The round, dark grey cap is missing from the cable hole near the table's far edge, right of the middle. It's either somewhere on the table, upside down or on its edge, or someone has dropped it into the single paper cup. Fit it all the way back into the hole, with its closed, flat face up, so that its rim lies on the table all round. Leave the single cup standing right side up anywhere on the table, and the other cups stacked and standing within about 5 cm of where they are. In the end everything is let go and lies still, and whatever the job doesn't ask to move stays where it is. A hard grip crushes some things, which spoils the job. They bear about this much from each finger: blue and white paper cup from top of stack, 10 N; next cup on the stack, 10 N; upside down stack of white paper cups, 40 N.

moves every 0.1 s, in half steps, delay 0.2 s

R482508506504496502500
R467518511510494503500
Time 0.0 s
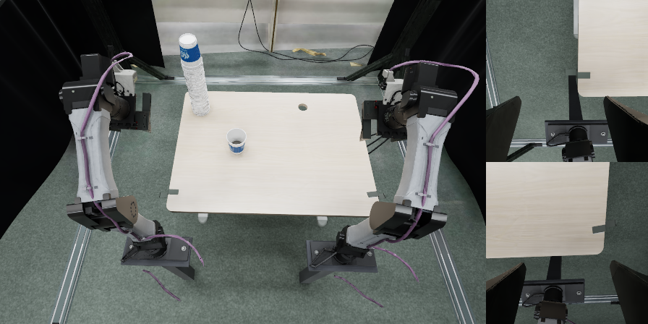C561 R595666367503589545600498496087 L417664375502587549600500495087

R445526515517490507500
R429524510521488508500
R421524511521486510500
R419528511521486512500
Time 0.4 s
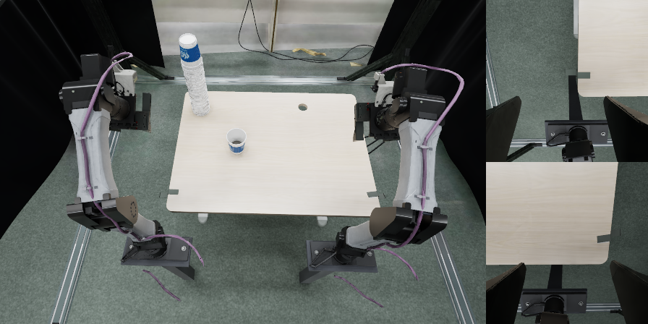C561 R588672371500586551600499502087 L417664375502587549600500495087

R421530513519488512500
R419532511519488512500
R421530511519488512500
R423530511519488512500
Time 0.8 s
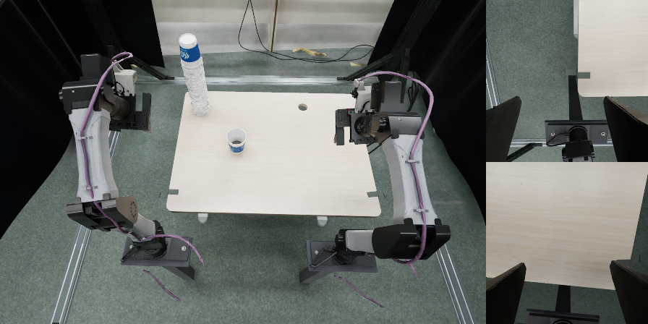C561 R576678374491579561599502511087 L417664375502587549600500495087

R427530510519488510500
R427532510519488510500
R427532510517488511500
R431532512517490509500
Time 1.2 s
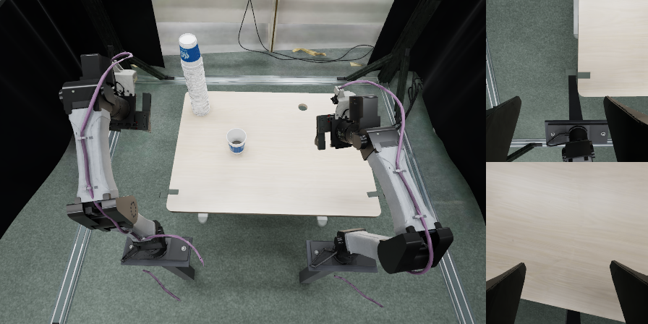C561 R560685378479569569597506523087 L417664375502587549600500495087

R431532512519490508500
R433532512519490508500
R435532512519490508500
R435532512519492508500
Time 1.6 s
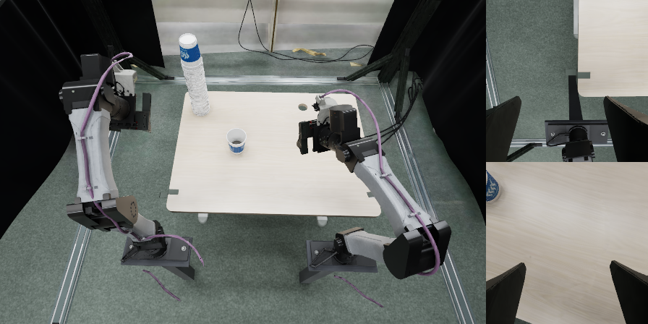C561 R549690381470561574594508532087 L417664375502587549600500495087

R433538512517490507500
R433544514514490505500
R435550516512490505500
R435550516514490505500
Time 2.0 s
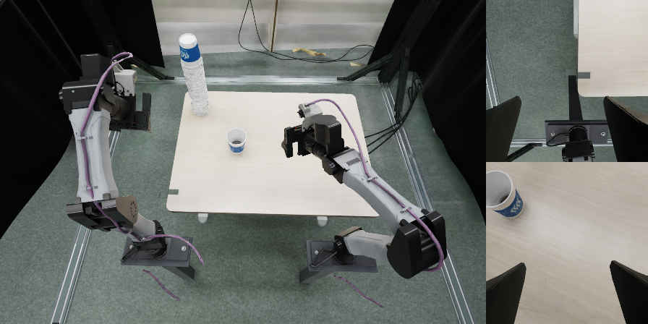C561 R535695385460547579590508542087 L417664375502587549600500495087

R435550516514490505500
R435550514514490503500
R435552514514488503500
R435552514514488503500
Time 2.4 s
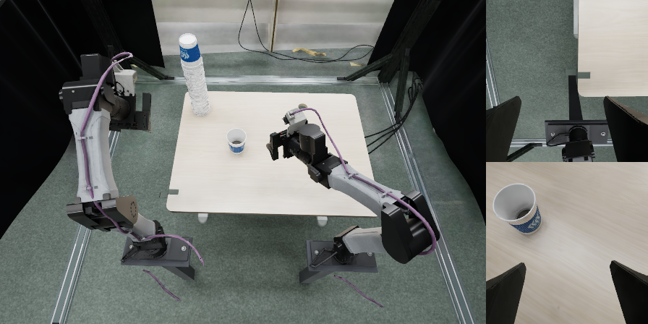C561 R524701388452536580587507549087 L417664375502587549600500495087

R435552514514488501500
R437552511514488499500
R458538506510492497500
R466536505508492497500
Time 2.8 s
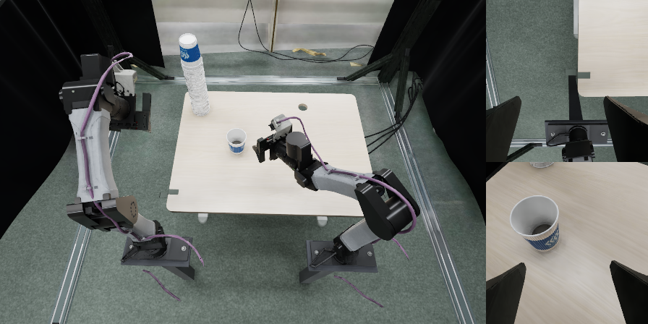C561 R511708392444525579582505557087 L417664375502587549600500495087

R467524509510494499500
R462526507510492499500
R464522505510492499500
R468512507510494499500
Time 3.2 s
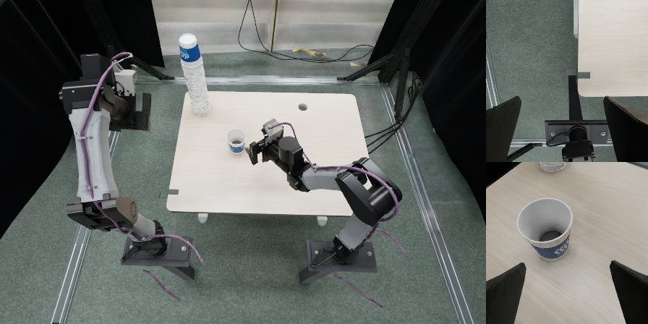C561 R507713393442522578581504559087 L417664375502587549600500495087

R472506506508494499500
R473500508508494499500
R473494510510494501500
R469490511510494503500
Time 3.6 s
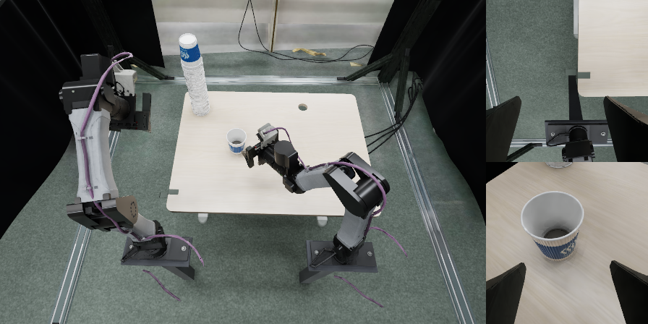C561 R504717393440521577579502561087 L417664375502587549600500495087

R467490511510494503500
R471488511508494503500
R477486508508496503500
R483482508508496503500
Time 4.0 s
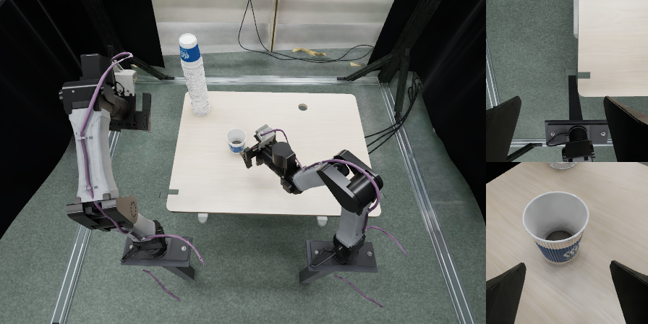C561 R502718394439519577578501562087 L417664375502587549600500495087

R483482508506496501500
R484484505506496501500
R485484507506498501500
R486490503
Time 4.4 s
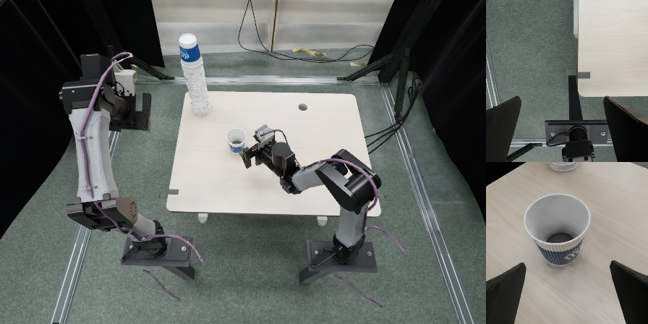C561 R501717395439517577578500562087 L417664375502587549600500495087

R490492503
R496496502
hold
hold
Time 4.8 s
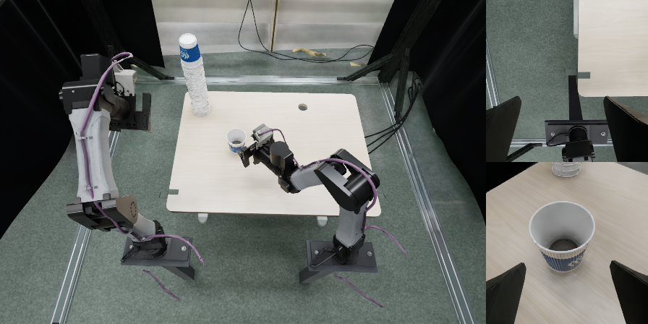C561 R500716395438516577578499563087 L417664375502587549600500495087

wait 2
R489524507
R477552514
R479562512
R481558516494500497500
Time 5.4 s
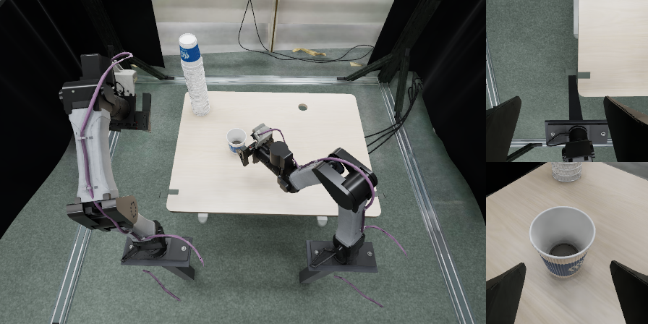C561 R497720397437514576577499564087 L417664375502587549600500495087

R480534524
R478526528
R486524519
R489518517
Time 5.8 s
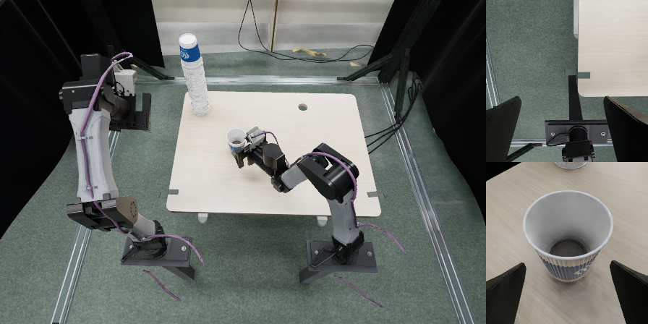C561 R493727400437516576577499564087 L417664375502587549600500495087

R489510517
R489506517
R491510515
R493514513
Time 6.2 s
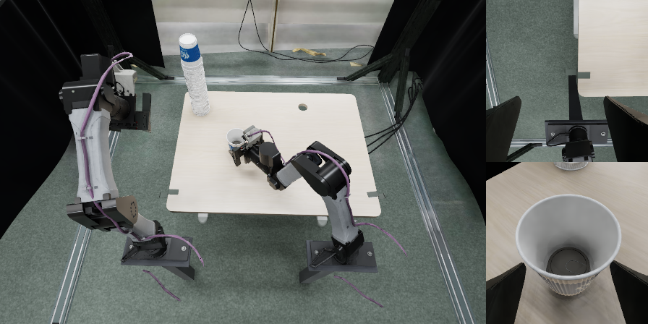C561 R491728403437514576577499564087 L417664375502587549600500495087

R493514513
R495514510
R497512508
R500512504
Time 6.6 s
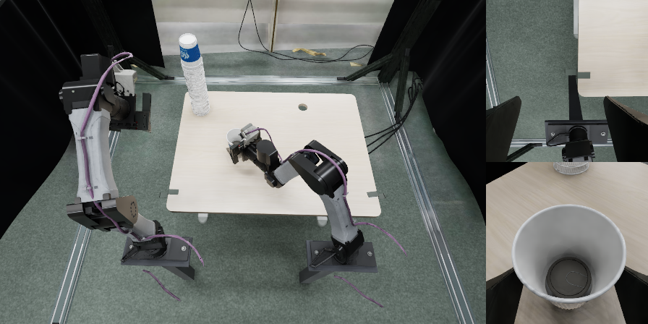C561 R489728405437514576577499564087 L417664375502587549600500495087

R504510502
R504510500
R504512500
R504508500
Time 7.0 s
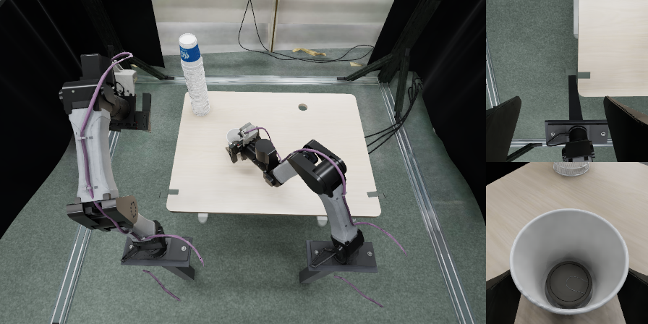C561 R489729406437515576577499564087 L417664375502587549600500495087

R504506500
R504504500
R504502500
R504502500
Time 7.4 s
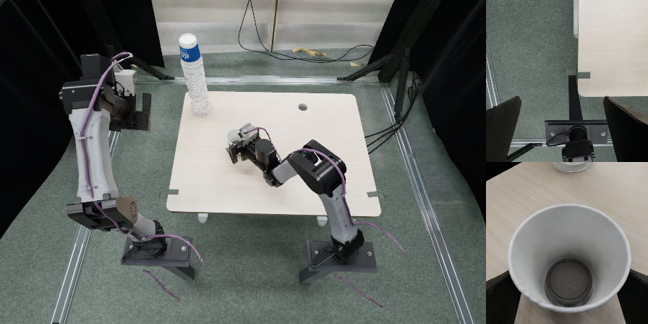C561 R489730406437516576577500564087 L417664375502587549600500495087

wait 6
R502508504
R503516508
R503514506500500500495
R501506506502500500495
R499492508504500502494
R499492508504500504494
R499490508504500504494
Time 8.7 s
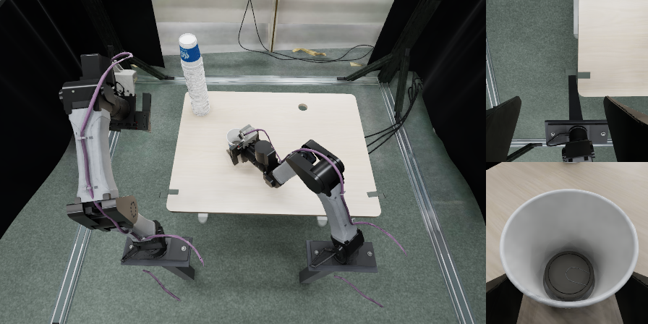C561 R489733405437518576577500564081 L417664375502587549600500495087

R499492506502500502494
R501496506502500502494
R501494506502500502494
R499496506502500502494
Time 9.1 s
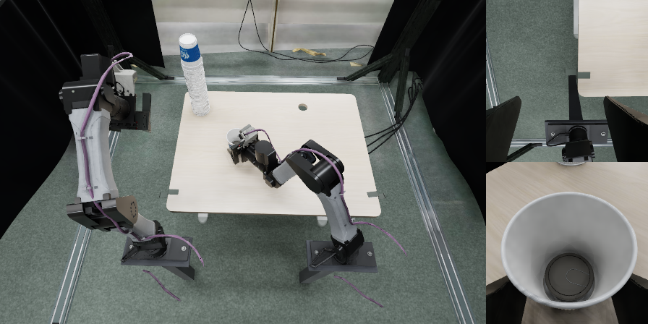C561 R489732406437516576577500564072 L417664375502587549600500495087

R498496504502500500494
R496496500500498500494
hold
hold
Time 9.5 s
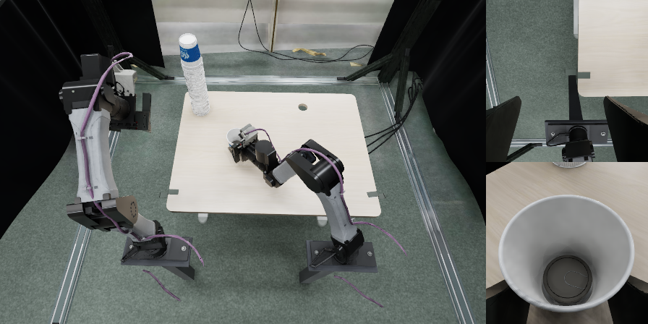C561 R489732406437516576577500564066 L417664375502587549600500495087

hold
hold
R500476500
R500454500
R527450486
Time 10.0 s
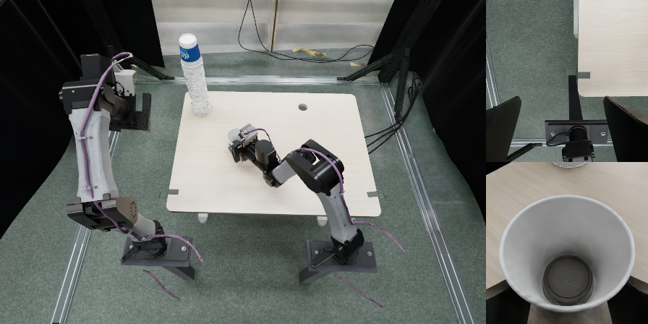C561 R489732407437516576577500564066 L417664375502587549600500495087

R554444473506500503500
R571454464506500503500
R577468457
R576478451
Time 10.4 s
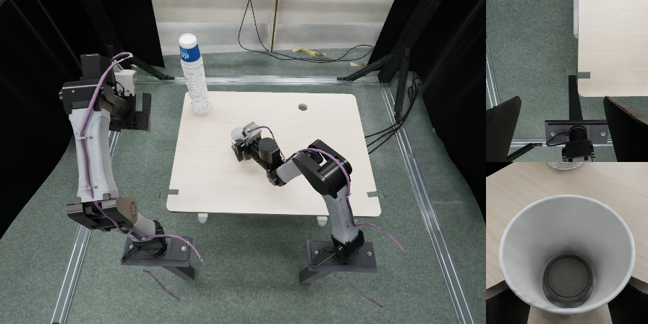C561 R496727404438517577578500563066 L417664375502587549600500495087

R574480449
R574480451497494492500
R572482450491492487500
R572480450486492481500
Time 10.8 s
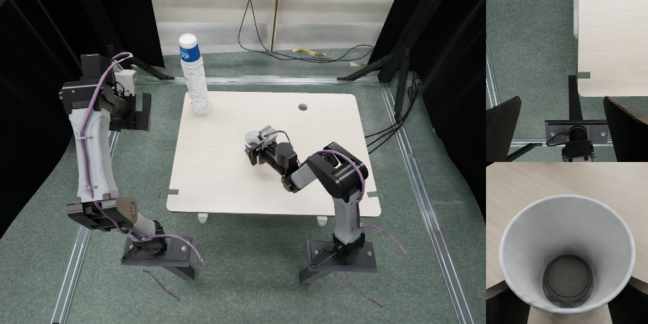C561 R509726398439519577579501562066 L417664375502587549600500495087

R572478450484490477500
R572482450484488475500
R570482452488488477500
R568486450488486477500
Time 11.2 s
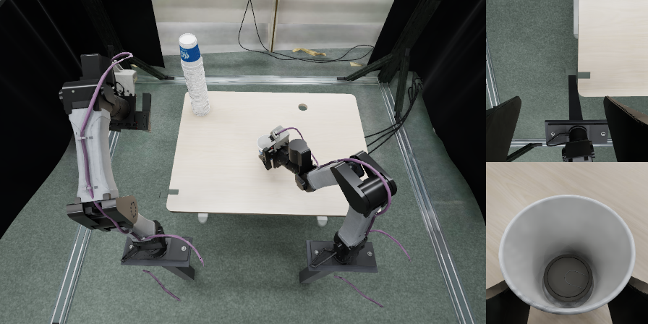C561 R524725391442540571578500563066 L417664375502587549600500495087

R570492448486486475500
R570490450486486475500
R567484458490486477500
R564476468492484477500
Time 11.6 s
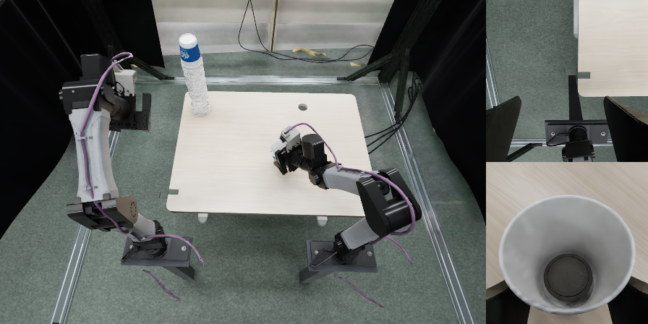C561 R538728381448560560576500565066 L417664375502587549600500495087

R562470475494484478500
R562470477496484478500
R564472476494484476500
R564476476492482475500
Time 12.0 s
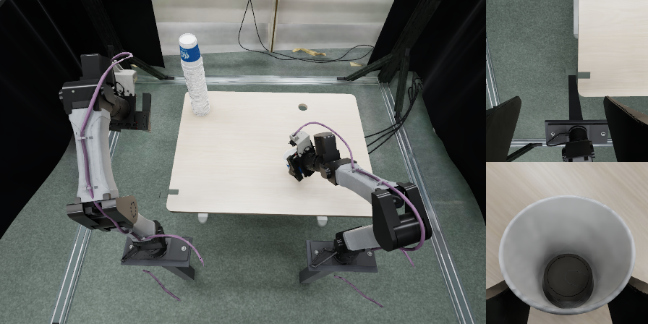C561 R551727374456575549574500568066 L417664375502587549600500495087

R566478478494482474500
R568480478492482473500
R572482478489484471500
R577486479489484467500
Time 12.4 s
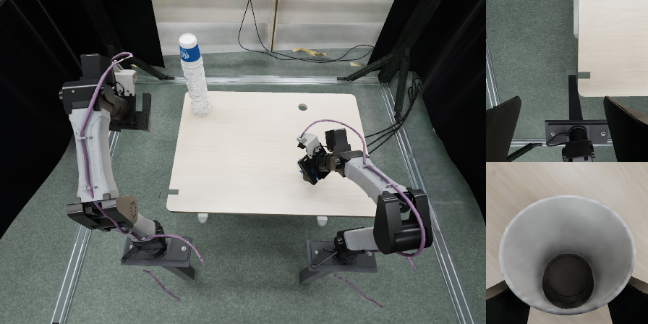C561 R561727367463585536571501571066 L417664375502587549600500495087

R580492479485484465500
R580500475479484462500
R580504475476484460500
R576504477476484458500
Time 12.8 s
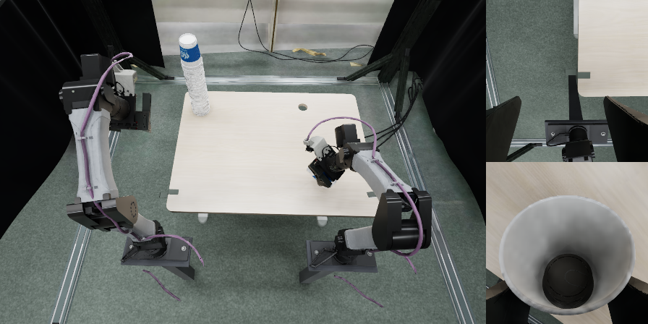C561 R573725361475594522567500574066 L417664375502587549600500495087

R572504478474484458500
R551502488483488469500
R545502490483488467500
R545502488477490464500
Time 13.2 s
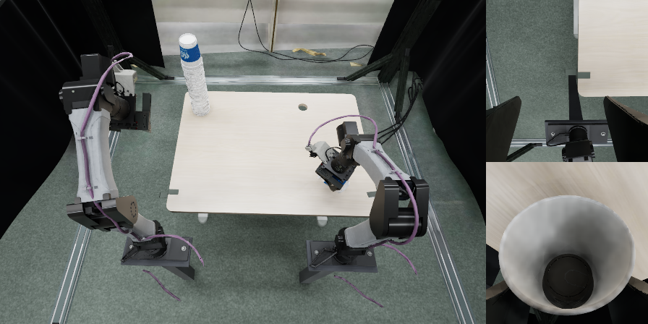C561 R582726357492599507562500578066 L417664375502587549600500495087

R539504489470488460500
R531504491468486457500
R516500499472490456500
R508496505476494456500
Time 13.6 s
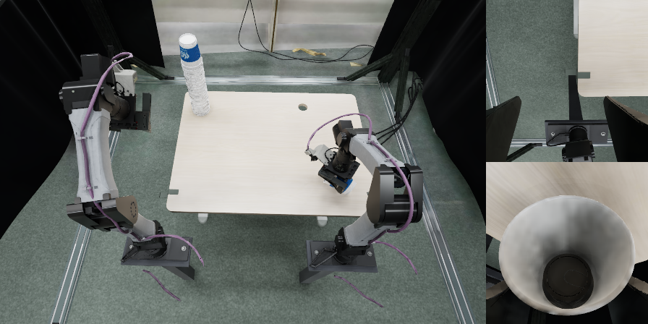C561 R588727355510599488558504581066 L417664375502587549600500495087

R503492508480498456500
R501492508482500457500
R501492508485500461500
R499490508487500465500
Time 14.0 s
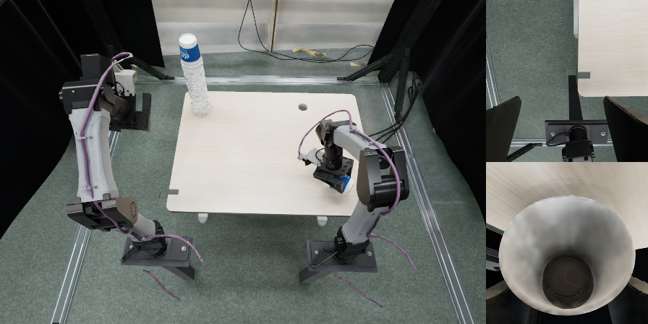C561 R587727356527593476557505582066 L417664375502587549600500495087

R499488506489500469500
R499488506491498471500
R499490506492498475500
R499490506492498477500
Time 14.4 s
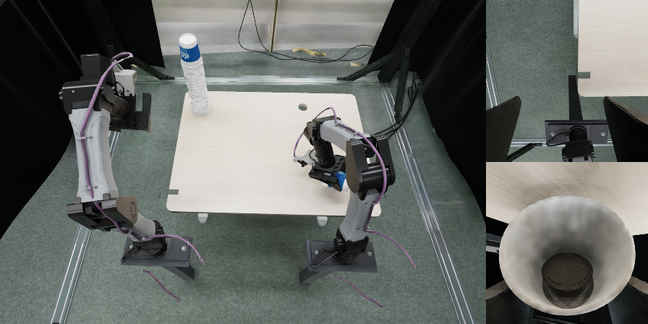C561 R586726357541585467558504581066 L417664375502587549600500495087

R498492504496498482500
R500496502499496488500
R502496500499496492500
R502496500497496492500
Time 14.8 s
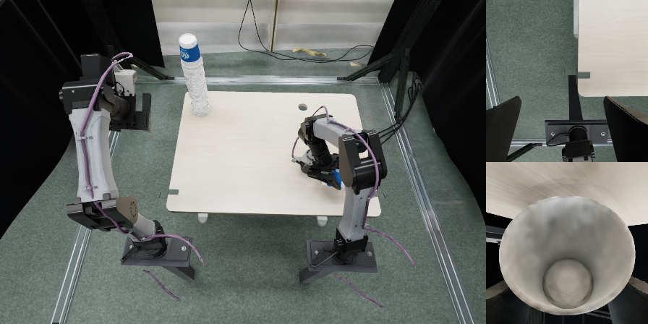C561 R586725358546582465559502581066 L417664375502587549600500495087

R500496498497496492500
R500498498497494494500
R500498498500496496500
hold
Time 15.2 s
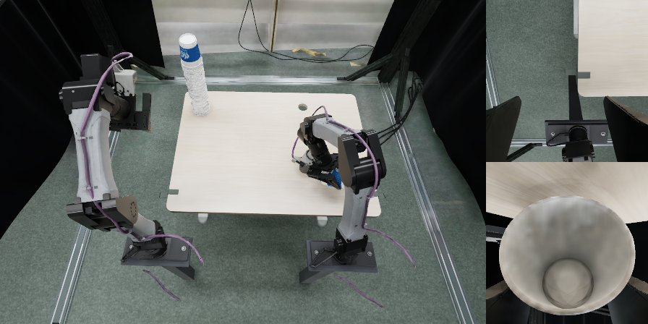C561 R586725358548581465558501581066 L417664375502587549600500495087

hold
hold
R500500496
R502500496
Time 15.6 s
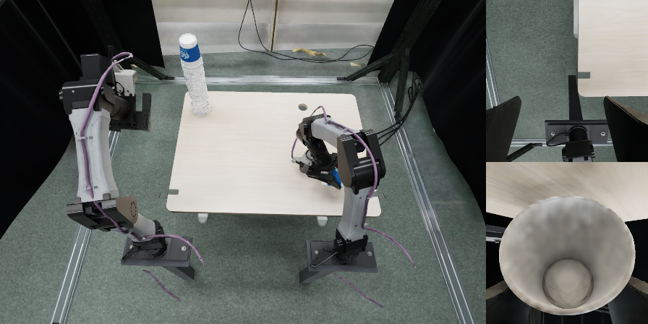C561 R586724358549580466557500582066 L417664375502587549600500495087

R502502496
R507478491
R515456487
R508458495509500513500
R497468508527498530500
R485478517532498541500
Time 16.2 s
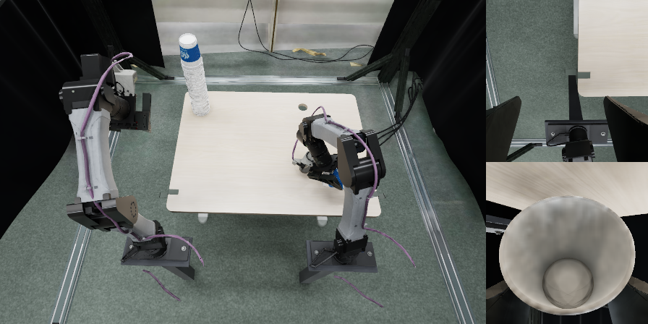C561 R586720356548581466557501582066 L417664375502587549600500495087

R475486514528498548500
R462494519525498552500
R452496522525496554500
R440496527525496554500
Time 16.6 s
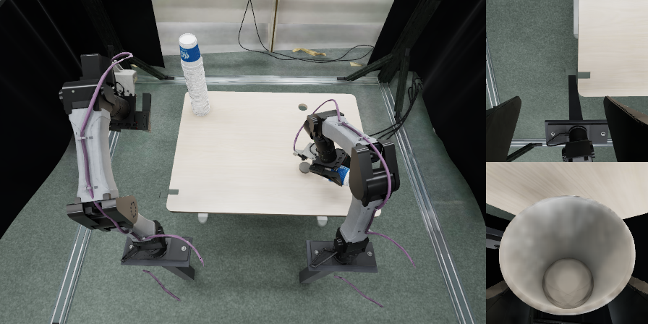C561 R583718360531593481557498582065 L417664375502587549600500495087

R434496530525496554500
R427498536527496554500
R421498539527496556500
R415496539527496556500
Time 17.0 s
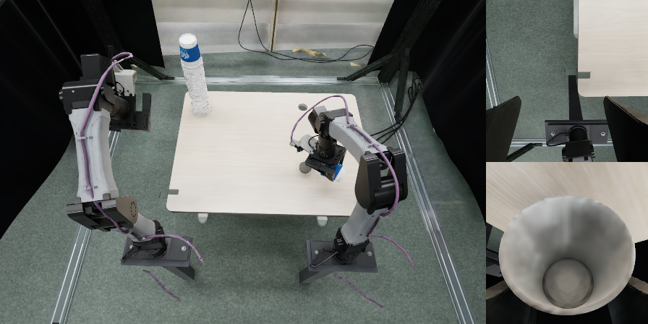C561 R574719367508600496556498583065 L417664375502587549600500495087

R411494540527496554500
R409494540525496554500
R407492538525496554500
R405492536525496552500
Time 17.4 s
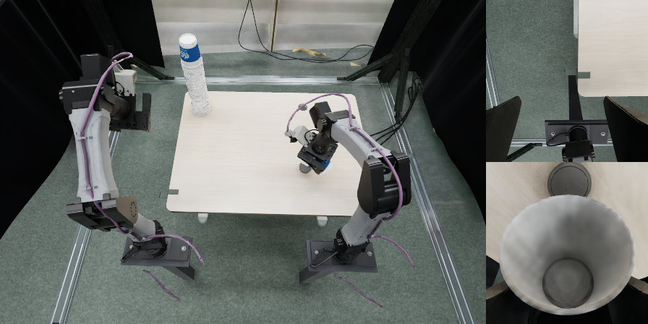C561 R564720374488599510555498583065 L417664375502587549600500495087

R403490535525496552500
R405488534523496552500
R404486532523496554500
R406486530523496554500
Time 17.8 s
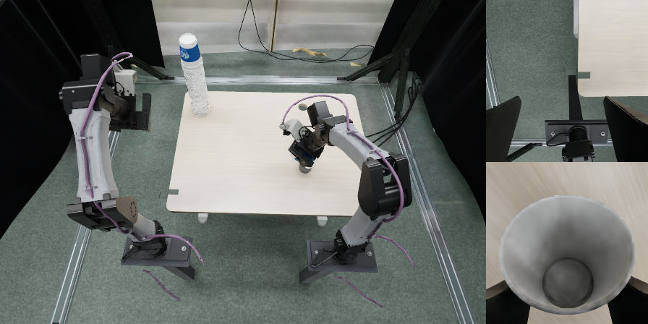C561 R551722383466591525555497584065 L417664375502587549600500495087

R408486526521496554500
R412486522521494554500
R415486519519494555500
R425492513517492553500
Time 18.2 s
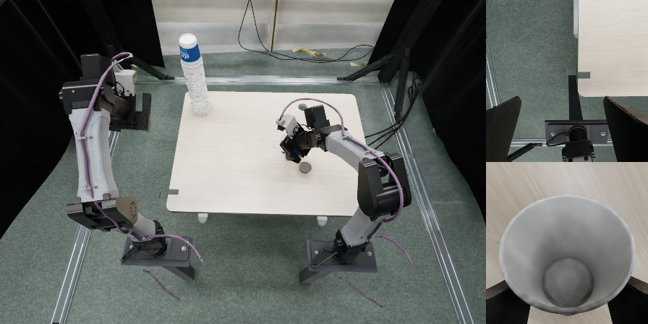C561 R539723392446574540555495583065 L417664375502587549600500495087

R430500508514492551500
R442512499508492547500
R449518492506490544500
R459514490506490542500
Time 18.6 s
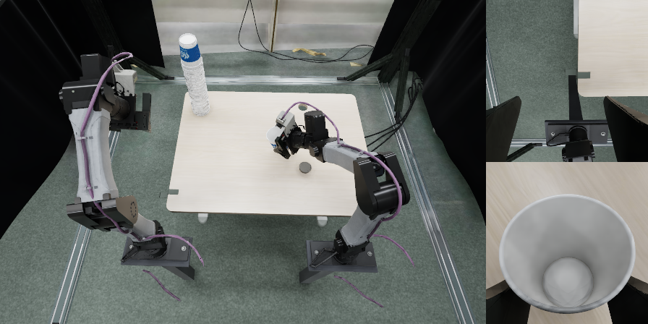C561 R528721399428546552555493583065 L417664375502587549600500495087

R465512487505490540500
R475514484503490536500
R482516481503490534500
R490526481498492524500
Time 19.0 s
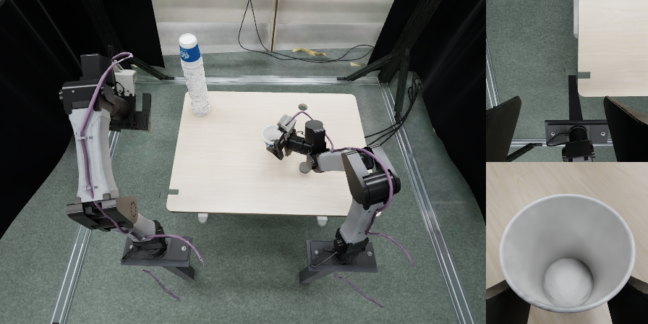C561 R523722400420527554555494583065 L417664375502587549600500495087

R494536480491492513500
R501534486491494507500
R501516492496496504500
R503512494
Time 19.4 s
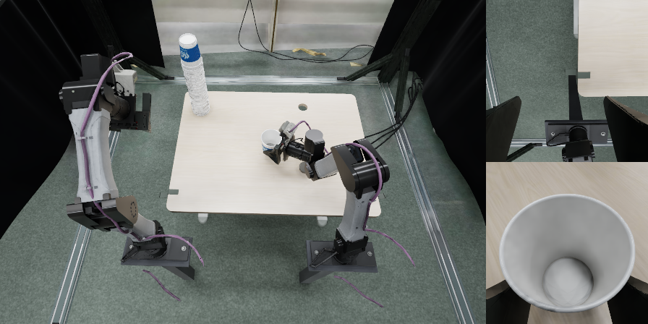C561 R521727398417520552553499585065 L417664375502587549600500495087

R504512496
R504516496
R504516496
R504514496
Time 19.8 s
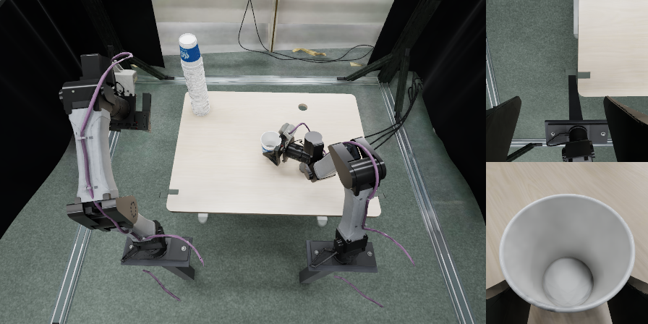C561 R521729398417519552553500585065 L417664375502587549600500495087

R504514496
R504508496
R504506496
R504500496
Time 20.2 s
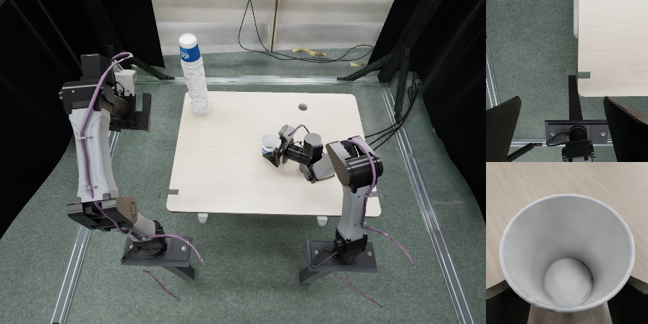C561 R521732398417520552553500585065 L417664375502587549600500495087

R504498496
R504498496
R502498496
R504500498
hold
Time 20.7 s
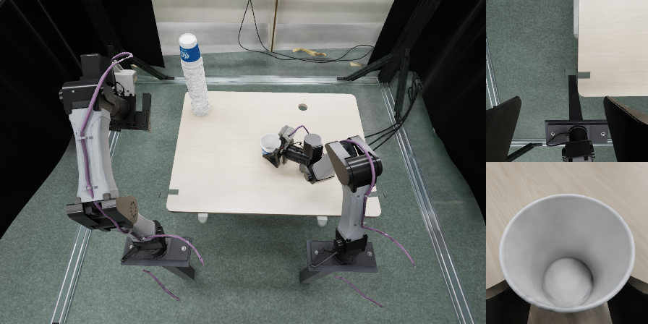C561 R521731398416519552553500585065 L417664375502587549600500495087

hold
hold
hold
hold
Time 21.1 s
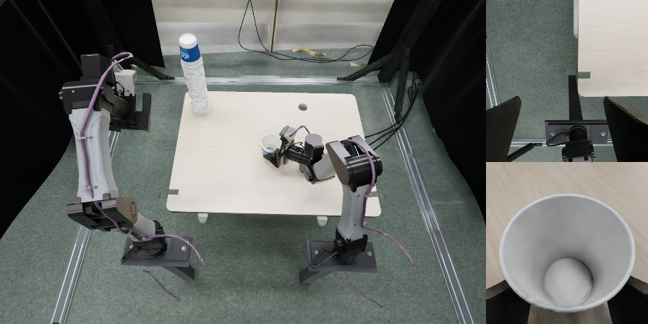C561 R521731398416519551552500585065 L417664375502587549600500495087

R500500500500500500522
R500500502500500500522
R500500502500500500514
hold
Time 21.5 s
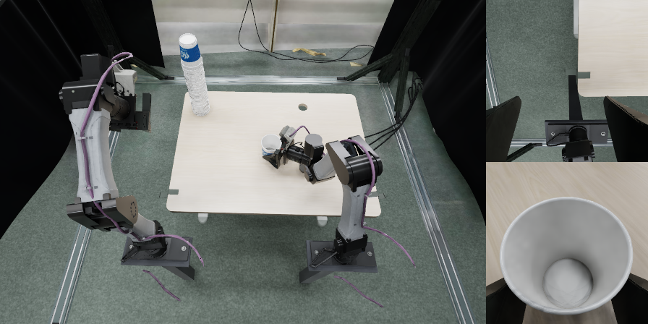C561 R521731398416519551552500586086 L417664375502587549600500495087

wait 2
R521494488
R540488476
R553466467
R552430469508498501500
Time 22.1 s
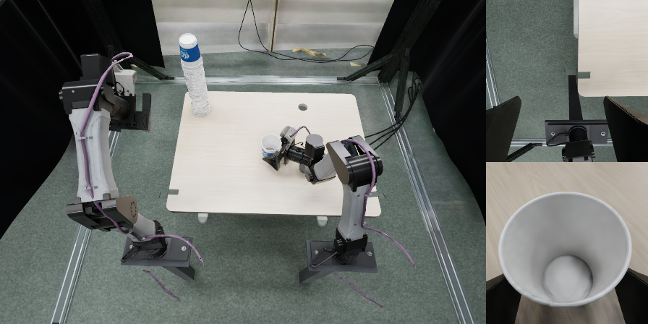C561 R525734396417521551553504585086 L417664375502587549600500495087

R546398472514496501500
R544390470514494501500
R540410472510506495495
R538434475505518488495
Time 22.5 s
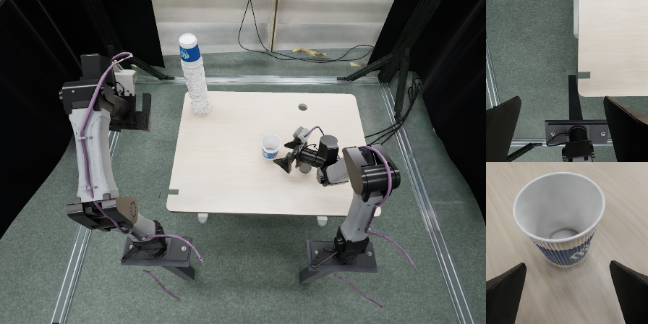C561 R535722390418522552555506583086 L417664375502587549600500495087

R548464474501524484494
R565476480502530482494
R575488481502530482494
R573492480502528482494
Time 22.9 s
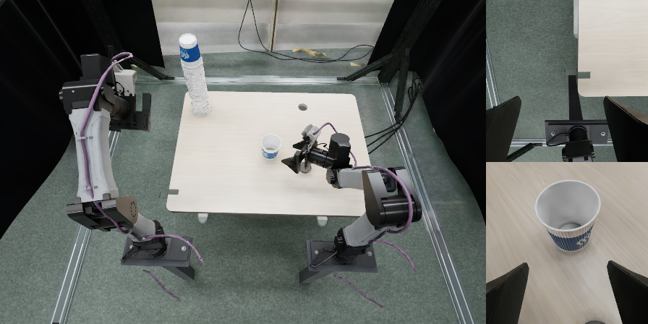C561 R543718384425530559564508577078 L417664375502587549600500495087

R551492488505520486495
R543494490505516488500
R539500491503516488500
R539502489503516488500
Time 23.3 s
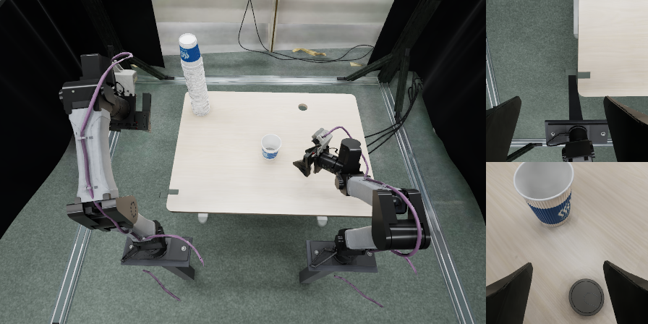C561 R551718381434535566572506569072 L417664375502587549600500495087

R535498491503514488500
R526496494503510490500
R520498496505510490500
R518502496503510490500
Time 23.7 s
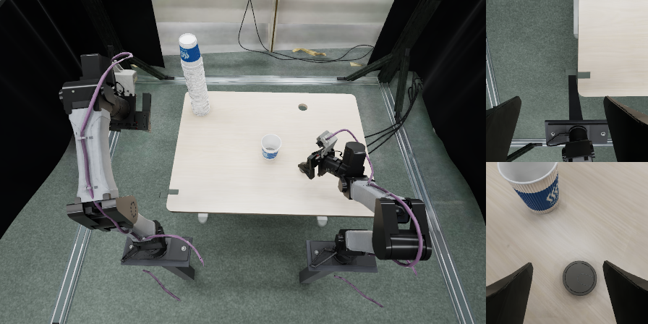C561 R555719379439539569576506565072 L417664375502587549600500495087

R520506494501512490500
R520506496501514488500
R520506496501514488500
R516504497501512490500
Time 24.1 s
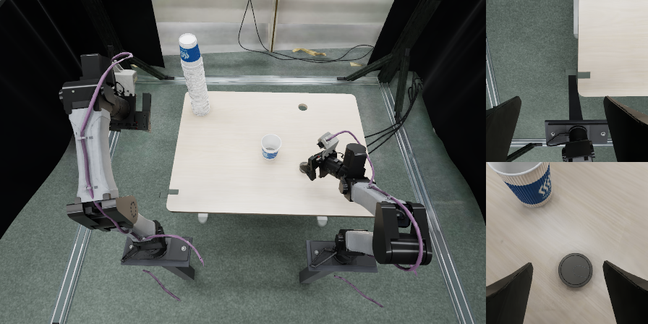C561 R557721378443541571579504561072 L417664375502587549600500495087

R512500497501508492500
R506496497503504494500
R502494500504502496500
R500492498504502496500
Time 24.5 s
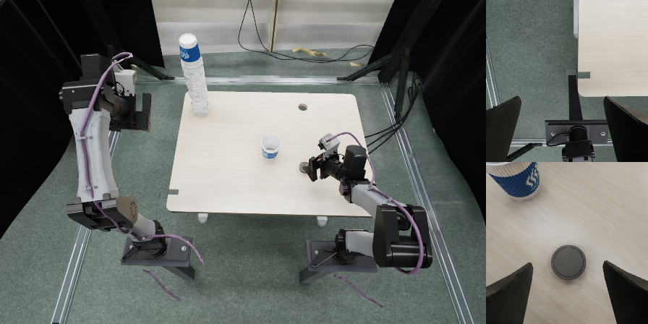C561 R559722378448544573582503557072 L417664375502587549600500495087

R500492498
R498494498
hold
hold
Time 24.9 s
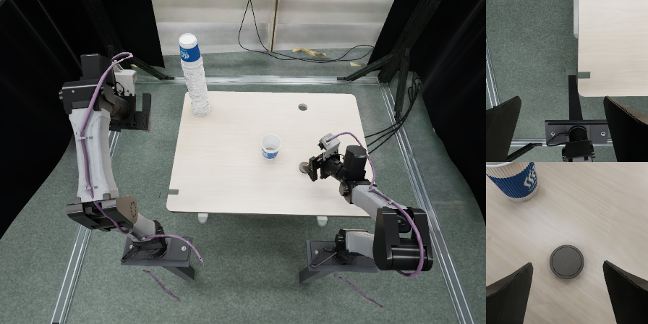C561 R560721378449543575583501556072 L417664375502587549600500495087

hold
hold
hold
R494520505
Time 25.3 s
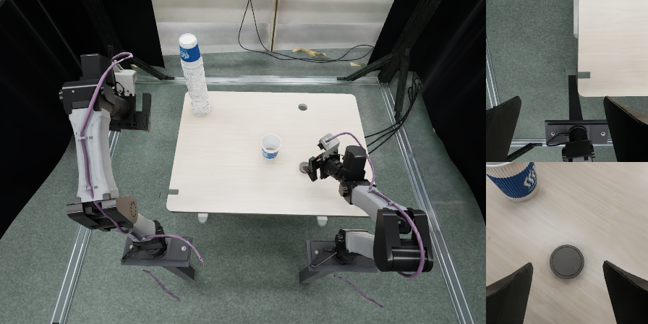C561 R560721378450544574583501556072 L417664375502587549600500495087

R489536509
R489546509
R492548505494500501500
R495538508
R495534506
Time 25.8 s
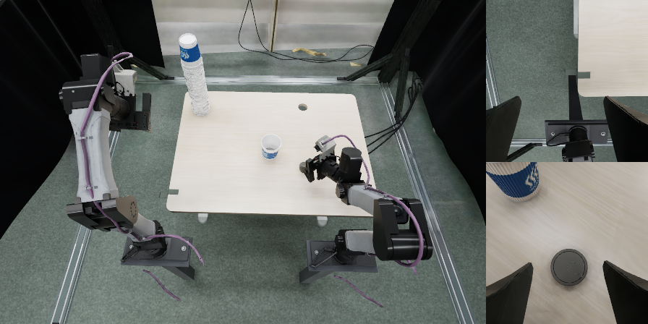C561 R558726380449542575582498557072 L417664375502587549600500495087

R496532504494502503500
R496528504494502503500
R496522502494502503500
R496522502494502503500
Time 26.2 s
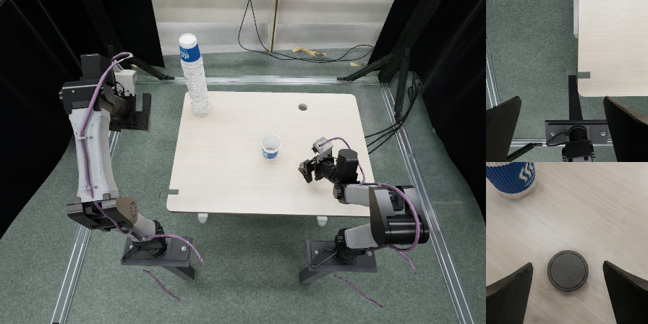C561 R557730381449543574582498557072 L417664375502587549600500495087

R496522504
R496524504496502502500
R498518500494502505500
R500514500494504505500
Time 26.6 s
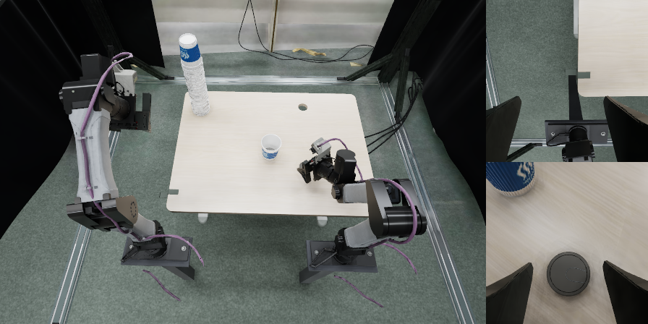C561 R556732382448542574582498558072 L417664375502587549600500495087

R500508500496504504500
R500508500
R500510500
R498508500
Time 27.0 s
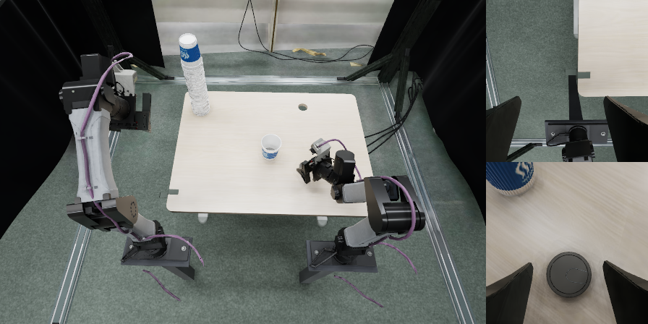C561 R556732381449542575582499557072 L417664375502587549600500495087

R500506500
hold
hold
hold
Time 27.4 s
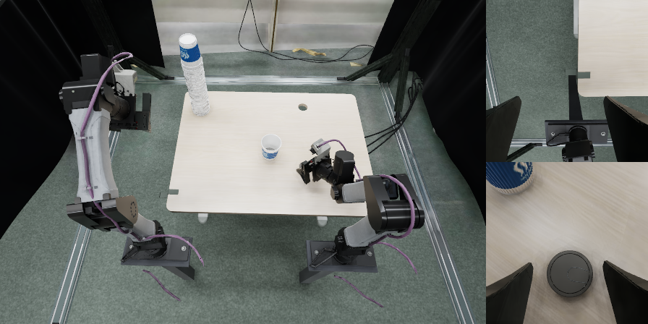C561 R556733381449543574582500557072 L417664375502587549600500495087

hold
hold
R502502502
R504506504
R504506504500500498460
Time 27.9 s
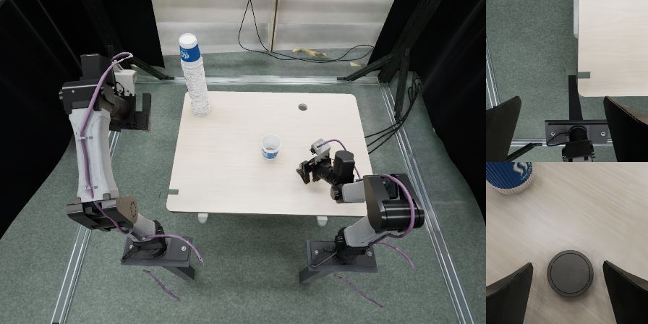C561 R556734382449543574583501556072 L417664375502587549600500495087

R504504502500500498460
R504498502500500498460
R504498502500500498460
R504498504500500498460
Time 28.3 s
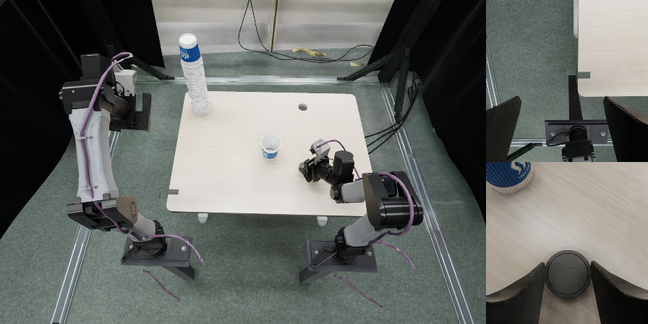C561 R556734382449543574583501556047 L417664375502587549600500495087

R504498504500500498460
R502474504
R502450502
R506438528502512498490
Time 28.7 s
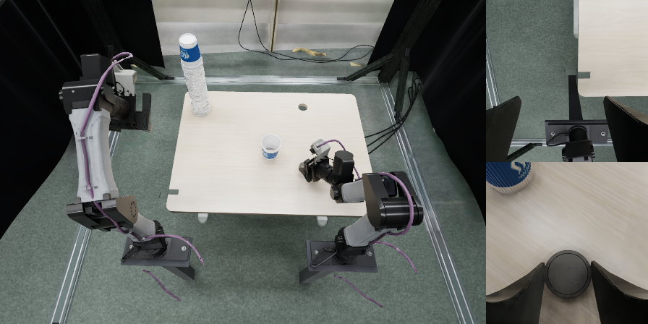C561 R556734381449545573583502556047 L417664375502587549600500495087

R512426565508522497490
R518436593508528497490
R518450597504528498490
R518470595500526498490
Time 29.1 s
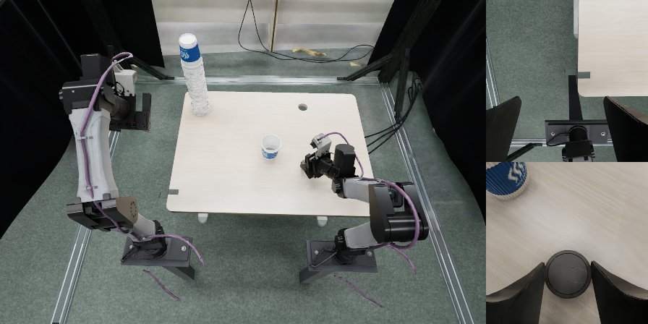C561 R558727386455548575586502551047 L417664375502587549600500495087

R518482593498524498490
R516484593498520500490
R516484595500520500490
R516486595500518500490
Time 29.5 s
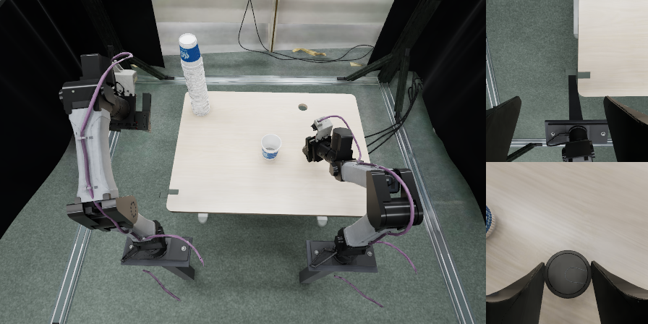C561 R561725402466552578592501539047 L417664375502587549600500495087

R516488595500518500490
R518490595500518500490
R518490595500518500490
R518490595500520500490
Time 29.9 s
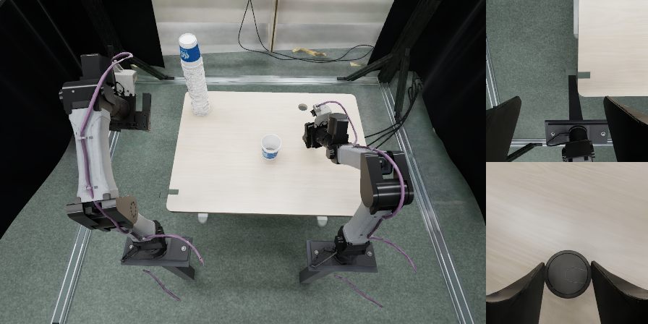C561 R563726414472554579594501533047 L417664375502587549600500495087

R516492595500520500490
R518494597500520500490
R516498593500520500490
R512496567502516500490
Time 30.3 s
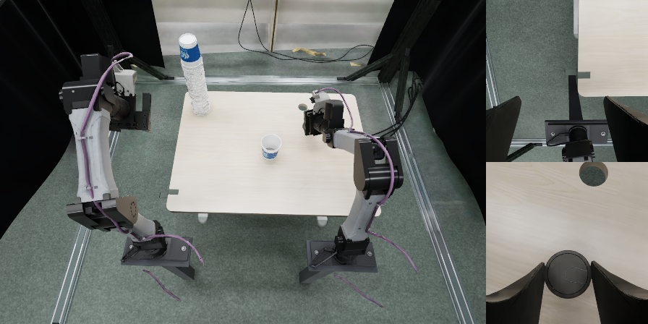C561 R565727430480557580597501524047 L417664375502587549600500495087

R511496557502514500490
R511496553502514500490
R509496557502514502490
R508498549502512502490
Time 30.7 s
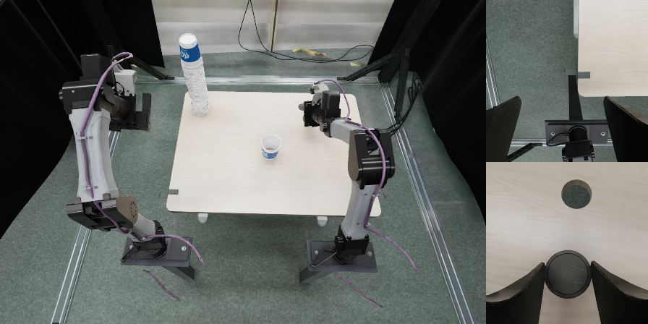C561 R567728438485558580598500518047 L417664375502587549600500495087

R505496536504510502490
R503496530504510500490
R501498530502508500490
R499498532502508500490
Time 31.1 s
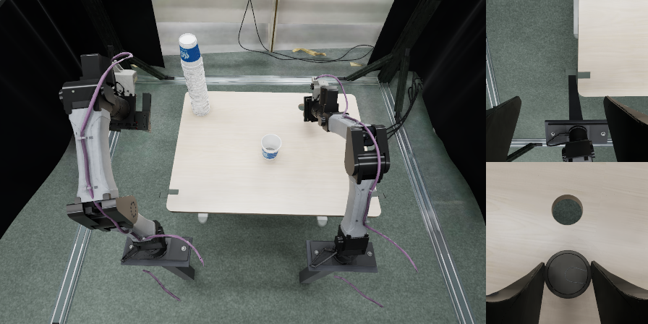C561 R568728442489559580599500514047 L417664375502587549600500495087

R495498531502508502490
R495498531502508502490
R493498531502508502490
R494498525502506502490
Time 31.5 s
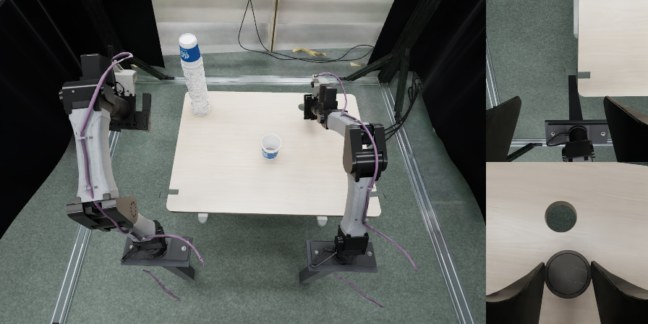C561 R569729445492560580599499510047 L417664375502587549600500495087

R494496519
R493494515
R493494515
R493494515
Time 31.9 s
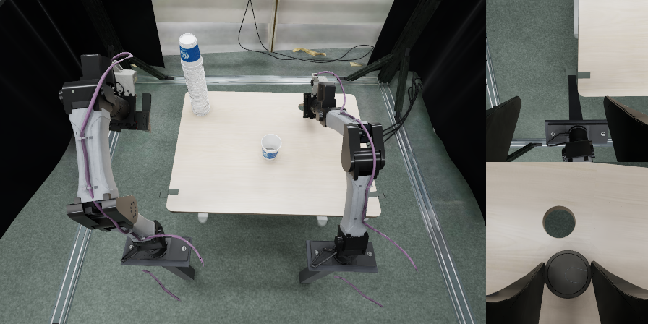C561 R569730446493560580600500509047 L417664375502587549600500495087

R491494513
R493496509
R495498506
R498498504
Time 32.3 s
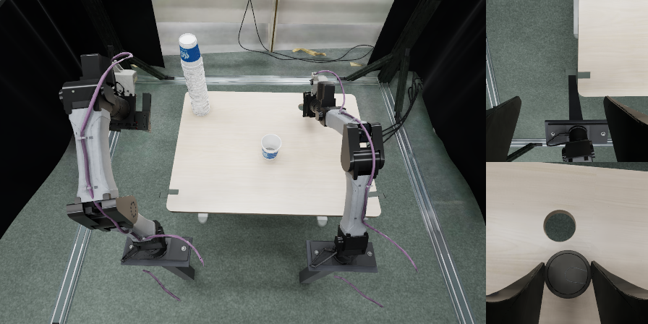C561 R568729447493560580600500508047 L417664375502587549600500495087

hold
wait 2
R494506521498500498490
R487514535496500498490
R483522536492500499490
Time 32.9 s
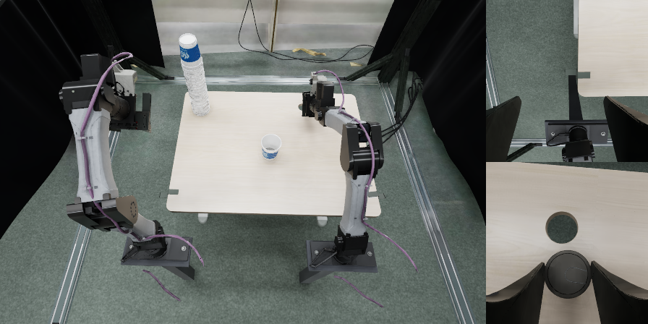C561 R568729449494559580600500508047 L417664375502587549600500495087

R486526527492500499490
R494520523494500501490
R500514520494500501490
R501512516
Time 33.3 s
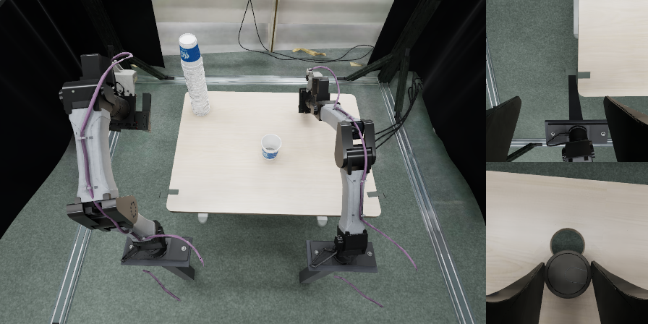C561 R565732455494562578600500508047 L417664375502587549600500495087

R501512514
R501512510
R503514506
R503518506
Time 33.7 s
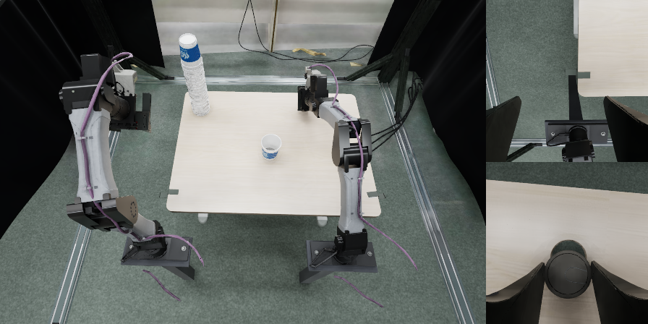C561 R565733458494563578600500508047 L417664375502587549600500495087

R502516504
R502514500
R504510496
R504506496
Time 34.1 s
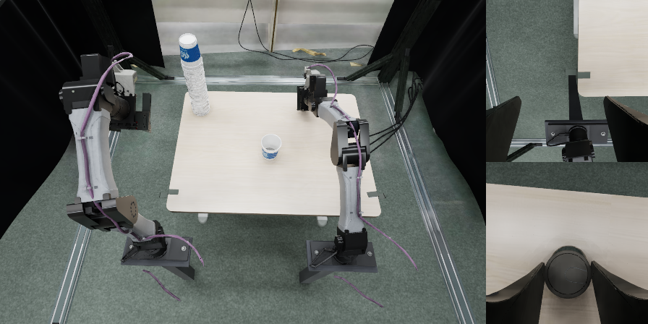C561 R565735460494563578600500508047 L417664375502587549600500495087

R504506496
R504506496
R504504496
R502504496
R502504496
R500504496
R500504496
R500504496
R500504496
R500504498
R500506500
R502506504
R501508508508500499490
R501508510514500501490
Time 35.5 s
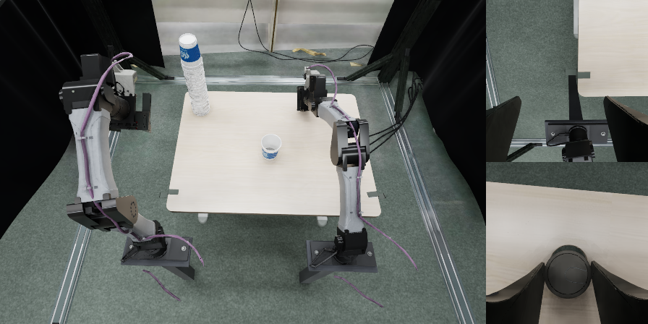C561 R565735459494564577600500508047 L417664375502587549600500495087

R500514504522500500490
R501518494524500502490
R501508488522500502490
R503500486520500500490
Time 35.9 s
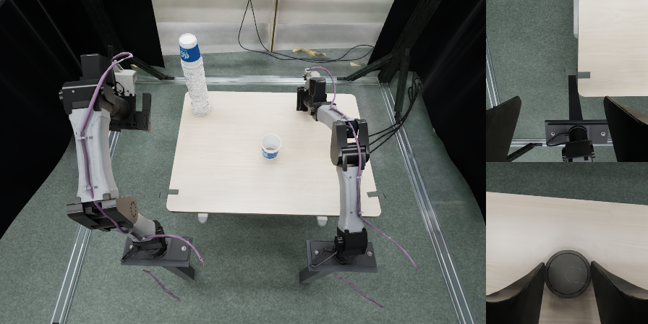C561 R565737461494552585600500508047 L417664375502587549600500495087

R501504490512500501490
R501506492506500499490
R501506492
R501506492
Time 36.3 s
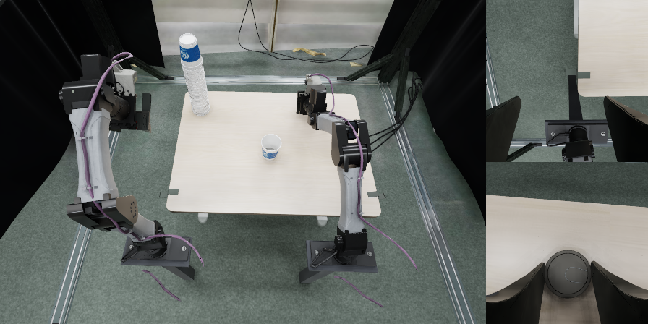C561 R565737461493545589600500508047 L417664375502587549600500495087

R501506492
R501506492
R501506492
R501506492
R501506492
R501506492
R501506492
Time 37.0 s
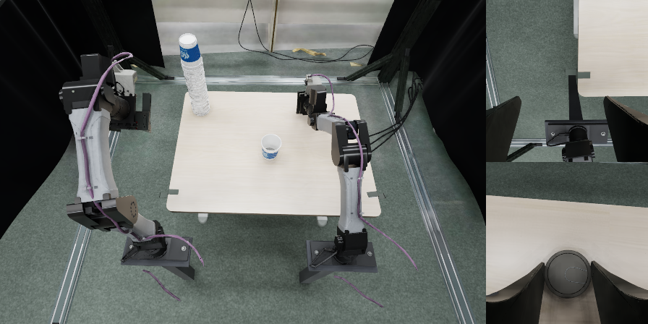C561 R565737461493544589600500508047 L417664375502587549600500495087

R501506494
R501506492
R501506492
R501506494
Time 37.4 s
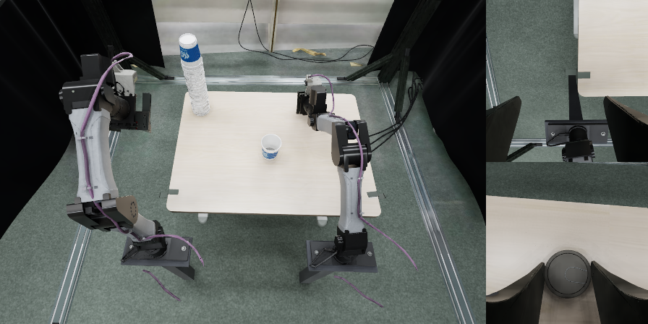C561 R565737461493544589600500508047 L417664375502587549600500495087

R501506494
R501506494
R499506494498500500516
R500504496498500500516
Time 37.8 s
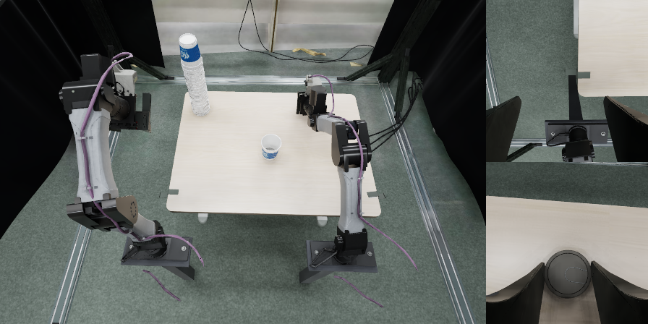C561 R565737461493544590600500508047 L417664375502587549600500495087

R500504496498500500514
R504504498
R504504498
R504504498
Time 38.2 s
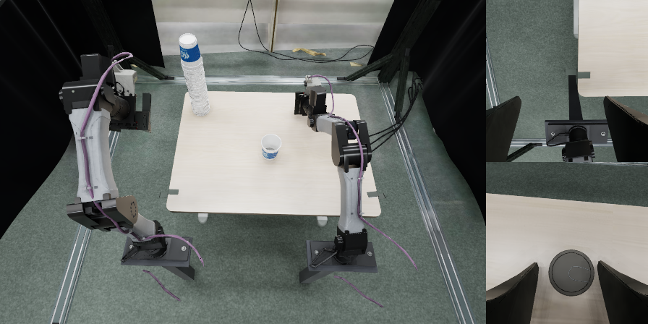C561 R564737461492544590600500509061 L417664375502587549600500495087

R504504498
R504474498
R504444500
R502398504
R501356516510502501500
R501356530518502502500
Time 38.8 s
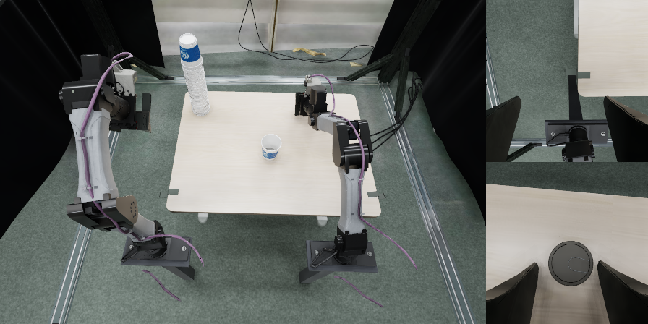C561 R565737456492552585600500509061 L417664375502587549600500495087

R498358546528502504500
R498374546530500503500
R497394538526500502500
R499400538526500502500
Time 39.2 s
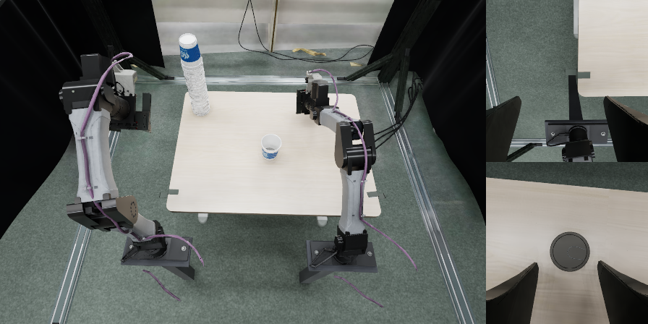C561 R565732455493555583600500509061 L417664375502587549600500495087

R499400538526500502500
R499408534524500502500
R500430524518500502500
R501466510508500501500
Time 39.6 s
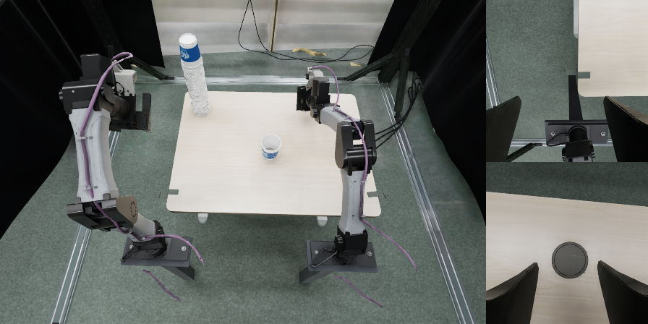C561 R565721459492547588600500509061 L417664375502587549600500495087

hold
R502514498
R502514498
R502514498
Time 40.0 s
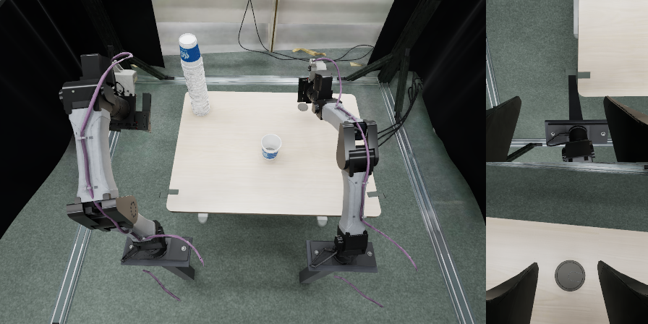C561 R565717461492544589600500509061 L417664375502587549600500495087

R500514498
R500514498
R498514498
R498514498
R500514498
R498512498
R498512498
R498512500
R500510500
R500510500
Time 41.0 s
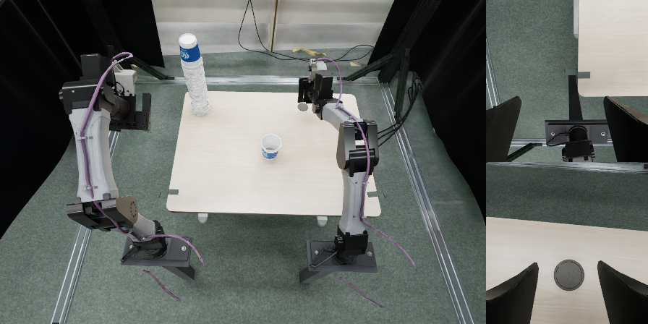C561 R565718460492545589600500509061 L417664375502587549600500495087

R500510500
R500510500
R500508500
hold
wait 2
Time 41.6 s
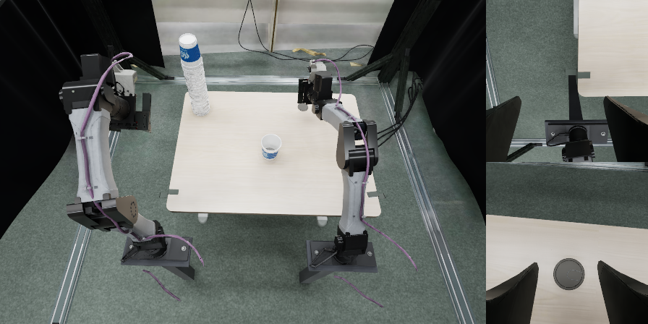C561 R565719460492545589600500509061 L417664375502587549600500495087

done
